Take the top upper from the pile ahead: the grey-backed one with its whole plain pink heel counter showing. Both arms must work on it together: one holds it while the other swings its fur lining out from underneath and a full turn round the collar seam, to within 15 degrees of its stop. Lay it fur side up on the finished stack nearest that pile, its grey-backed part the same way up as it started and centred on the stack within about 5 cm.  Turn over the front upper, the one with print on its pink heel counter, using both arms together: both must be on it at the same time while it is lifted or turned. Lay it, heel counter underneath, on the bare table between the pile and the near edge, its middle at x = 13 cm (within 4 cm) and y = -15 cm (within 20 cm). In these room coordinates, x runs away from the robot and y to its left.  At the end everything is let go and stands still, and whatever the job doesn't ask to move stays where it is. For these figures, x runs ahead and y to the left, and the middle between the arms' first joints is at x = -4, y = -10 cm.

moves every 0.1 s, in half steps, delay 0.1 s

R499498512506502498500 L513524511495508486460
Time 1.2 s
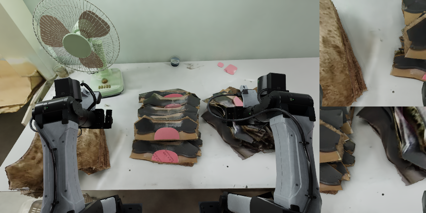C551 R575625334499588547600502498098 L438623332496588547600502503098

R497494524514504497500 L529550522490516471460
R494490534520508497500 L540570530488522459460
R490488531522510497500 L546572533491524451477
R490480528526512497500 L552562529495524448490
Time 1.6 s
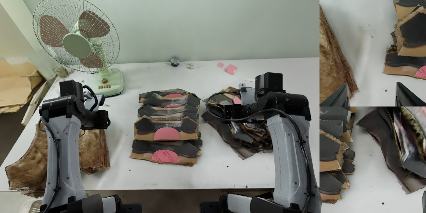C551 R574625339500585553600502497098 L440632335509591541600490498041

R491476526528514498500 L555554527497524444500
R487472525530514500500 L553550525499522442500
R486472527532516502500 L551548525501520440500
R484468527534516504500 L549544523505516440500
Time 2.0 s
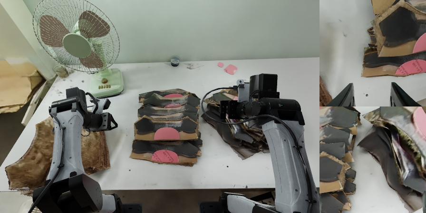C551 R572623345504576565600501493098 L446643339536587533593465491036

R482466527536518506500 L547540523507514438500
R478458527537518510500 L541538520509510438500
R477454525541518514500 L537538520512508437500
R475450519543518518500 L531536516511504441500
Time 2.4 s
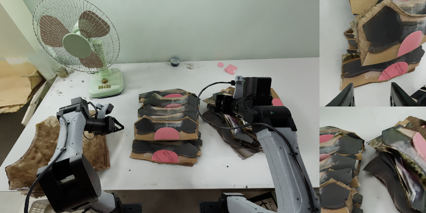C551 R568617352506560579599506488098 L451654342560574531580441488036

R473450513543518520500 L527532514513502445500
R474448507543518524500 L522528509515498451500
R476448503543516526500 L518528507514498457500
R488466497527514522500 L514512505510498469500
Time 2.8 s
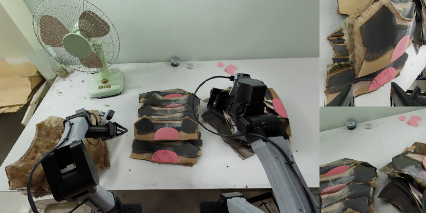C551 R562609356505539592597519486098 L454663343575558532564424486036

R490468493523512521500 L510512505509498474500
R488466493525510521500 L508512504511498479500
R484464491527508522500 L506518500507498478500
R493472490519508517500 L504510500505498482500
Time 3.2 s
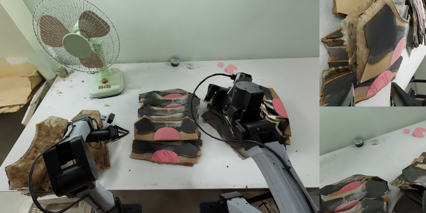C551 R559605357506527596594530486098 L455668343580549534557419485036

R497476490517506515500 L502504502507498486500
R497476490517506515500 L502504502509498488500
R493476488517504515500 L502508500507498490500
R493474486517504515500 L502510500505498490500
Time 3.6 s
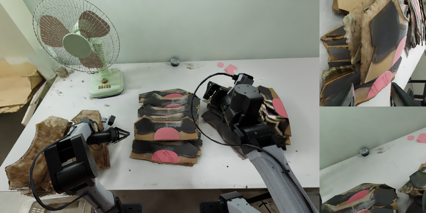C551 R558602357506519598592538487098 L456671343581547534554417484036

R493476488515504515500 L502510500505498490500
R493476488515504515500 L502510500505498490500
R497480490511504511500 L502504500505498490500
R501486490508504506500 L500498502505498490500
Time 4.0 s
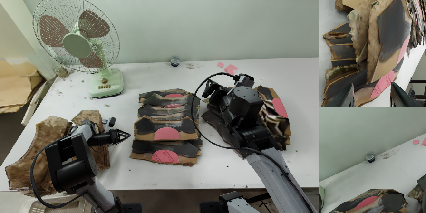C551 R556600356506513599589544489098 L456673343582546535554417484036

R503488490508502504500 L500494504505498490500
R501488490506502504500 L500494504505498490500
R500488492506502504500 L500494504504498492500
R500488492506502504500 L500492504504498492500
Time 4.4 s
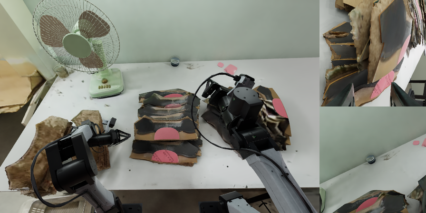C551 R556600356507512599589545489098 L456674343582545535553417484036

R500490492506500504500 L500494502504498494500
R500494494 L500496500504500494500
hold
hold
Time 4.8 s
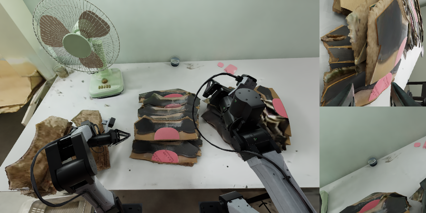C551 R556598355507510599588547489098 L456673343583542536551415483036

hold
hold
hold
L514504505500502492500
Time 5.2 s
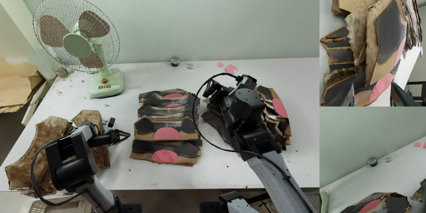C551 R556598355507510599588547489098 L456673343583541537550415482036

L526510509503506484500
L526510507501504484500
L530508508501504486500
L531502510503504490500
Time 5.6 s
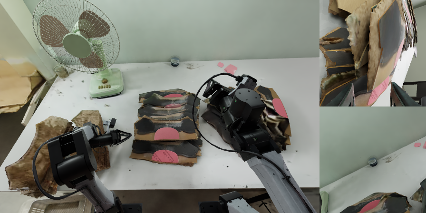C551 R556598355507510599588547490098 L458675344586536536545413480036

L534504508499504490500
L528504502495502490500
L524506501492502492500
L522504503492502494500
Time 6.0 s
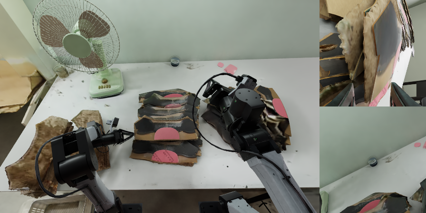C551 R556598355507510599588547490098 L461675346587532536542413476036

L524506503492502496500
L526506503492500496500
L526506501492500496500
L520500499490500495500
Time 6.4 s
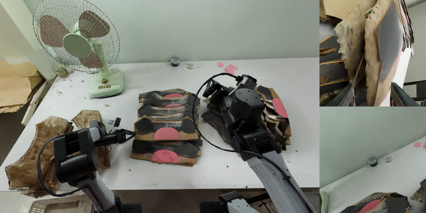C551 R556598355507509599588547490098 L463676347588531536542413475036

L514494499492500496500
L512494499
L512494499
L512492497
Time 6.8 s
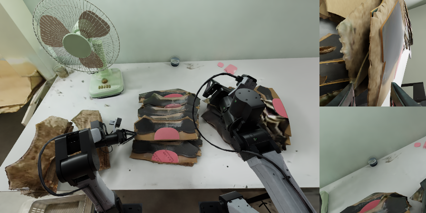C551 R556598355507509599588547490098 L464677347588531536540411479036

L512494497
L512494499
L508492498
L506492500
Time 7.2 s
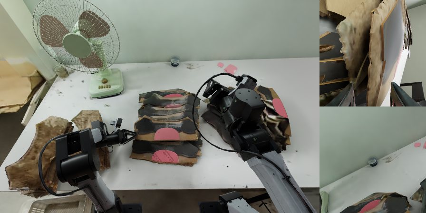C551 R556598355507509599588547490098 L465678347588531535539410480036

L502492500
L500494502
L498496502
hold
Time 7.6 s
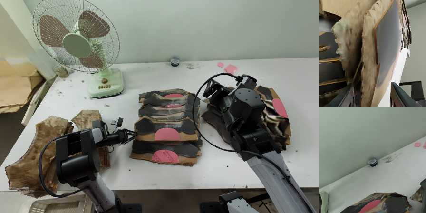C551 R556598355507509599588547490098 L466677347589531535539410479036

L496500502
L496500502
L496500502
L496500502
hold
L498500502500500500495
L500500500500500500495
L500500500500500500494
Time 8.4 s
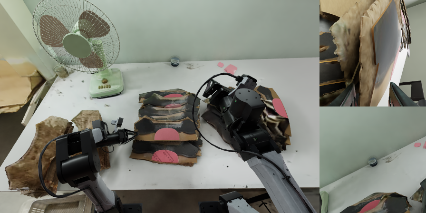C551 R556598355507509599588547490098 L466677347589531535539410479033

L500500502500500500494
L500500502500500500494
L500500500500500500494
L498500500500500500494
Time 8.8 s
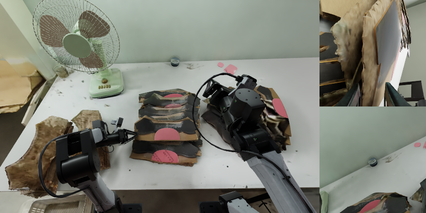C551 R556598355507509599588547490098 L466677347589531535539410479024

L498500502500500500494
L500500502500500502494
L500500502500500502494
L500500500500500500495
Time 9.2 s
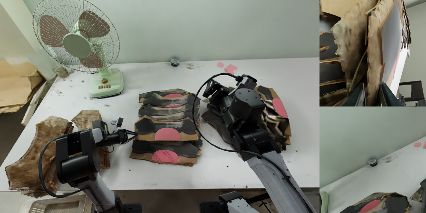C551 R556598355507509599588547490098 L466677347589531535539410479017

L498500502500500500495
hold
L500502502500500502507
hold
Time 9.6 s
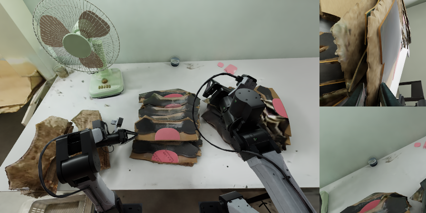C551 R556598355507509599588547490098 L466676347589530535539410479016

hold
hold
R492486494511500511495 L498480502
R485470487523500521495 L500458502
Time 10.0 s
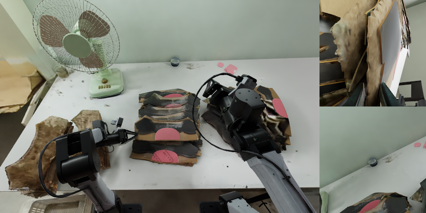C551 R556598355507509599588547490098 L466676347589530535539410479016

R479464477530500532492 L502432506
R488460469532502538492 L502416508508500502500
R499474474518504529492 L500438506506500500506
R505482476515504527492 L506440506504500498500
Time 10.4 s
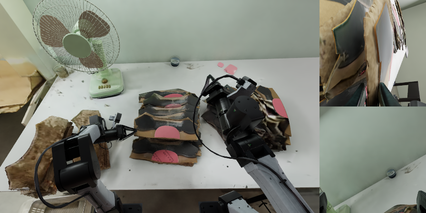C551 R552592352503492600580560502087 L466666347589531535539411478014

R503480476517504527492 L510432507504498494500
R501478474518502529492 L514418507506498492506
R502478472518500529492 L518406507507498490500
R504480470518500531492 L520404509509496488500
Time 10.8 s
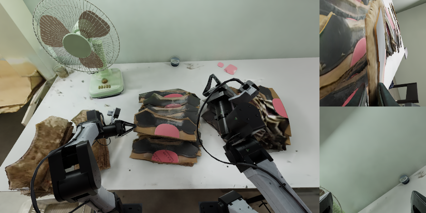C551 R550588349504482598572569510075 L467656348588530537540411476012

R504482470518500531492 L522406509507496486506
R506484470516500531492 L526406501501496484500
R508486470516498533493 L532414498497496482500
R508486470516498531500 L534420496495496480500
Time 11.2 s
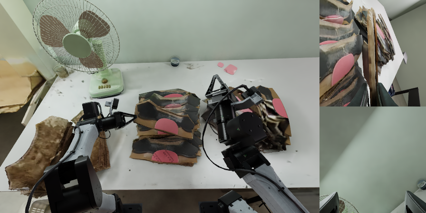C551 R549585345506471596560578520063 L470640352587523543540415465010

R510488469516496533500 L539430486489494477500
R510490469514496533500 L541442484483492477500
R510492469514496531500 L539448486481490479500
R512492469514494533500 L539450488483486481500
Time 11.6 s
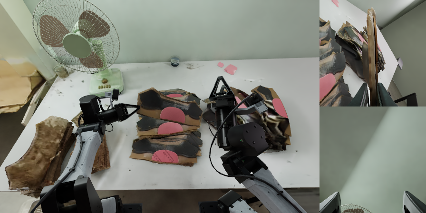C551 R549582341507463593548583529061 L475625352588513546536418455010

R512496469512494533500 L539452490489484483506
R512496469512494533500 L539454492493482486500
R514496469514492533500 L539454490499480486500
R516498471512492533500 L539456488503476488500
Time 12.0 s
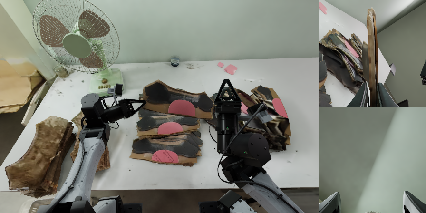C551 R551580335511455589530586540061 L484612347587505548531417453010

R514500471512492531500 L537458488505474488500
R514500471512492531500 L535458486509472490500
R516504471512490531500 L535460484510470493500
R516506473510490531500 L533464484510470493500
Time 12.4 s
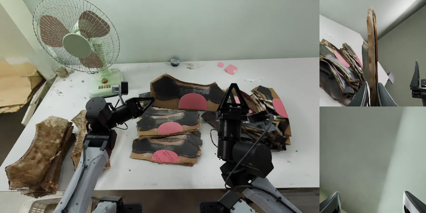C551 R552579330514449585516586548061 L492602342585498553530419449010

R516506471510490531500 L529468482510468495500
R518506471510488533500 L527470479512468497500
R518508473510490531500 L527468479516466499500
R519510475510488533500 L525466475518466499500
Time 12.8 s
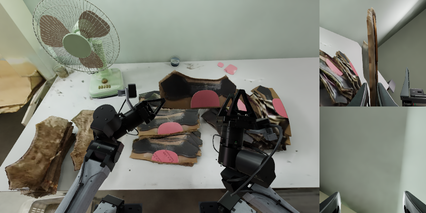C551 R555579324519445581497582557061 L502594333581491558532423445010

R517512477510488531500 L524466471518464499500
R517512477510488531500 L518464471518462499500
R517514477510486531500 L516462469520462501500
R517516477508486531500 L514462469520460501500
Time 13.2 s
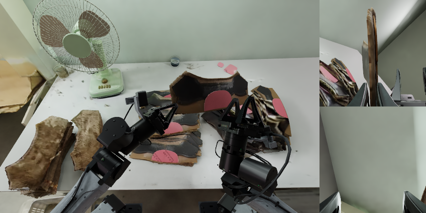C551 R558580319523442578479575562061 L511589323577486563535428440010

R517514479508486529500 L510460472518462501500
R513510487505490520500 L495466490514464499500
R511512491503492516500 L488468495512466499500
R509512490503492516500 L490472491510472499500
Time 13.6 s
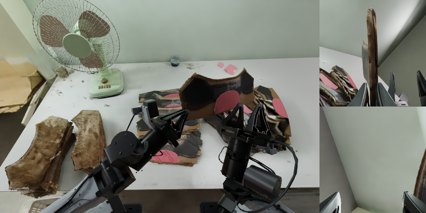C551 R561581315527441576465568565061 L517586315571482568542434438010

R509510488505492516500 L497474486510476499500
R508508492503494512500 L497476490508478498500
R506508494501494510500 L496482496506480498500
R504504494502496508500 L498486500504482498500
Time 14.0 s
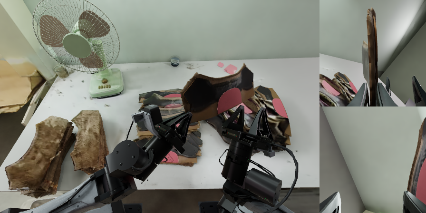C551 R562582314529441575459563566061 L518583311567479571546436438010

R504504494504496508500 L498486498504486498500
R502506496502496506500 L500486496504488500500
R500508498500496506500 L500486494504488498500
R502504496502496506500 L500484496504488498500
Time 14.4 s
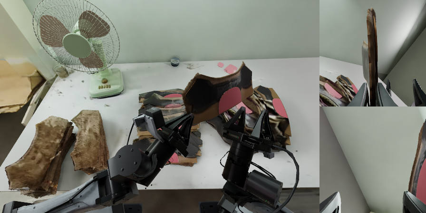C551 R563583313531441575455560566061 L519582309564478574549438439010

R502504498 L500490502502490498500
L498492506502492498500
L498492506502494498500
L498492504
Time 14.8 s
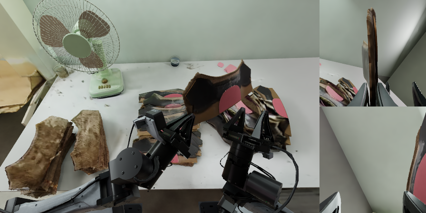C551 R563583313531441575453559566061 L519581308562477575551439439010

L498494504
L498494504
L500494502
L500496502
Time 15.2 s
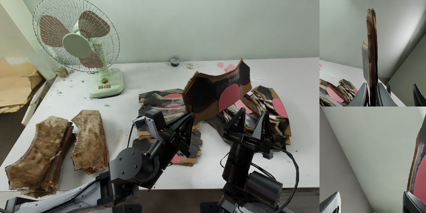C551 R564583312531441575452558566061 L519581309561477576551439440010

hold
hold
hold
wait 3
R479516515494492508500 L508500500507494490490
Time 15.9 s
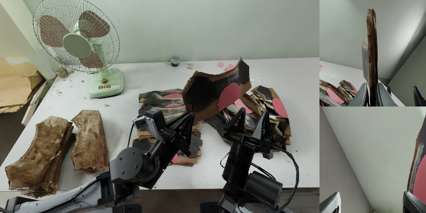C551 R564583312531441575452558566061 L519580309560476576552439440010

R458534530489486515500 L514500501513490481490
R452540535487486513500 L518522503511488491490
R457538556481488511500 L524554509501490510491
R472524563483488515500 L520552507497494516491
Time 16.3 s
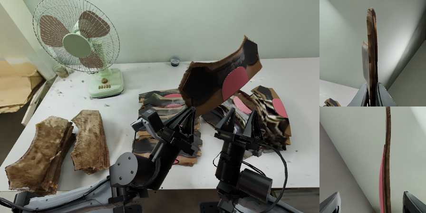C551 R558588316529446579445558560061 L519575308553462576544436437010

R485510553491488520500 L510536505497498510491
R506480540503492524500 L508532502498500508491
R516464533507494518500 L510530501498500508491
R516456529509494515500 L508524500498500506491
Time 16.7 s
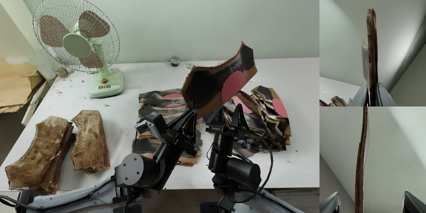C551 R554592326528455585442562552061 L520578309552464577548437439010

R507460516511492511500 L504514500
R503462514512492509500 L502508500
R501466516508494504500 L502504500
R503466516508496502500
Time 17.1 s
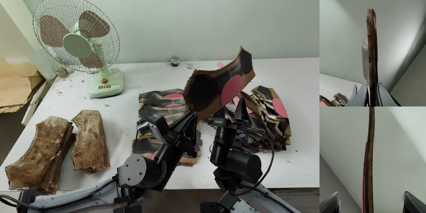C551 R556590329529455585438559552061 L521580309553466578549438439010

R503466514508496502500
R503468514506496502500
R503468514506498500500
R503466510508498502500
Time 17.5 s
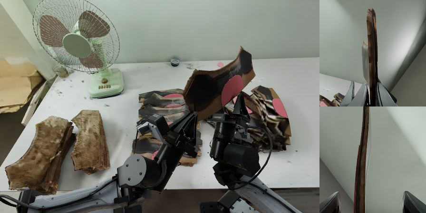C551 R556589333528456585438560551061 L521580309553466578549438439010

R502472508506498500500
R500476504
R502476502
R502476500
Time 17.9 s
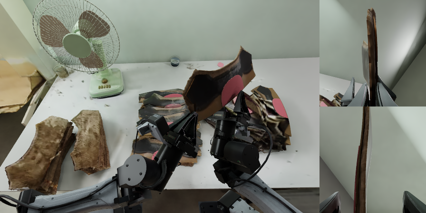C551 R557588334528455585438559551061 L521580309553466578549438439010

R502476500
R502476500
R500482500
R500492502
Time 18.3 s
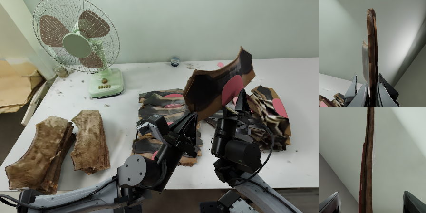C551 R557586334528454584437558552061 L521580309553466578549438439010

hold
hold
hold
R500500500500500500460
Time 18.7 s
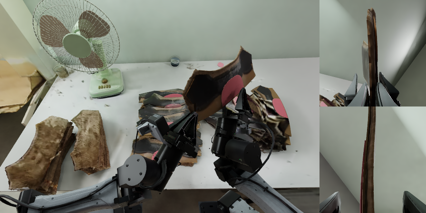C551 R557585334527454584438558552061 L521580309553466578549438439010

R500500500500500500460
R500500500500500500461
R500500500500500500478
R498500498500500502490
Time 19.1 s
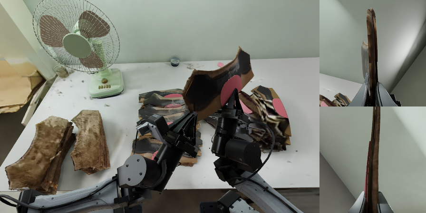C551 R557585334528454584438558552011 L521580309552466578549437440010

R498500498500500502491
R500500500500500500491
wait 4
L502500498502502502525
L502500498502502502525
L500500500502502500517
hold
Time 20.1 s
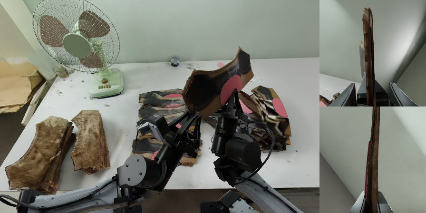C551 R557585334528454584438558552011 L521580309554465577548438438033

hold
hold
L496500502
L496498502
L496498502
L496498502
L496498502
L496498502
L496498502
L496498502
L496498502
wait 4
L485480513496502504500
L473460524494504508500
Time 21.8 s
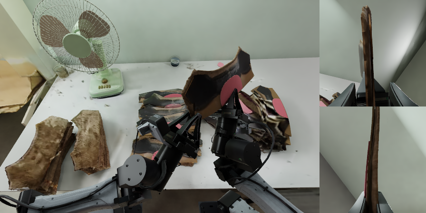C551 R557585334528454584438558552011 L521581309554467577550438439033

L464426530496508502500
L458398528498512492500
L466400530498514492486
L480408531496516496486
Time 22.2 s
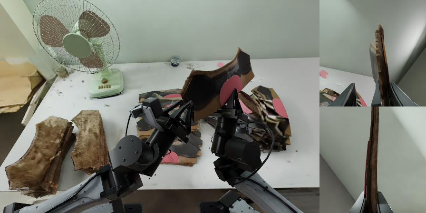C551 R557585335528454585439559552011 L516577316556475579555440442033

R500498496 L495434518498514496494
R500498496 L506462504500512494500
L512480493500512496500
L510484493500508498500
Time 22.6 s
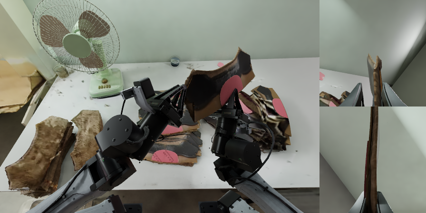C551 R557585334528454584438558552011 L513567321558475578552438441020

L508484492500506498500
L508484494502506500500
L506488494
L502490494
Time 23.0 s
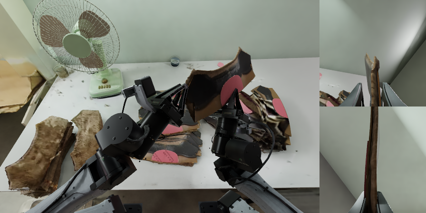C551 R557585334528454584438558553010 L514566320560475576551438440020

L500494498
hold
hold
hold
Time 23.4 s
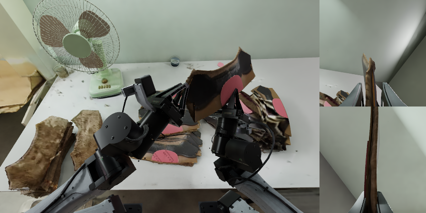C551 R557585334528454584438558553010 L514565320561474575550438439020

hold
L500506502
L500510504
L500510504
L500510504
L500510504
L500510502
L502512502
L502512502
L500506500
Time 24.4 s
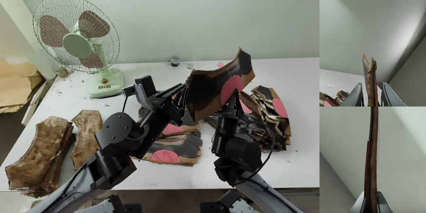C551 R557585334528454584438558553010 L514566320561475575550438439020

hold
hold
hold
hold
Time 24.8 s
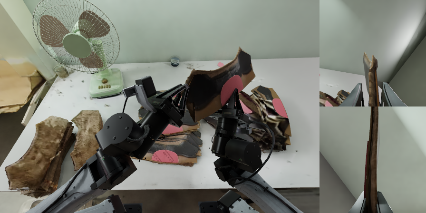C551 R557585334528454584438558553010 L514566320561475575550438439020

hold
hold
L500500500500500500480
L500500500500500500480
L500500500500500500490
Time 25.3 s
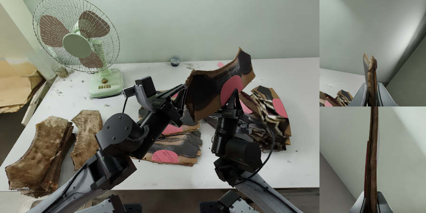C551 R557585334528454584438558553010 L514566320561475575550438439010

L500500500500500500491
L500500500500500500491
hold
hold
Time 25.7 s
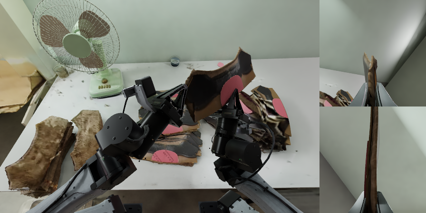C551 R557585334528454584438558553010 L514566320561475575549437440009

hold
hold
L500500500502498502514
L500500500502498502510
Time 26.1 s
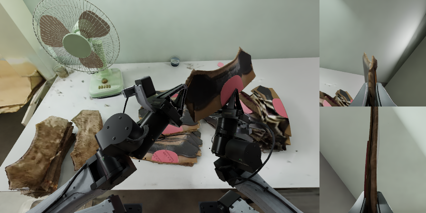C551 R557585334528454584438558553010 L514566320561475575549437440010

L500502500502498502507
hold
hold
hold
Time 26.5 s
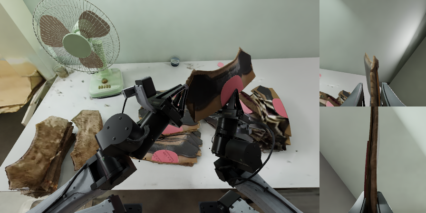C551 R557585334528454584438558553010 L514567320560475576551439439019

hold
L498498502
L496496504
L498496502
L498496500
L498496502
L498496502
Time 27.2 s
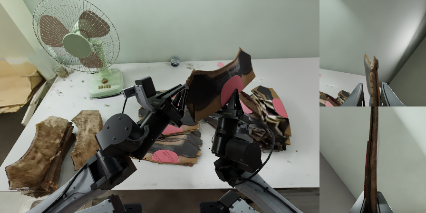C551 R557585334528454584438558553010 L514567320560475576550439439019

L498496502
L498496502
L498496502
L498496502
L498496500
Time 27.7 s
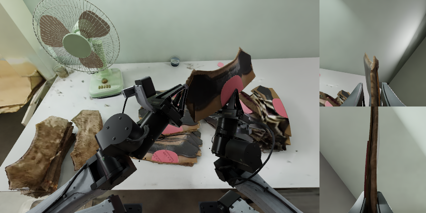C551 R557585334528454584438558553010 L514567320560475576550438439019

L500494500
L500494500
L498494498
L498496498
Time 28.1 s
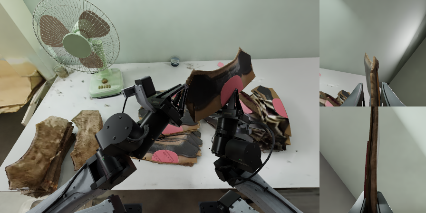C551 R557585334528454584438558553010 L514567321560475576550438440019

L498496498
L500496498
hold
hold
hold
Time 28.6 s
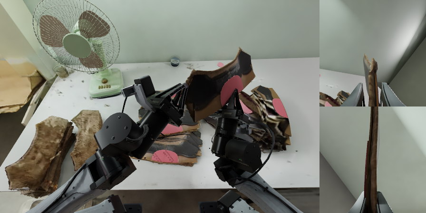C551 R557585334528454584438558553010 L513566320560474576550438440019

L500500500500502500481
L500500500500500500481
hold
hold
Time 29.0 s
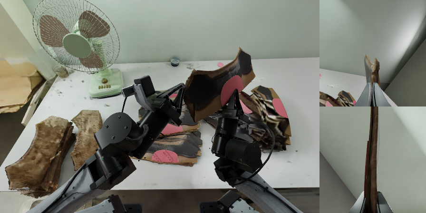C551 R557585334528454584438558553010 L513566321560475576550438440003

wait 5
R500500500500500500540
R500498500500500500540
R500500500500500500526
hold
hold
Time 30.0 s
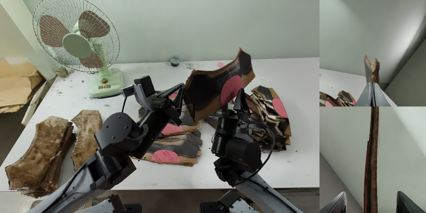C551 R557585334528454584438558553049 L513566321560475576550438440002

hold
hold
R493514476500500502540
R485528451500500502540
R486546433498504500528
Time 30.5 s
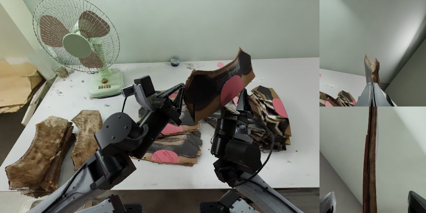C551 R555585332526452584436557552080 L513566321560475576550438440002

R498542456492510498510 L499496486514500507498
R507534484488512493505 L495492474529498514498
R508520498490510493500 L494496464539496520498
R506512496496506498500 L494508460543494526498
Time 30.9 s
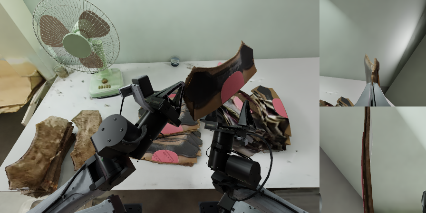C551 R552589325525452584436557552098 L512563318559468574551444435002

R502506496500502498500 L500514462542490530498
R498504496502500496500 L502516464542488532498
R494504496504498496500 L502516464542488532498
R488500495506496494500 L500514464544486533498
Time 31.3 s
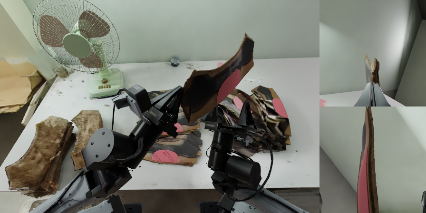C551 R553588325526451583437557553098 L511561312560458567558466426002

R482498495509494490500 L500512464544486533498
R478494495509492490500 L502514464544484533498
R474492493511490489500 L504514464542484534498
R472490492513490489500 L504514464542482534498
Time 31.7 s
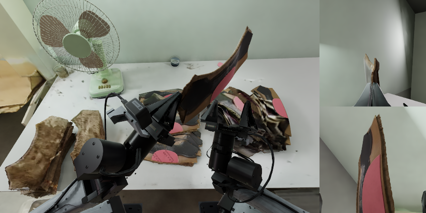C551 R551586323523447581437555554098 L509559305562450561566491425002

R472488490515488489500 L502514464542480534498
R470486492515488487500 L502516464542480534498
R469482490517488487500 L502514466542478532498
R469480488519488487500 L502514468542476532498
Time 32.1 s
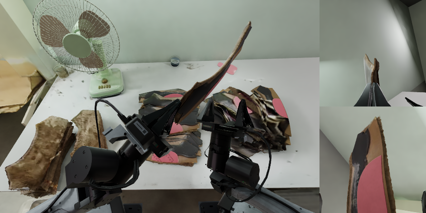C551 R547584323515441579437556554098 L508557298565447555571516432002

R469476486521488487500 L502516468542474534498
R469472484521488487500 L500514470540472534498
R467468484523488487500 L499516474538470534498
R469460482525488487500 L501516478538466534498
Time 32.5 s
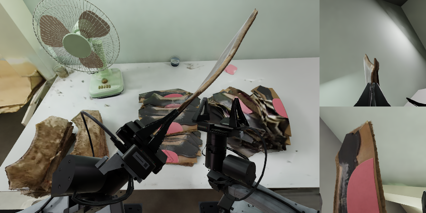C551 R541582322506434575437556554098 L507555290567443547573540444002

R469454482525486487500 L495512480538464532498
R471452480527486489500 L491508479536462532498
R471450480527486489500 L487504481536462532498
R471452484527486489500 L485500481536460530498
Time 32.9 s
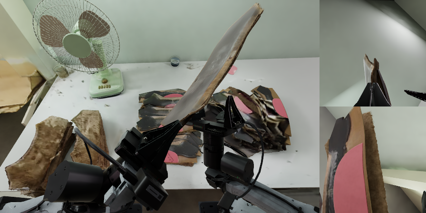C551 R536578321496427568437555555098 L508556285570444544571558460002

R475452487527486489500 L479494485535460526498
R477456489525486491500 L480496491531460524498
R483460489520488493500 L480496499525462519498
R491472489516490497500 L482498507515470515498
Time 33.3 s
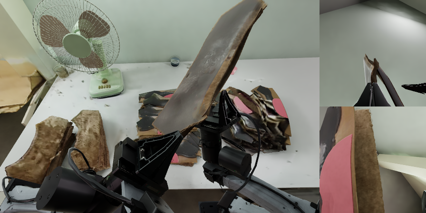C551 R530572320486421560438554557098 L507555279572445543566573481002

R497474490512492499500 L486500507511476513498
R496476494510494499500 L488500505509478511498
R498474496510494499500 L490500501509482511498
R496476500510494499500 L492502500509482513498
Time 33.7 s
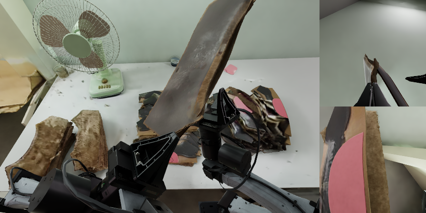C551 R528569319481418554437552557098 L506554278570446546563578496002

R494478502508494498500 L494502498509482513498
R496480502508494498500 L494502500509482511498
R502484500506496500500 L500506504505486510498
R504488500 L504508506502488508498
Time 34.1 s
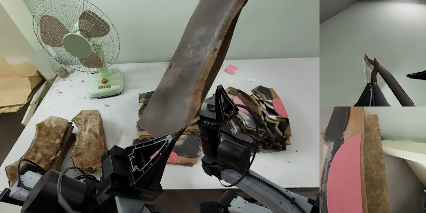C551 R526567319477416550436552557098 L504554276570446547560580503002

R506490500 L504508504500494506498
R508490500 L504506504500496504498
R510490501 L504506502
R510490501 L502506502
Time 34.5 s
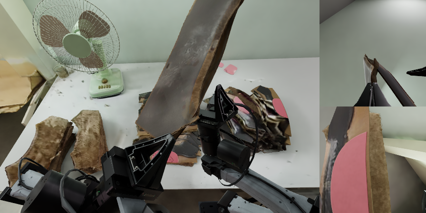C551 R525566319476416549436552557098 L504554277569447549558581506002

R508492500 L504506502
R504496500 L504504500
L504504500
L502502498
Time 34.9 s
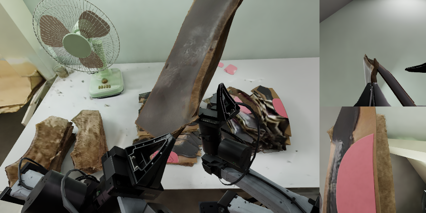C551 R526565319477416549435550557098 L504554277569447549558581506002

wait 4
R495482514
R489462525498500502500
R484448533
R486446531
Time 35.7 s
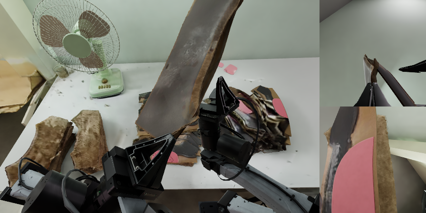C551 R525561322478416549436550557098 L504554277569448549557582506002

R520468507498498502473
R549490481498498500473
R556500467500496500487
R559498451504494502474
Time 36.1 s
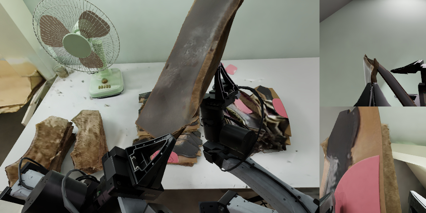C551 R529555324479416551436551558072 L504554277569448549557582506002

R546504461500494498474
R538504462498494498488
R524506473500494498500
R515506479498494498479
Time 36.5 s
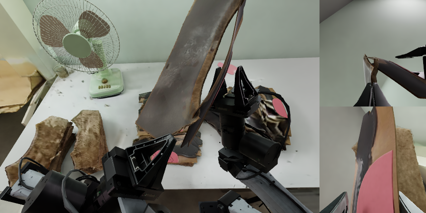C551 R539552317481415550436549559046 L504554277569447549557582506002

R509504482498492496479
R513498475500494498490
R514496471502494498500
R509496474502494498500
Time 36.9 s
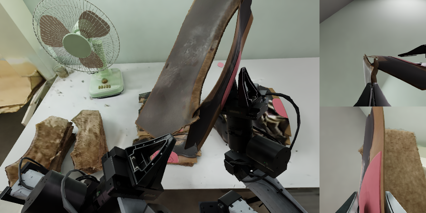C551 R542552316480416551436551558026 L504554277569447549558581506002

R507494474502494498500
R505494476502494498500
R507492474504494498500
R507490476504496498500
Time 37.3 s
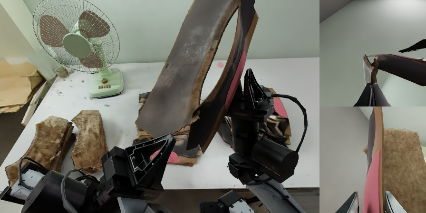C551 R544551314480417552435551557026 L504554277569447549558582506002

R503492480
R501494484
R499494486
R499494486
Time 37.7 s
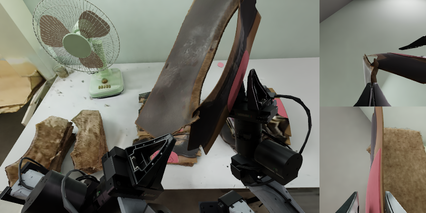C551 R544551313479417551435551557026 L504554277569447549557582506002

R499494486
R501494486
R499494488
R499496490
R496496492
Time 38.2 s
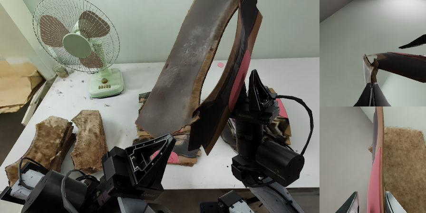C551 R545551312479417551435551557026 L504554277569447549558582506002

R496496494
R498498496
R498498496
hold
R498500498502498500495
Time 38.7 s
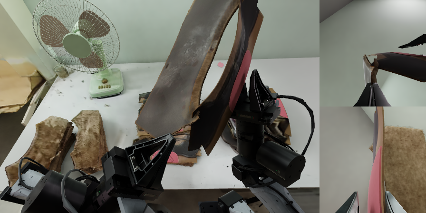C551 R545550312479416551435551557026 L504554277569447549558581506002

R498500498500498500495
R498500498500498500495
R500500498500500500495
R500500500500500500495
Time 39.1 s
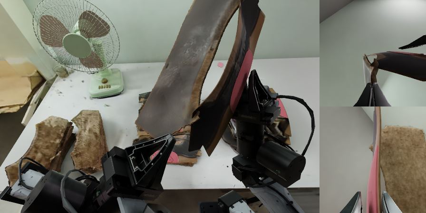C551 R545550312479416550435551557020 L504554277569447549558581506002

R500500500500500500495
R500500500500500500495
R500500500500500500495
R500500500500500500495
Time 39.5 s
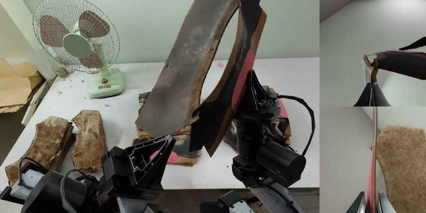C551 R545550312479416550435551557014 L504554277569447549558581506002

R500500500500500500495
R500500500500500500495
R498502502500500500495
R496504506 L504502498
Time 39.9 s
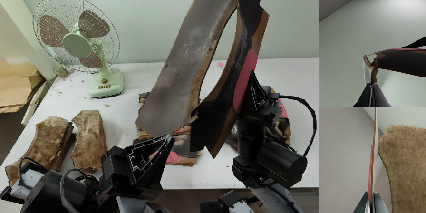C551 R545550311479416550435550557005 L504554277569447550558581505002

R496504506 L504502498
R496504506 L504502498
R496504506498500498508 L504502498
R496504504 L504502498
R498504502 L504500498
R498504504 L504500498
R498504504 L504500498
R498504504
R498502502
R498502502
R498502502
R498504502
R498502502
R496502504
R496504504
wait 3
R489506515493500484500 L497518510498494494498
R480510531488500469500 L493534524495490488498
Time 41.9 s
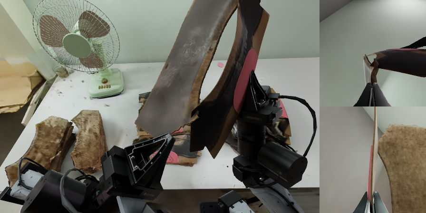C551 R545550311479416550435551557005 L504554277569447550559581505002

R474506535486498457500 L488546533493486484498
R472500532491496453500 L484552537493486484498
R468498532493496454500 L486552537495486484498
R466498534493496452500 L486554539495486486498
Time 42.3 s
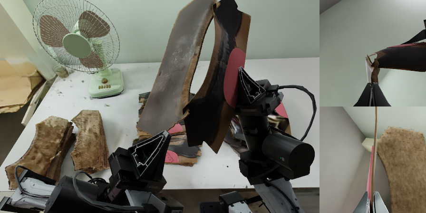C551 R543552317464427558447568551005 L503560282560443556565576508002

R464496530497498452500 L488554537497488486498
R466494530499498452500 L490554535497488486498
R466496532501500452500 L494552534499488488498
R466494532503500450500 L496550534501488490498
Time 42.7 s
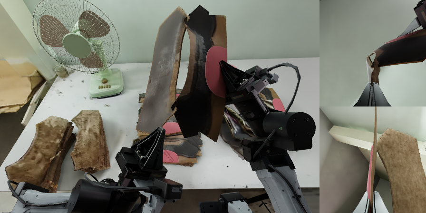C551 R536556329443449564470586541005 L500571291546440566570570514002

R466498534505502450500 L500550536500486492498
R466500534507502448500 L502552538500486496498
R466506536509502448500 L506552538500482500498
R466508538509502448500 L508554540498480504498
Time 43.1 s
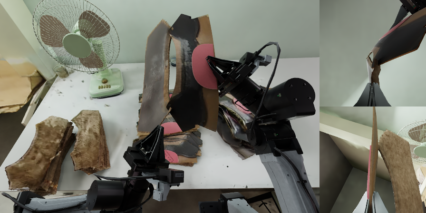C551 R531558337431471567496593536005 L500581299536440571570568522002

R468516540509502448500 L512556543495476512498
R467524544509500450500 L511558545493474518498
R474530543509500454500 L516556541491472526498
R478534539508500458500 L516552537488472529498
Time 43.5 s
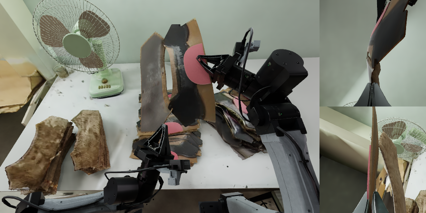C551 R527564346427493568523592533005 L503592307530446579561574528002

R486534529506500466500 L517542527488474533498
R493532524506500472500 L515536523486476533498
R501532518503502478500 L511526517486480533498
R505528514501502484500 L509516511484480531498
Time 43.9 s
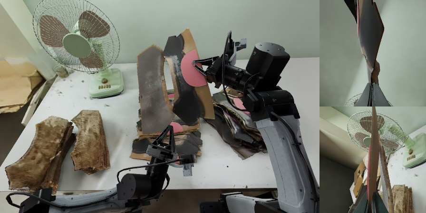C551 R527574353428510569541586531005 L508604313529460587535589529002

R511524511499504490500 L506504506484482529498
R518528509496504494500 L506500502484484527498
R520534507492504498500 L502500500484484527498
R524540505490506499500 L502502496484486527498
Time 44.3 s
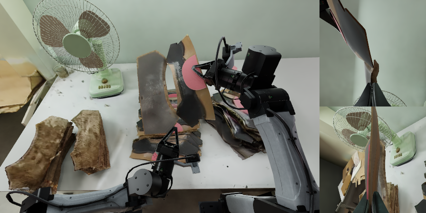C551 R529580356430517569548583528005 L512611315530477592507597522002

R526538501490506501500 L500500494486488527498
R528534496492508504500 L500498492486488527498
R531528492492510506500 L501496488488490527498
R531522488494512506508 L499488488489492525498
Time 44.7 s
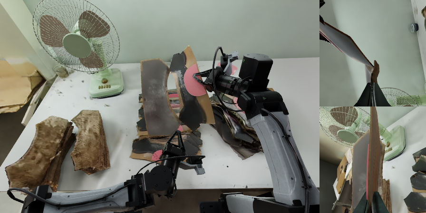C551 R531591358431524569551583522005 L515618316529495596476596512002

R531520486494514508500 L497486488491492526498
R531520486494514508500 L497484488491492522498
R531518486495514510500 L495482486493494520498
R529516486495516510500 L495478486493494520498
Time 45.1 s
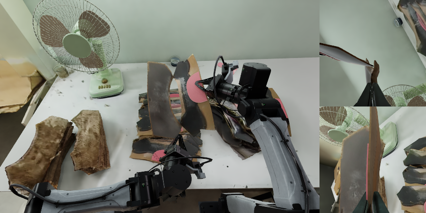C551 R534599357434528569551585515006 L517623314526511596448585504002

R527516483495516510500 L495478486495494520498
R529512486498516508500 L497476486495494520498
R529512486498518508500 L495474488497496520498
R527510485498520508500 L495474488497496518498
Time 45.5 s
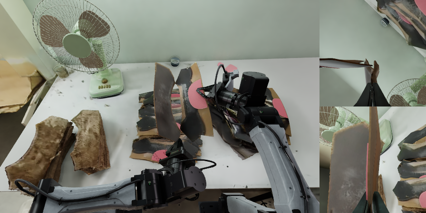C551 R537606355435530570549587508006 L516627312521525595426567499002

R525508485498520506500 L495472488499498518498
R527506487500522506500 L497472488501498520498
R525506487500522504500 L497472490503498520498
R525506489500524504500 L494472492503500522498
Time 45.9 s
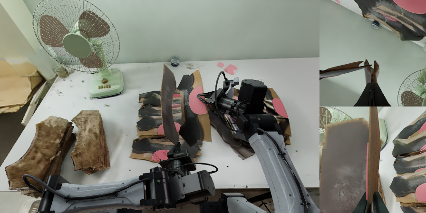C551 R538612352438532571547588501006 L516630310515534593410544499002

R525504491500524502500 L492470494505500522498
R521502491500524502500 L490470495505500524498
R516502493500524498500 L490472497507500526498
R514500495500524496500 L490472497509502527498
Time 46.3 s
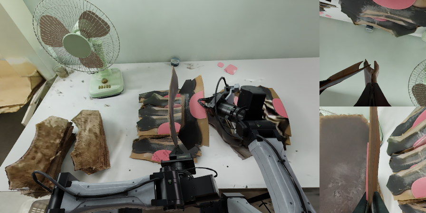C551 R539616350441535573546588496005 L514632308508539592402520500002

R512498497502524494500 L490472499510504529498
R512498499500524492500 L490472499510504531498
R508496500501524488500 L490474503512504533498
R504494504501524486500 L490474505512506533498
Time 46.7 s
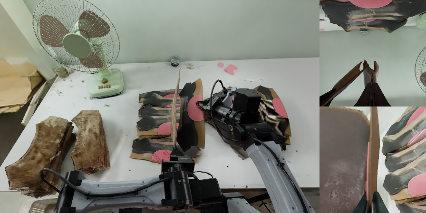C551 R537619349445539574549587491005 L512634308500540591400494503002

R495484510503522478500 L487474509516504533498
R487474515504520470500 L487472513518504533498
R479468525506514464500 L489476519521500527498
R474470529508510462500 L491478522521500519498
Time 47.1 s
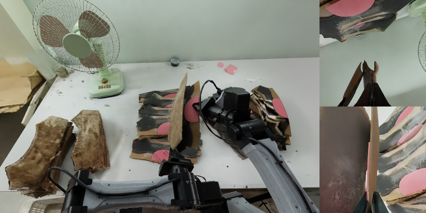C551 R533620349454548575558580484005 L509637308492539592405468505002

R476472527510508465500 L491480522521498513498
R489474519511508475500 L493476516520500507498
R493476518511506479500 L497474516520500503498
R493476516511506479500 L497472514518500499498
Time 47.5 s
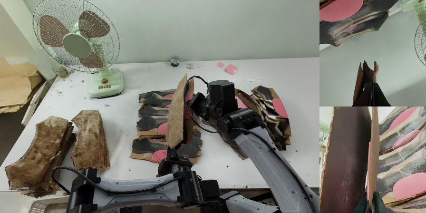C551 R528619352462555574569570484005 L507639310487535593409459503002

R491478518509504478500 L497474514518500499498
R493478516509504478500 L499476514518500499498
R495478516509504480500 L499474514518500497498
R495478516509506480500 L499474512518500497498
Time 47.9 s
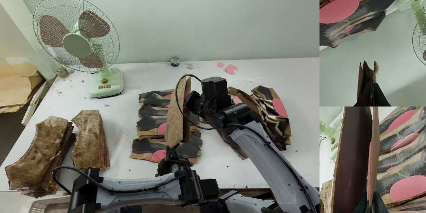C551 R525619353465558574575565485005 L506640311485534593410456501002

R495478516511506483500 L499474512518500497498
R499480514511506485500 L501474512516502495498
R505482510511506489500 L504472508516502497498
R508482508509506490500 L502470506514504499498
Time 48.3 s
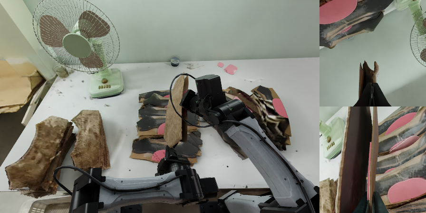C551 R523618354468559574579560486005 L505641312483532593410456499002

R508482508508508492500 L504468506514504499498
R508482508508508494500 L504468506514504499498
R508482508508508494500 L504468506514504499498
R510486509506508494500 L504470504512504499498
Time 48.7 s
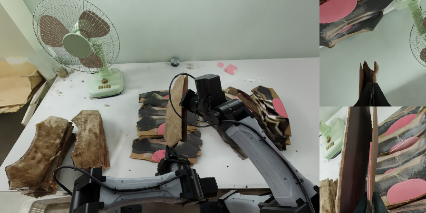C551 R523618354468559574580559487005 L505641313483532593410456498002

R510492509504508496500 L504472502512504499498
R510498507502506496500 L504476502510504499498
R510504507500506498500 L504480502508504498498
R510506507500506498500 L502482502508502500498
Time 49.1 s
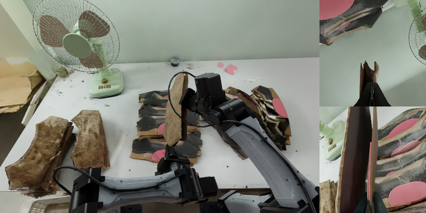C551 R523615354469557576580559488005 L505639313483530594410456498002

R508508504 L500484502508502500498
R506508504 L502486500508502498498
R506508504 L502486500506502498498
R506508504 L502486500506502498498
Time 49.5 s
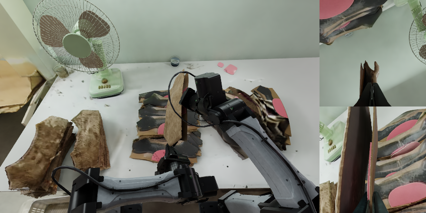C551 R523615354469557576580559488005 L505639313483530594410456498002

R506508504 L502486500506502496498
R506508504 L502488500506500496498
R504508504 L502488500506500496498
R504508502 L504490500506500496498
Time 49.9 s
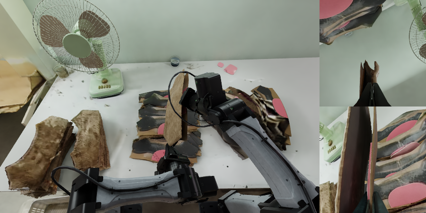C551 R523615354470557576580559488005 L505639313483529594411455498002

R506508502 L504492500506500496498
R504510502 L504492500504500496498
R504510502 L504494500
R504510500 L502496500
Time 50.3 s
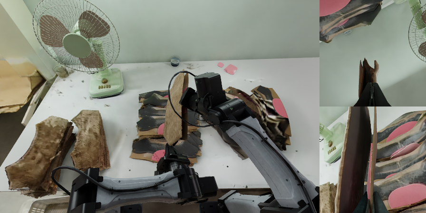C551 R523615355470557577580558488005 L505638313484528595410456498002

R502508500 L502496502
R502506500 L502496502
L502496502
L502496502
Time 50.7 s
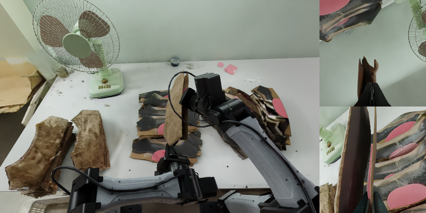C551 R524615355471557577580558487005 L505638313484527595410456497002

L502498502
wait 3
R498502498498498500490 L500498502500500498535
R496502498 L500498502500500498535
R496494498 L496516498492498500520
R494472496508496506497 L492538494480498503500
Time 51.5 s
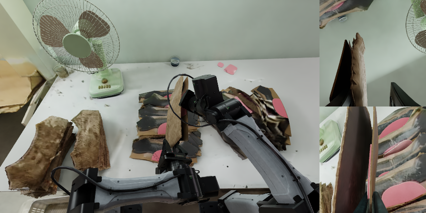C551 R524620355474561575582555484004 L507632314485518597410458494036

R496468494508496506497 L492546492476498501500
R496468494508496506497 L492546492476498501500
R493474510508498504497 L490546491476496503500
R493478526508498504497 L490544491478498503500
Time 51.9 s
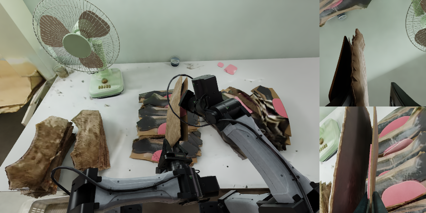C551 R524620355473561574582555484004 L507632314486517597410458494036

R489486547508498504497 L492540492480498501500
R482498565506498504497 L494534494482498501500
R489504553 L494500498483496483500
R494504532 L492468500486494467500
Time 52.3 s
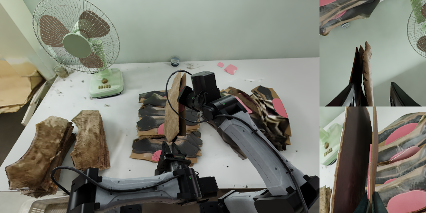C551 R522619361472558576581557487004 L506636314485524596410456497036

R497492518 L488438503487492455500
R497486516 L485420509489490445500
R495492516 L477420511489490445500
R493496516 L475424509489492447500
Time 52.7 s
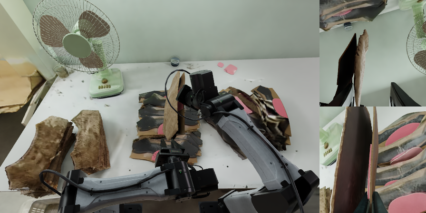C551 R521620363471558576581558487004 L504628314488534593403477496036

R491496518500500502497 L471428510491492449500
R487496517502498504497 L471428510491492449500
R481496515502498506497 L469428510491492449500
R477500513500498508497 L467426510491492447500
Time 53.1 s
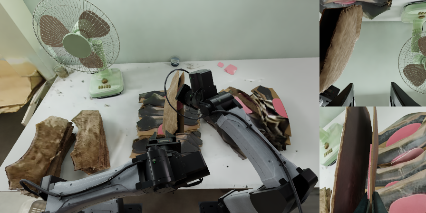C551 R521619364470558576580558487004 L498617315493541591400503491036

R471504510498498508497 L463428512493492448500
R467506512497496510497 L461428512495490448500
R456504508497494514497 L457430512495490448500
R446506503497494516497 L457430512497490448500
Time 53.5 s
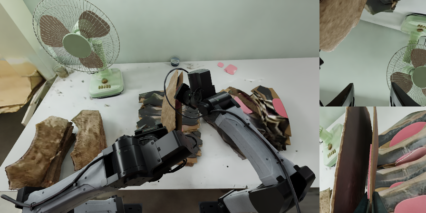C551 R519620365469557576579560487004 L492608317498545589404525485036

R434512500497492520497 L453430511499490446500
R428518498495492522497 L453430509501490446500
R418532491489490523497 L449432509503490448500
R408544489487490525497 L449432511507488448500
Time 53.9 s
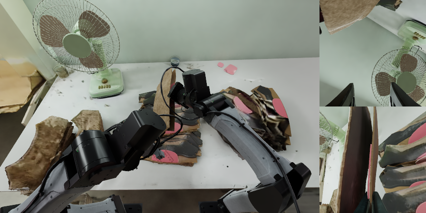C551 R509617365459551576571570492004 L482596320503545589418552477036

R403546486486490527497 L451436511509488452500
R403548484484490527497 L455442510508490456500
R417544487485492523497 L465452508508492464500
R417544485485492523497 L469456508510492469500
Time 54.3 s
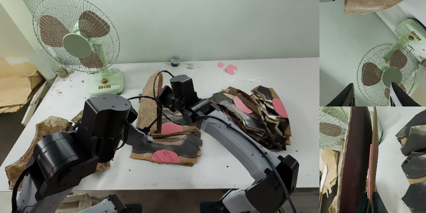C551 R496619363449545573561579494004 L472588323502540592432568471036

R413544485487490523497 L467456510512490469500
R407546481487490525497 L459454512512488469500
R405550481485490523497 L457454510514488471500
R405552481483490523497 L460456508514488473500
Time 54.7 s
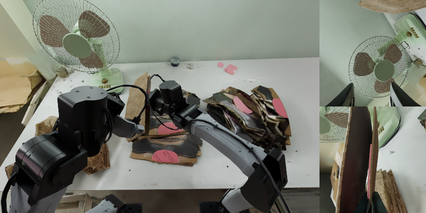C551 R483621361439538570549587495004 L464584325498536593444577469036

R407550481485490523497 L460458508514488473500
R407552479485490523497 L456460508515486475500
R407554479485490521497 L456462508515486477500
R407554479485490521497 L456466508515486479500
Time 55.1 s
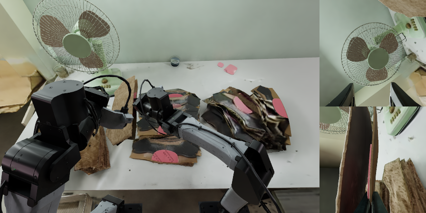C551 R466624358429529565534594495004 L453579327490531594458585468036

R409556479485490519497 L450470507515486481500
R409554479487490519497 L446472505515484481500
R409552479487492519497 L446478503513484483500
R407548481489492519497 L442486503513484483500
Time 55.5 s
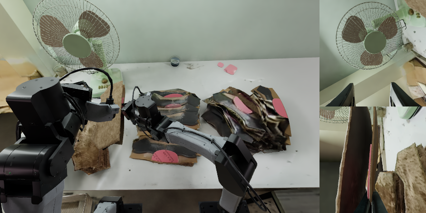C551 R452630355423521560521597493004 L442575328479525594468590469036

R407540483491492520497 L434490500513482483500
R407528485493494522497 L432494498511482485500
R415522487493494520497 L432496494511482485500
R420524490495496518497 L433498488511482487500
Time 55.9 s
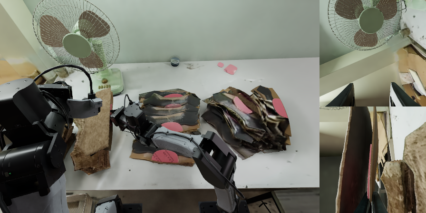C551 R439636352418515555512599491004 L430574327467521592477593470036

R424526492495498518497 L431502484511482487500
R430530494495500514497 L433502476513482487500
R436532492495500512497 L436502470513484489500
R440530495495500512497 L438502468513484489500
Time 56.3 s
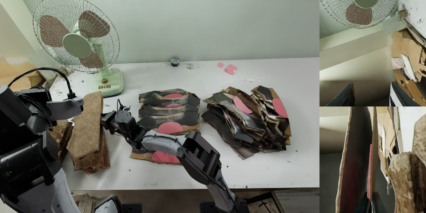C551 R426640350415508551503599489004 L414574322451519585487595472036

R448528497497500510497 L442502463513484489500
R452530497498500508497 L444504457513484489500
R456532496498502506497 L447506453513482491500
R460534496498502506497 L453504449514484493500
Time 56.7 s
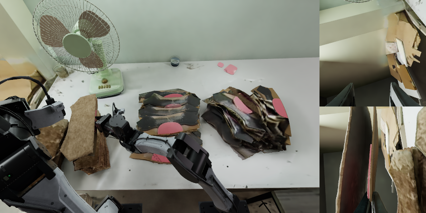C551 R419644349413505550498599488004 L401576314439517578494597475036

R464536496 L457506443512482493500
R470536498 L463506446512484493500
R478528501 L478502467510492495500
R482524499 L486502471510494495500
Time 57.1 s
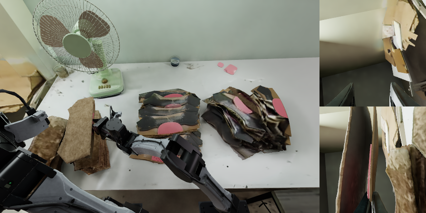C551 R414648349413504550497599487004 L393577303429514569499598479036

R484520499 L488502471510494495500
R484522497 L488502469510494497500
R484524497 L491500475508496496500
R486524497 L493500482508496496500
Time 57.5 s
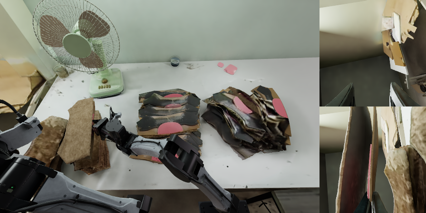C551 R414650349413503550496599487004 L390578297425513565501598482036

R486520497 L495500486508498496500
R486518497 L495500488506498496500
R486520497 L493500488506498498500
R486520497 L493500488506498498500
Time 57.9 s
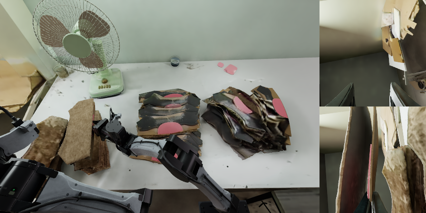C551 R413651349413503550496599487004 L389578293423512562502599483036

R486520497 L493500486506496496500
R488516497 L496498492506498496500
R488514497 L498496498506500498500
R488512497
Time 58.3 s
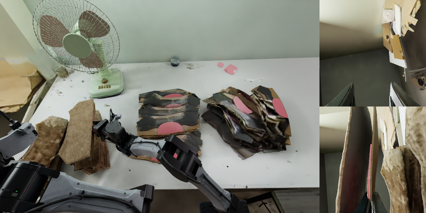C551 R413653349414504550496599487004 L389578291421511560502599484036

R488512497
R492512498
R496508498
hold
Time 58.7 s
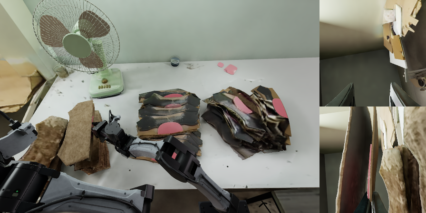C551 R412654348414504550496599487004 L389578291421511561502599485036

R500496502
hold
hold
hold
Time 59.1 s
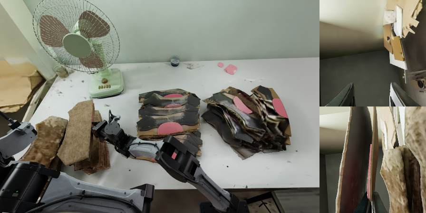C551 R411654349414503551496599487004 L390577291422510561502599487036

hold
R498516500
R498530500
R496540500
R496542500
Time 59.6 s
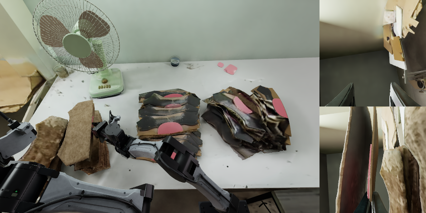C551 R411655349414502551495599487004 L389578291422510561503599487036

R498534498
R498520498
R498514496
R498516496
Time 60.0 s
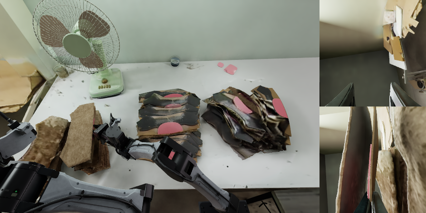C551 R411660349414503551495599487004 L389578291422510561503599487036

R498522498
R498526498
R498522498
R500514498
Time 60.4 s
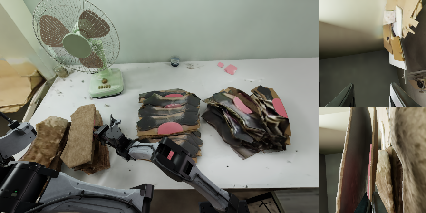C551 R410662349414502551495599487004 L389578291422510561503599487036

R500510500
R500510500
R500510500
R500510498
R500510500
R502508500
R502508500
R502506500
R502506500
R502506500
R502506500
R502506500
R502506500
R502506500
R502506500
R502506500
R502504502497498488515
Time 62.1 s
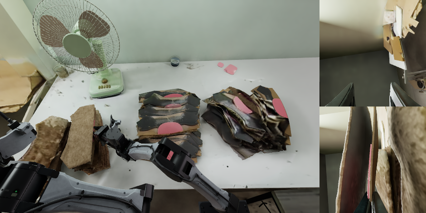C551 R410663348414502551495599487004 L389578291422510561503599487036

R500500502491498475515
R498490504488496467525
R494442506491496475515
R489410509495494480522
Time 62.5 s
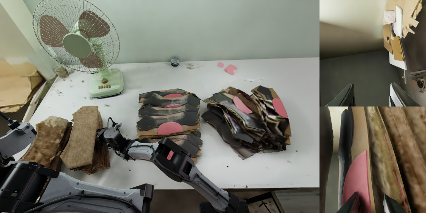C551 R411674348417525549516596478028 L389578291422510561503599487036

R489418509493494480515
R492424508493494480521
R490432505493494480515
R498440508493494480507
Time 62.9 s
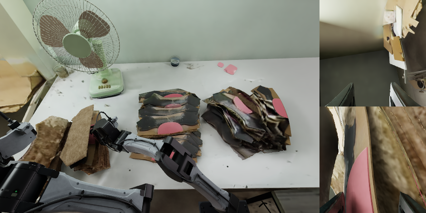C551 R410669348423546545537589472057 L389578291422510561503599487036

R508462506491496477500
R526470503493496488500
R538462504
R538464504
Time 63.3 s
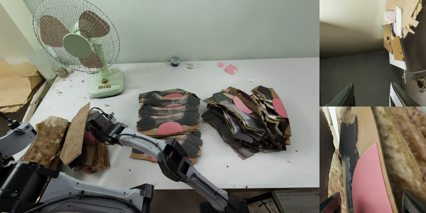C551 R412669347430559540550581469060 L389578291422510561503599487036

R550410505501500510500
R562366503503502512500
R548364505505502514500
R528378508505502516500
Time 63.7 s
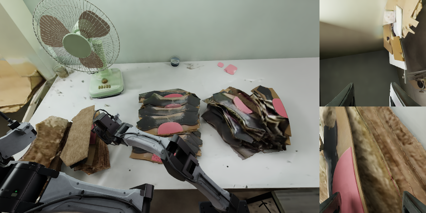C551 R419668347431562539553579468060 L389578291422510561503599487036

R518416503503500512500
R514448501500500508500
R514452501500500506500
R512446503500500508500
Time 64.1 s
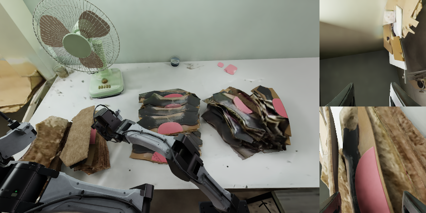C551 R420662347430559540551581470060 L389578291422510561503599487036

R510446503500500508500
R508452502502502508500
R502470502500502506500
R500490500
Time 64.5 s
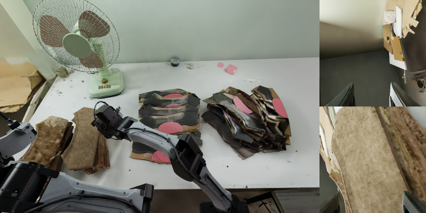C551 R422655347428557540549582470060 L389578291422510561503599487036

R498504500
R498504502
R498504502
R498504502
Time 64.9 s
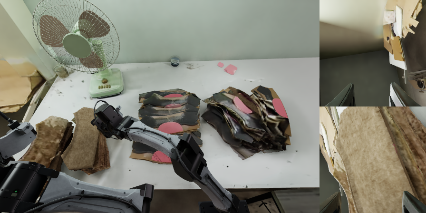C551 R422654347428557540548582470060 L389578291422510561503599487036

R498504502
R498502502
hold
R498504502
R498506500
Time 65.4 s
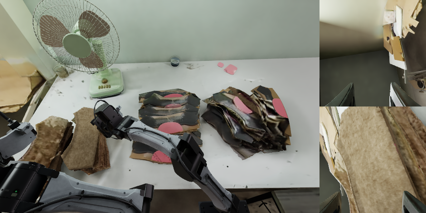C551 R422654347428556540547583469060 L389578291422510561503599487036

R498508500
R500508500
R500510500
R500510500
R525502513502496492472 L502500500500500500524
R553494525505494486472 L500500500500500500524
R574484536507492482487 L500500500500500500511
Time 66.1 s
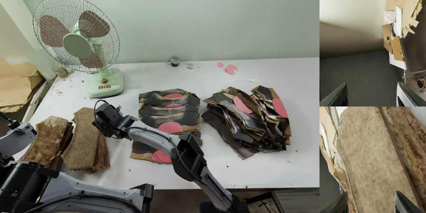C551 R423655348429558539549581469040 L389578291422510561503599487054

R559472527509492488500
R559456517511488491500
R566452510511486489500
R576454508511484485500
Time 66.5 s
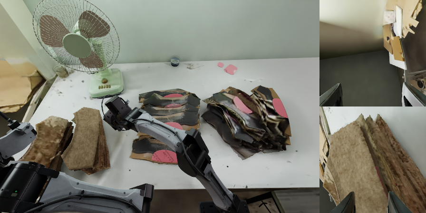C551 R434655355434564539557577470033 L389578291422510561503599487060

R558460509511486491500
R562464509511486491500
R570474504507484486500
R584474505507482484500
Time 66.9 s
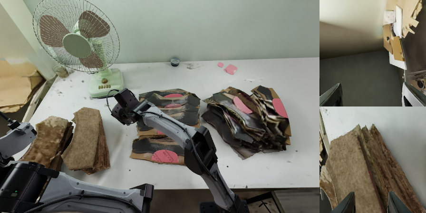C551 R444651358437568537563573474033 L389578291422510561503599487060

R562470505509486490500
R562468499509484490500
R570474494507482488500
R580476495505480488500
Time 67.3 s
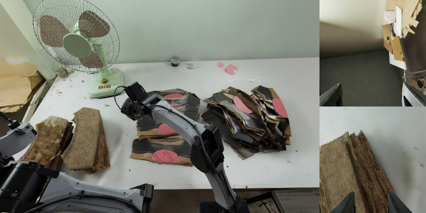C551 R455650361440573535570568477033 L389578291422510561503599487060

R562474498506486492500
R562474494506484492500
R569480488505482490500
R581482485505478490500
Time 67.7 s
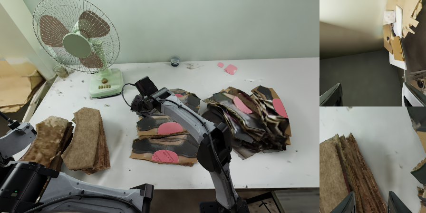C551 R466648363443575532574564480033 L389578291422510561503599487060

R563480492506484494500
R563480488506482496500
R567486480504480494500
R582490475500478492500
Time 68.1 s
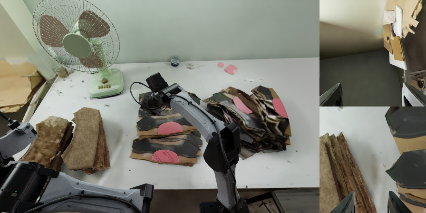C551 R477647364445578529578561484033 L389578291422510561503599487060

R561484483504482496500
R559484481506482498500 L517500525500510496500
R566490474502478498500 L533498550500520494500
R580492468500478496500 L548494569501528490500
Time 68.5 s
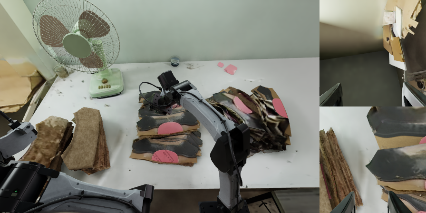C551 R490647363446581524581557488033 L390578293423512563504599486060

R557488477504482500500 L535484548500520494500
R554490473506480502500 L540484542500518496500
R560494463502478502500 L547490547500520492500
R576498460500478502500 L559492557501526490500
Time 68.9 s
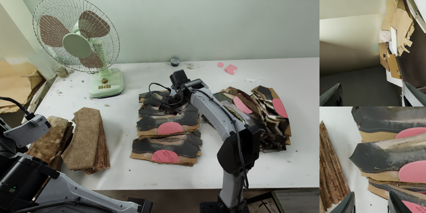C551 R502647361446582519583556492033 L396579303434516573506598484060

R556492471504482502500 L542486538502516494500
R550494467506480506500 L542492534500516494500
R556498459504478508500 L552500537499518490500
R571502454502476508500 L564502546499524488500
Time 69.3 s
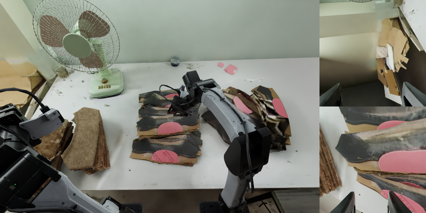C551 R511648359446582516583556496033 L403580309443520580508598482060

R550496467506480508500 L544494531500516492500
R544498462509480513500 L545498525498516492500
R549502455507480514500 L555504527497518490500
R565506450507480516500 L568508534495524490500
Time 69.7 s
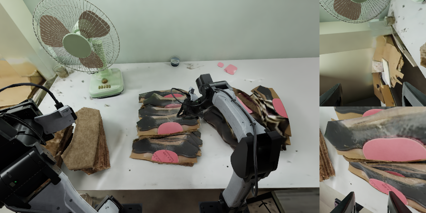C551 R523649355443581511582558499033 L411582316454525585511597478060

R542500462507482514500 L547500521498516494500
R536506460513482519500 L545502517496514494500
R541512454515482523500 L557512517494518492500
R555516447517484525500 L571518522493524490500
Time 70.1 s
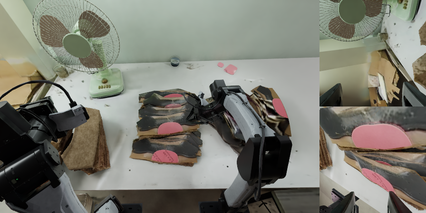C551 R534652349436577509577564503033 L421586321468531590512595471060

R536506464517486521500 L547510513494516492500
R528512462521488523500 L550516509492516492500
R531520456524490527500 L560524509490520491500
R543530454528494530500 L571532512487524489500
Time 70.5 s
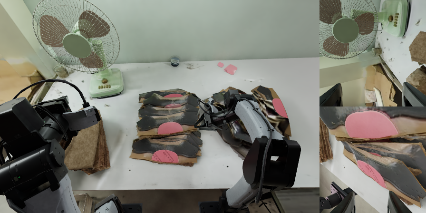C551 R544657343429570511571571507033 L430589324480536591511593465060

R538536458534496530500 L574542506485524489500
R530542462538498528500 L574548502482524491500
R522538463539500526500 L568546500482522491500
R512544465539502524500 L564546494482522493500
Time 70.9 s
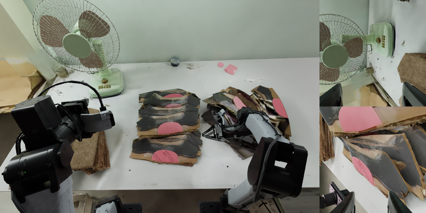C551 R552665338422560519562577512033 L441595326495544590509590457060

R504552466539504522500 L565546490482522495500
R500554466535504520500 L563546486482522495500
R495532474525504515500 L543532488486514495500
R487528479519502513500 L535528486488510497500
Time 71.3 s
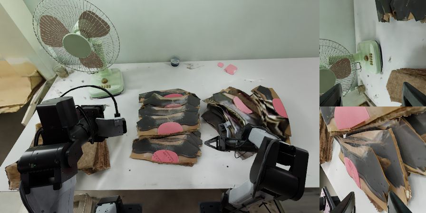C551 R556676332418548532556580523033 L453604325510554584503584446060

R481532481513500513500 L533526486490510497500
R479534479507500512500 L531528486490510497500
R481532479503502510500 L527524485490508497500
R485526481503502510500 L523520485492508498500
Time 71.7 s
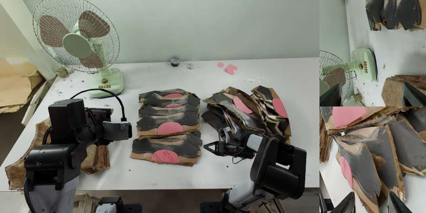C551 R555681331418543536554578530033 L458608324515558580500581442060

R485522481499502510500 L521516487492506498500
R485518483499502512500 L519514489494506498500
R485518483499502510500 L519514489494506498500
R485518483499502510500 L517514489494506498500
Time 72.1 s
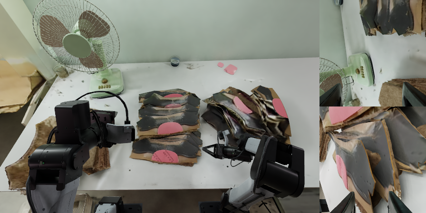C551 R554685330418542538554578531033 L460610323518560578497579439060

R485518483497502510500 L517512489494506498500
R487512485495502512500 L515510491494504498500
R487506485495500510500 L511506491
R489502487497500510500 L506504492
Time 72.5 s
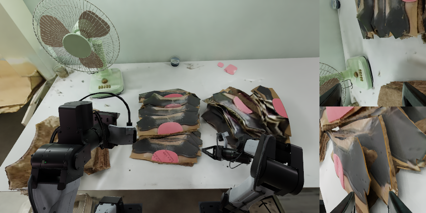C551 R554687329417541539554578531033 L462611323519562576496578438060

R489502487498500508500 L506504492
R489502487498500508500 L506502494
R489502487498500508500 L506502494
R491502489498500508500 L504502496
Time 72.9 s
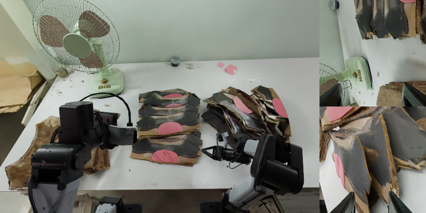C551 R553687329417540538553579531033 L462612322520562576496578437060

R494500494 L504500496
hold
hold
hold
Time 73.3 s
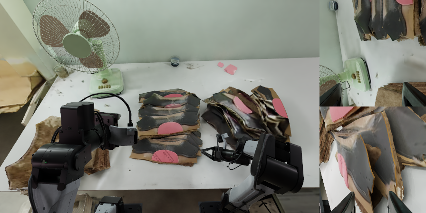C551 R552687328416538538550581530033 L463612322520563575497577436060

hold
R486504503
R474508507
R465508508
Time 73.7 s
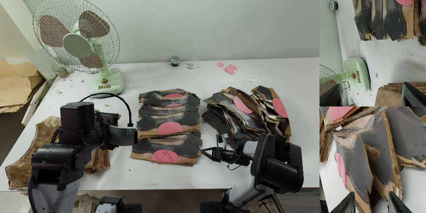C551 R552688328416538539551580532033 L463612322520563575497577437060

R464500506492502502500
R468496506490504503500
R480494505490504503500
R484496505490502503500
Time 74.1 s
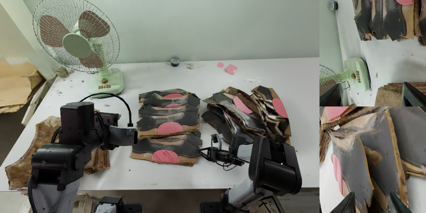C551 R547690329416538540552579533033 L463612322520563575497577437060

R484498507
R481498509
R480502507
R480502507
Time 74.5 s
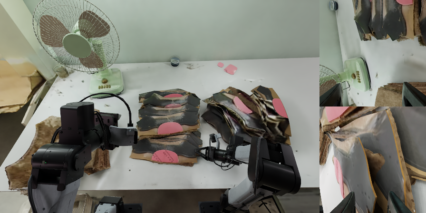C551 R545691330416537539551580532033 L463612322520563575497577437060

R486502505494502498500
R492500502492502498500
R498500504494502496500
R498500506
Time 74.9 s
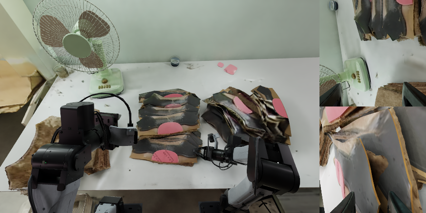C551 R543691330416537539550581530033 L463612322520563575497577437060

R498498506
R498498506
R500498506
R500496504
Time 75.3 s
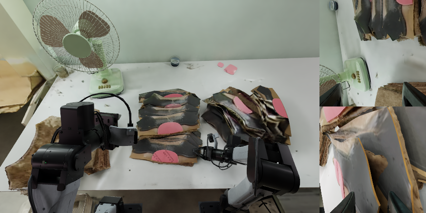C551 R543691330416538539551581529033 L463612322520563575497577437060

R500498504
R500498504
hold
hold
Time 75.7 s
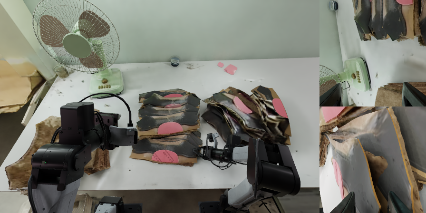C551 R543691331417540539552581529033 L463612322520563575497577437060

hold
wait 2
R502498502502500500468
R502498502502500500468
R502498502502500500488
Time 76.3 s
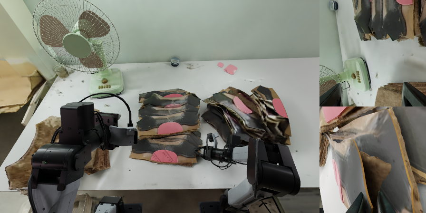C551 R542691331416538539550581529013 L463612322520563575497577437060

R504506502500502496489
R506506502500502496490
R506506502500502496490
R504506502
R504504502
R504504502
R504504500
R504504500
R502504500
R502504500
R502504500
R502504500
R502504500
R500504500
R500504500
R502504500
R502504500
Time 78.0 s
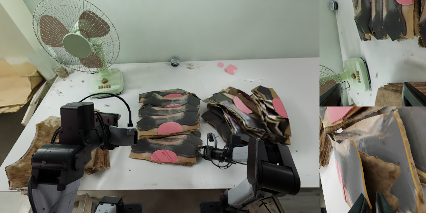C551 R542690331415537539549582530011 L463612322520563575497577437060

R500504500
R499492484500504498490
R496478470498508498490
R488458459498510498490
R483448455496510502490
R478436457492510506490
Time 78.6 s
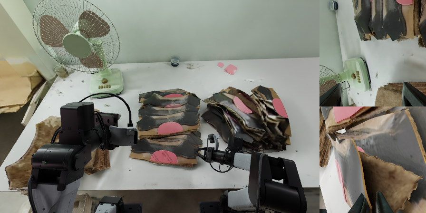C551 R542687328418538542553579531011 L463612322520563575497577437060

R470428458489508509491
R476448471489504511491
R474450470487502511492
R470446464483502511492
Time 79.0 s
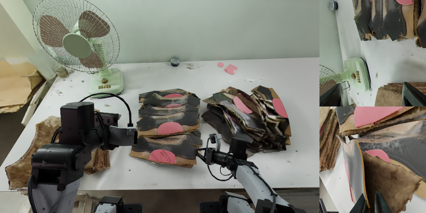C551 R539675323421539547557577530009 L463612322520563575497577437060

R470442468489500509493
R466432472493498512493
R466426472491498512494
R466424472491498512494
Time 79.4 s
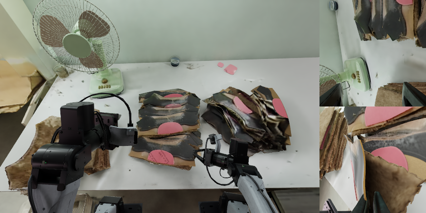C551 R536667318422540548557577528007 L463612322520563575497577437060

R465420474491498510495
R467420474489500509496
R469422476492502508497
R477426483506494506498
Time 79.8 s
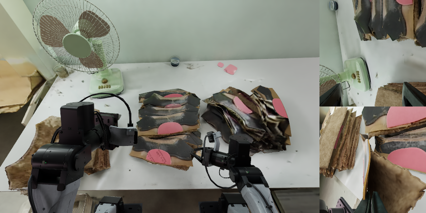C551 R530655314421539547556577529004 L463612322520563575497577437060

R483426487518486505498
R481432483530474506498
R477434481540466504498
R475442479544462502498
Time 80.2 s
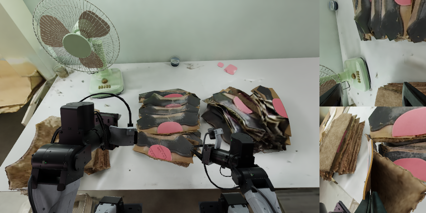C551 R530648315423538551559571537003 L463612322520563575497577437060

R473440478548458505498
R471446474550456505498 L512520507488504499500
R472452472550454505498 L525538511474508497500
R472466468546452505498 L533550512464510496500
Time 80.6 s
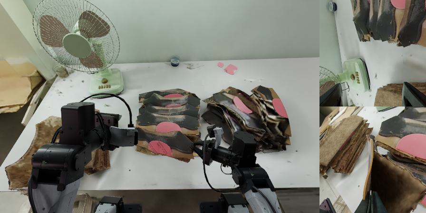C551 R529643316419529551558555561003 L464613321521565573495575435060

R472478468542452504498 L539558518460508494500
R472488466542452504498 L541556512460508492500
R474498464540452504498 L542550506460506492500
R476504463538452502498 L544544500460506492500
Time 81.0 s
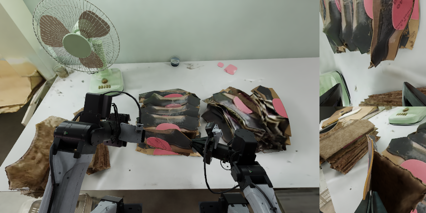C551 R527639318414521547552535578003 L468623324524579556491560420060

R476506463538452502498 L546542499461506490500
R480500463526458505498 L534530500472502490500
R482500463524460507498 L532526498476502493500
R482498463524462507498 L532522494476502493500
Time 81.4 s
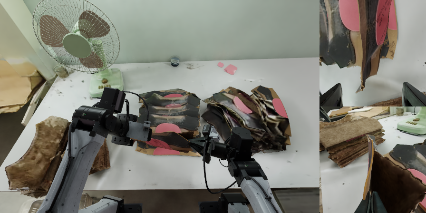C551 R526642319410517539542513590003 L474631323526589536488541409060

R482498463522462507498 L532526496474502495500
R484498463514466509498 L524520499480500493500
R486496465512468509498 L522514497482500493500
R486494465509468511498 L520512493484500493500
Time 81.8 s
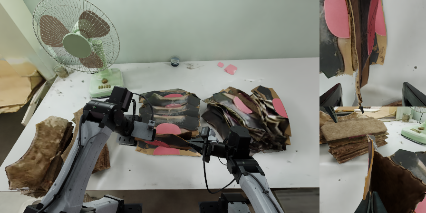C551 R525643319407516534535500594003 L477635323526593526486530406060

R486494465509470511498 L522512495484500495500
R488492465509470511498 L522514495484500495500
R488492465507470510498 L522514497484500495500
R488494465505470510498 L520514495482500495500
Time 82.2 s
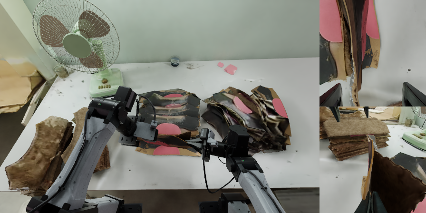C551 R525644319406515531530491595003 L479637322526595519485524404060

R488488465503472512498 L518510497486500495500
R488482465501474514498 L516506499490498493500
R490478465497476514498 L514502499494498494500
R490480465495476516498 L512500499494498494500
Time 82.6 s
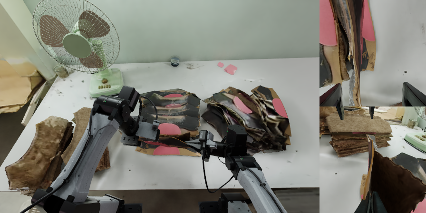C551 R524645319406515529527486595003 L480639322526595515484519403060

R490478467495478516498 L510500499494498494500
R490476467495478516498 L510500501494498494500
R492480469493480514498 L510500501496498494500
R493482474493482514498 L508502500496498496500
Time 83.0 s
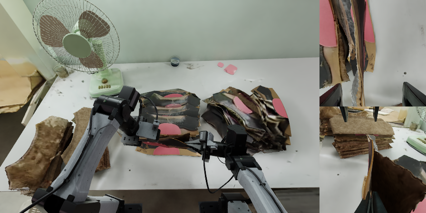C551 R524645318405514526524486596003 L481639321527595514484519403060

R493482480495486510498 L504500498
R495484484498488508498
R497488488500492506498
R498492492
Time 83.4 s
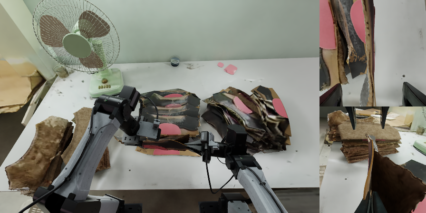C551 R523643315403510521520489597003 L481639321528595513485517403060

R498498496
hold
hold
hold
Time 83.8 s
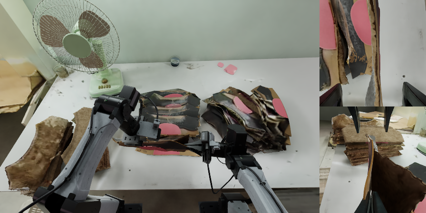C551 R523643315402509519518491598003 L482639321529595513486517403060

hold
L506518500
L510534501
L512546497
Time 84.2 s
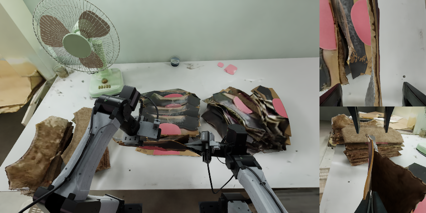C551 R523642315402509519518490598003 L482639322529595513485518403060

L505536490
R500504500 L502526492
R500504500 L500524494
R500504502 L500526494
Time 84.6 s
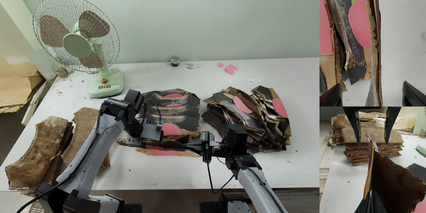C551 R523642315402509519518490598003 L484644322529595512485517403060

R500504502 L500524492
R500504502 L500522494
R500504502 L500522494
R500504500 L500524494
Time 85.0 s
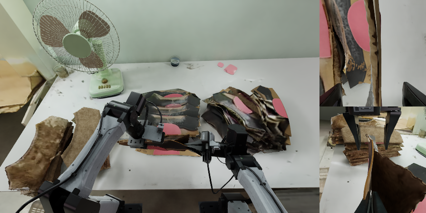C551 R523642315402509519518489598003 L485647322529595512485516402060

L498518492
L494512492
L494508494
L494508494
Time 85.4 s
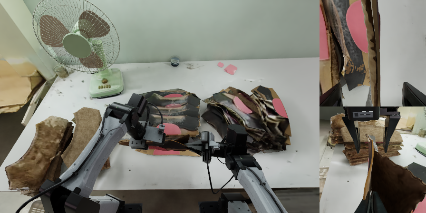C551 R523642315402509520519490598003 L486649322529595511485516402060

L494508494
L494508494
L494504496
L494504498
L496502500
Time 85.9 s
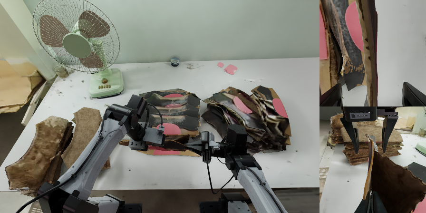C551 R523643315402509520519490598003 L485650321529595512485517402060

hold
hold
L500500500500500500460
L500500500500500500460
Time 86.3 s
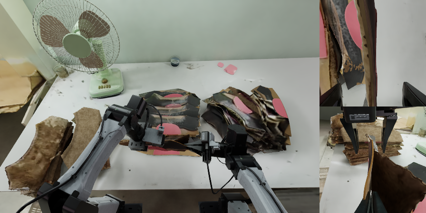C551 R523643315402509520519490598003 L485650321528595512485517403060

L500500500500500500462
L500500500500500500479
L500500500500500500494
L500500500500500500494
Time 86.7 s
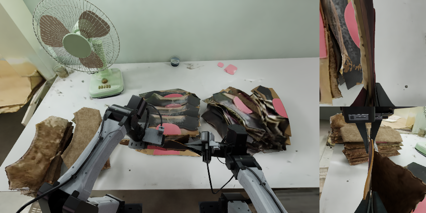C551 R523643315402509520519490598003 L485650321528595512485517402006

L500500500500500500494
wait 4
R502490500516498497498 L502490506516500497494
R502480502532498494498 L501480510532498494494
R502472504544496492498 L503470514544498492494
R502464506550496493498 L503464516548498493494
R504468506551496491498 L505466516546498493494
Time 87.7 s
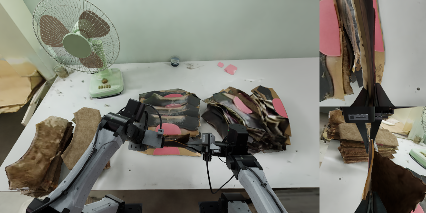C551 R523640316403509520517473595003 L485648323531591529487534407006

R506474506549496491498 L507470516546498493494
R508474508551496491498 L509472517547498491494
R508478508551496491498 L509476517547498491494
R510480507549498491498 L511478517544498492494
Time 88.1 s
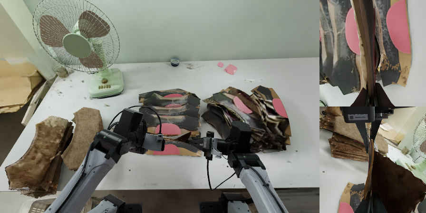C551 R524637317403508522514447584003 L487644325535578553490559420006

R510482507549498491498 L511480517544498492494
R506486504535498492498 L507484510528498494494
R506486504533498492498 L507484510528500494494
R508486506537498492498 L511484515532500494494
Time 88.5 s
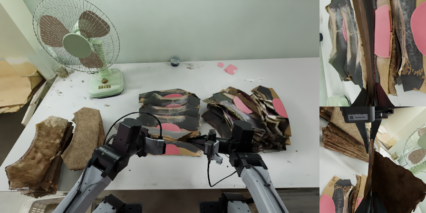C551 R526635317403508523511430570003 L488643327538563568494575434006

R508488506535498492498 L507484512530500496494
R508490504535498492498 L507486510530500496495
R510490507539498492498 L511486515532500494494
R508492506535498492498 L509486513530500496494
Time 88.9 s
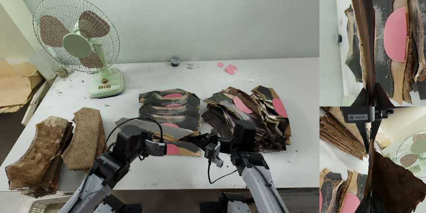C551 R527635318403508524508418557003 L490642329540548578497586448006

R504494502522498495498 L504488506518500497494
R502492502512498497498 L502490504510500501494
R500492502508498498498 L502488504506500500495
R500492502508498498498 L502488504506500500495
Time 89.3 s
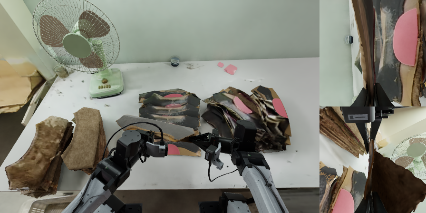C551 R528635318404508525506414550003 L491642330541541581499590455006

R500492502508498498498 L502488504
R500492502508498498498 L502488502
R500494500 L502490502
L500494502
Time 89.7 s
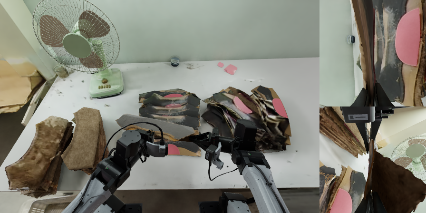C551 R528634319403508525505413549003 L491641330541540582499590457006

L500494502
L500496502
hold
hold
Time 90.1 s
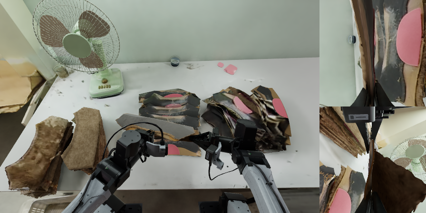C551 R528634319403508525505412548003 L491641330541539583499591458006

R500498500500500500529
R500498500500500500529
R500500500496500502518
R500500502494502502500
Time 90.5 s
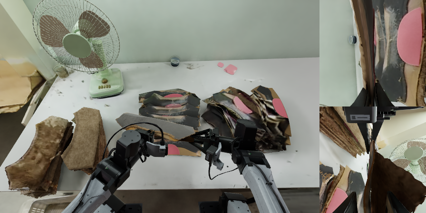C551 R528634318403508524504411545030 L491640331541539583498591458006

R500500502494502502500
R500500502494502502500
R525496517500518498500
R550490535506532494500
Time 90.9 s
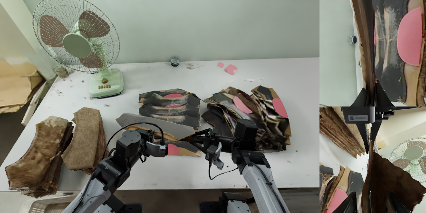C551 R528633319403507525505412546030 L491640331541539583498591458006

R570482546511544491500
R575478548513548489500
R552484535509534490500
R550484531509532490500 L509522480504492502494
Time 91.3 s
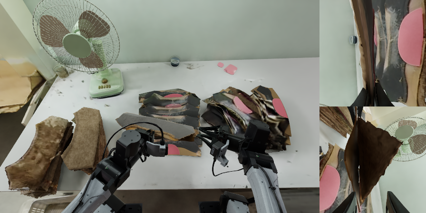C551 R538631324410508544511409541030 L491640331541538583499591458006

R556484531507534490500 L518542461508486504495
R560480531509536488500 L513558453508478506495
R563478528507536488500 L496578458505466510495
R569480528507538490500 L490580463509460511495
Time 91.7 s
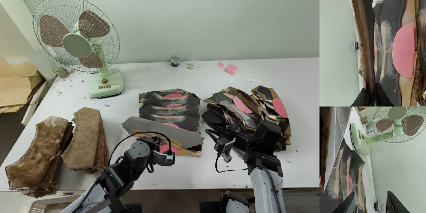C551 R545629328418510556514408536030 L498642324544535583497592462006

R567480526507536488500 L484576467511458511495
R571478524505538488500 L478576471513456511495
R575474522505540488500 L478580471513454511495
R573480520505538490500 L476574471514458509495
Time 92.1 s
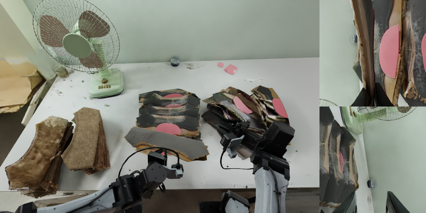C551 R557625332431511572517407531030 L503653315533532589498594467006

R577480516503538490500 L476572471516458505494
R583476515500538492500 L478568473518460501494
R581474515500536492500 L479564475518464499495
R585480513498536494500 L479562479520468497495
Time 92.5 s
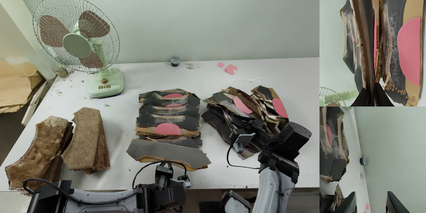C551 R567622334445512582519406527030 L506665309520532593494595469006

R590482509498538494500 L487554479521470489495
R588480507496538494500 L497544482521474485494
R560488503496526496500 L501542490519480477495
R534494504498516496500 L502538496518484473494
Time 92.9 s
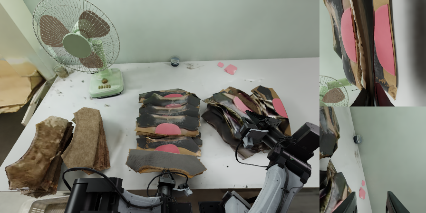C551 R581618335462513591522405523030 L505681304505528596487595473006

R518500503498510496500 L496534500515490481494
R514502503498508496500 L496526500515492487495
R514500503500508496500 L494518502514496493495
R512500503500506498500 L494514502512498495494
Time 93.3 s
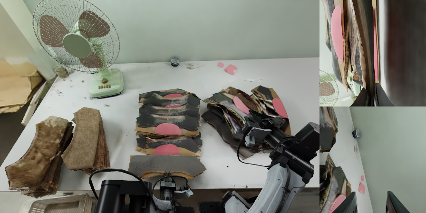C551 R583617335465514593523405523030 L506689303502525597496597475006

R510500501 L492510502512498499494
R508500500 L488508501512500503495
R504498500 L490506501512500501494
L490504503512500501494
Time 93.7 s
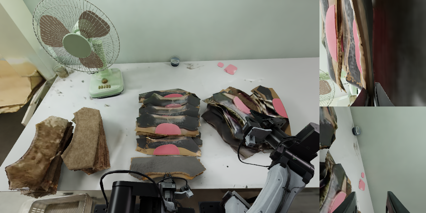C551 R584618335467515593523405523030 L507692303501525597499597475006

L486508503510500503495
L486508501508500504495
L486508501506500504495
L486506501
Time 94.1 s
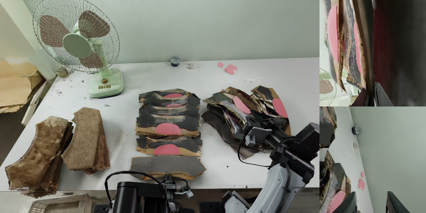C551 R584618335467514593522405523030 L507693303501521598500598479006

L484504501
L484504501
L486504501
L484504501
L484504501
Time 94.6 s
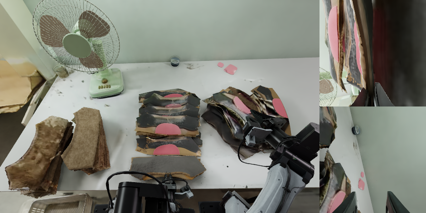C551 R584618335467514593523405523030 L507693303501521598500598479006

L486504501
L486504501
L490504501
L494502500
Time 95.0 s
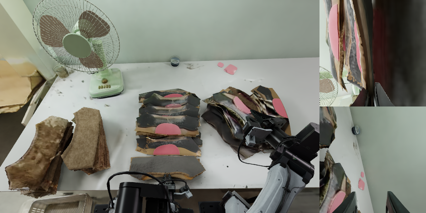C551 R584618335467514593523405523030 L506694303501520598499598480006

hold
hold
hold
L498502500500500502526
L498500500500500502526
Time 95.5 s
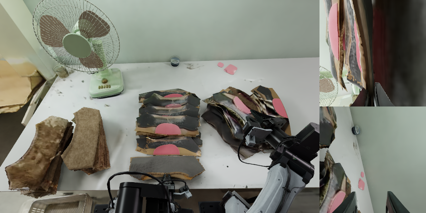C551 R584617335467514593523405523030 L506694303501519598499598481006

L500500500500500500518
hold
L502504498
L502504498
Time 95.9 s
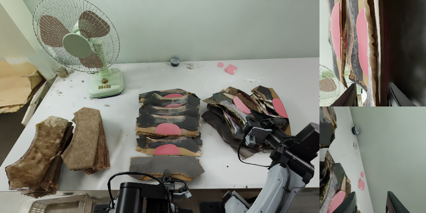C551 R584617335467514593523405523030 L505693303501518598499598482031

R497504510489502511500 L501504482
R495508522481504525500 L500504464
R496516528472508534500 L507506450497500490500
R492522532468510540500 L515510447495496474500
R492526532464512540476 L519486455494494466500
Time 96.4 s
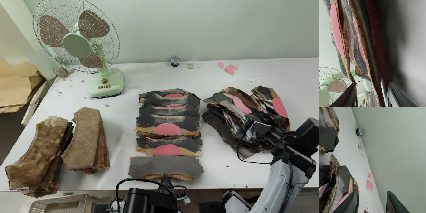C551 R584618338467518592533411530030 L503693298501518598483597483032

R490526531464514540476 L520460463494494462500
R490528531462514538491 L521436477496496466500
R488530529460516538500 L523422485498498466500
R486532529460516536500 L525442491498500470500
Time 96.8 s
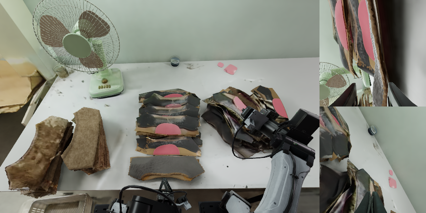C551 R582621343466528590552426543003 L502687293499519598487597481032

R484534529460518534500 L525468491499502476500
R482536527458518534500 L522484493499502484500
R481538525458520532500 L520486495499502486500
R479540523456520530500 L520486495501502486500
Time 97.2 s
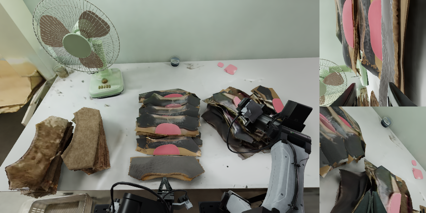C551 R579625347465540585567447552003 L503683293499520598494598480032

R477542521456522528500 L520486495501504488500
R477542521456524526500 L518486497501504488500
R475544519455524523500 L514490499500504492500
R473546515453526521500 L512492499
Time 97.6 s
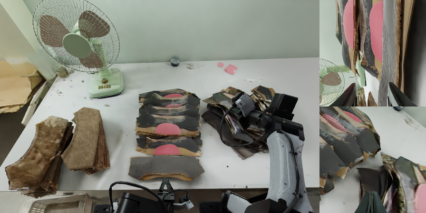C551 R575631351465553578577470555003 L504682292499521598498598479032

R473548515453526519500 L508496500
R471550512455528515500 L504498500
R471550510455528513500
R468552506453530511500
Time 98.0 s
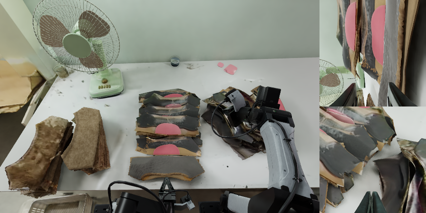C551 R570637353467566567585491551003 L505682292501520598499598480032

R468552504454532507500
R468556502454534503500
R468556500454534499500
R468560496456536496500
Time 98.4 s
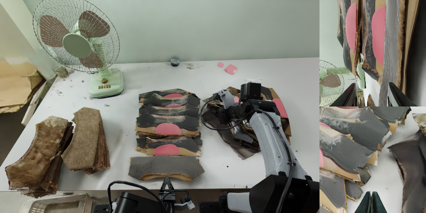C551 R563645354471579553592507540003 L505682292501520598499598480032

R468562496458538492500
R468568492459538488500
R469572490459540484500
R473578486465538480500
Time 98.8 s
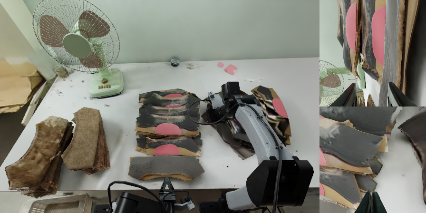C551 R557653354479589540596512525003 L505682292501520598499598480032

R477580485471536478500
R485572483477532479500
R493574480481524481500
R501570478485516483500
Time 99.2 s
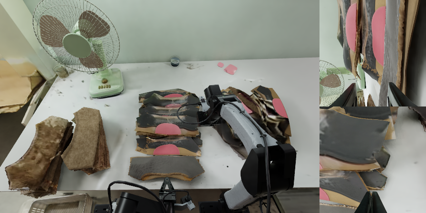C551 R551664353491596528600508506003 L505682292501520598499598480032

R503564476489510485500
R501556478491506487500
R501550478491502489500
R501544480491500489500
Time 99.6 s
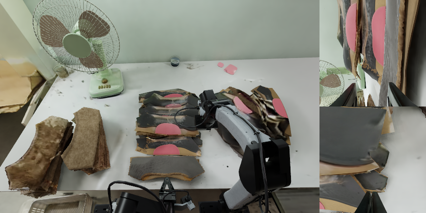C551 R550671352496597525600504499003 L505682292501520598499598480032

R499542480490500491500
R499542480490500491500
R499542478490498491500
R499542478491498489500
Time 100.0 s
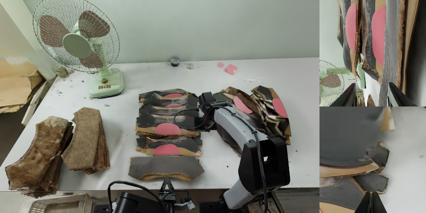C551 R550674351497597525600503497003 L505682292501520598499598480032

R499534480490498491500
R499528482492498492500
R501524484492496492500
R501524484492496492500
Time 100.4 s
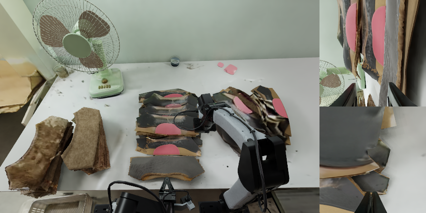C551 R550676351498597524600503496003 L505682292501520598499598480032

R501524482492496492500
R499524482494496492500
R501518486494496494500
R502510492
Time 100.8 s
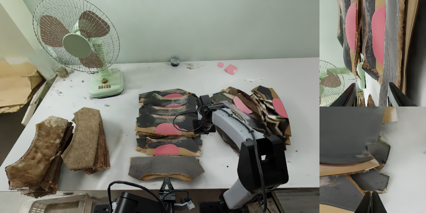C551 R550678349500598522600501497003 L505682292501520598499598480032

R502504498
hold
hold
hold
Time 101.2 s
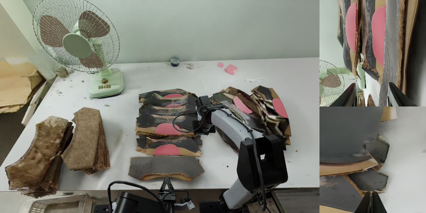C551 R550679349501598521600499497003 L505682292501520598499598480032

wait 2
R496518496
R494534496
R494546498
R494546500
R496542506
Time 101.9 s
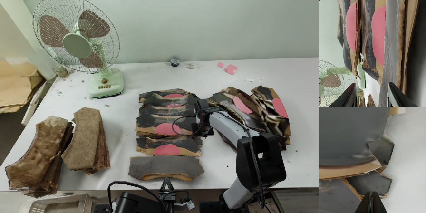C551 R550684348501598520600499499003 L505682292501520598499598480032

R495540512
R497524522
R498510528
R498498536
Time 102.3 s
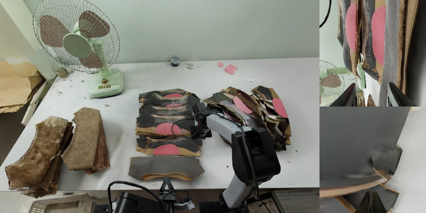C551 R549692349502598518600498499003 L505682292501520598499598480032

R498486544508502502500
R498484544508502502500
R496486540508502504500
R496484544510502505500
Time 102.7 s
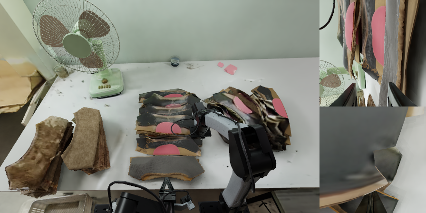C551 R549693351504599516600496499003 L505682292501520598499598480032

R493486548510502507500
R493486554510502507500
R493484556512502507500
R491484556514502507500
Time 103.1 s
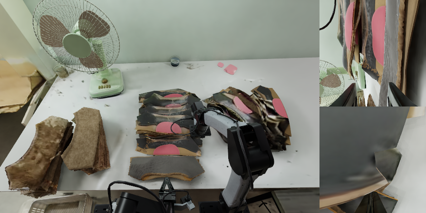C551 R550693351505599514600495500003 L505682292501520598499598480032

R491486554516502507500
R491486552516502509500
R491486550516504509500
R489486549516502509500
R491486550516502509500
R491486550516502507500
R491486550516502507500
R491486550516504507500
R491486550516504509500
R491486550516504509500
R491486550516502509500
R491486550516502509500
R500500500500500500500
hold
R500500504
R502500506
R504476502
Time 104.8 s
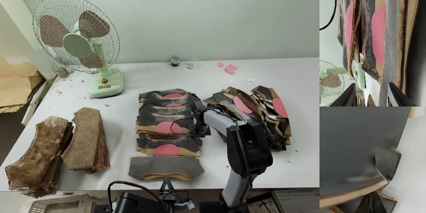C551 R550693351505599513600495500003 L505682292501520598499598480032

R504452500
R510414499
R512378509512504505500
R521354513522506505540
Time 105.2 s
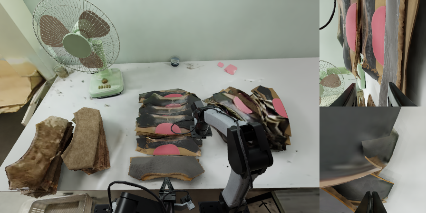C551 R551689347507600506600493501003 L505682292501520598499598480032

R530350510524506507540
R550360499524510505540
R560370493524512507540
R573382484524514507540
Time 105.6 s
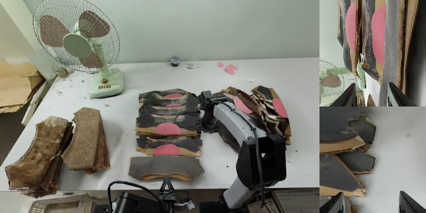C551 R556670345506599511600494498063 L505682292501520598499598480032

R579390478526516507526
R567414482524512507511
R549434489522508507500
R533452492518504507500
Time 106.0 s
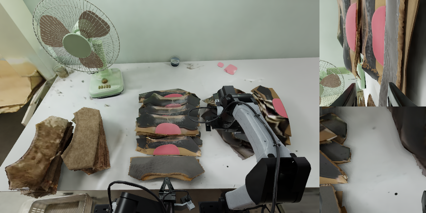C551 R568657341507598518599495488098 L505682292501520598499598480032

R524460493514504507500
R519464491514504507500
R517466491512504505500
R515466491512504505500
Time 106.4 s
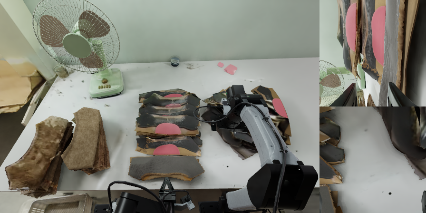C551 R573655340506598521599496486098 L505682292501520598499598480032

R515470491510504505500
R517470489510504507500
R513470491510504507500
R508472494512504505500
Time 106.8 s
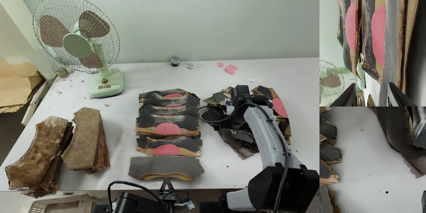C551 R575654339506597522599497485098 L505682292501520598499598480032

R502474496510502505500
R502476496510502505500
R502478496510502505500
R502478496510502505500
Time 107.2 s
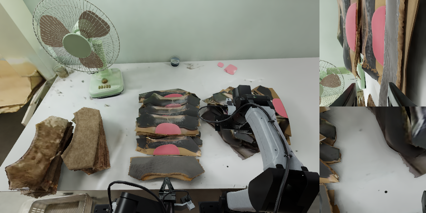C551 R576653338506597523599497485098 L505682292501520598499598480032

R500480498508502504500
R498490500
R498494502
R500496502
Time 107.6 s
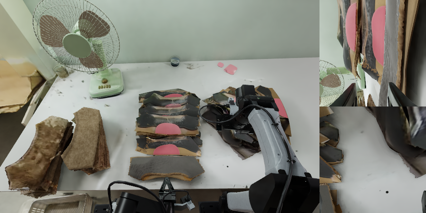C551 R576651338505596526599500484098 L505682292501520598499598480032

R502496502
R502496502
R500496502
R500496502
R500496502
hold
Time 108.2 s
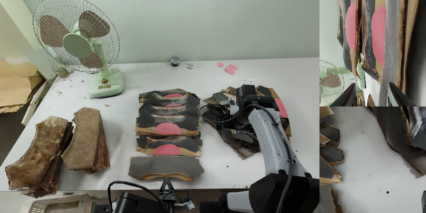C551 R576650338504596526599500484098 L505682292501520598499598480032

hold
hold
hold
hold
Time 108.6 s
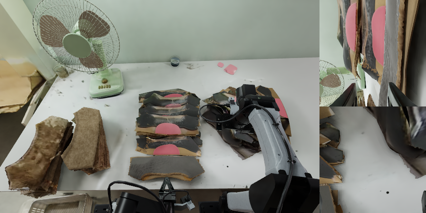C551 R576650338504596527599500484098 L505682292501520598499598480032

hold
hold
hold
hold
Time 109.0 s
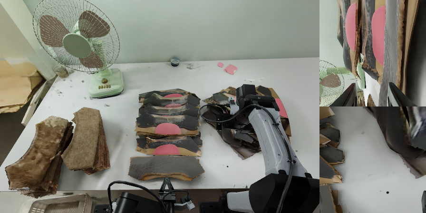C551 R576650338504596527599500484098 L505682292501520598499598480032

hold
hold
hold
hold
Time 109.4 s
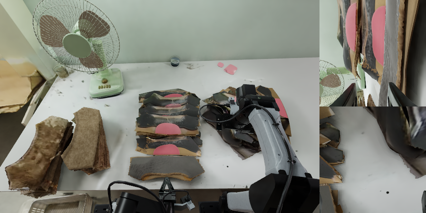C551 R576650338504596527599500484098 L505682292501520598499598480032

done
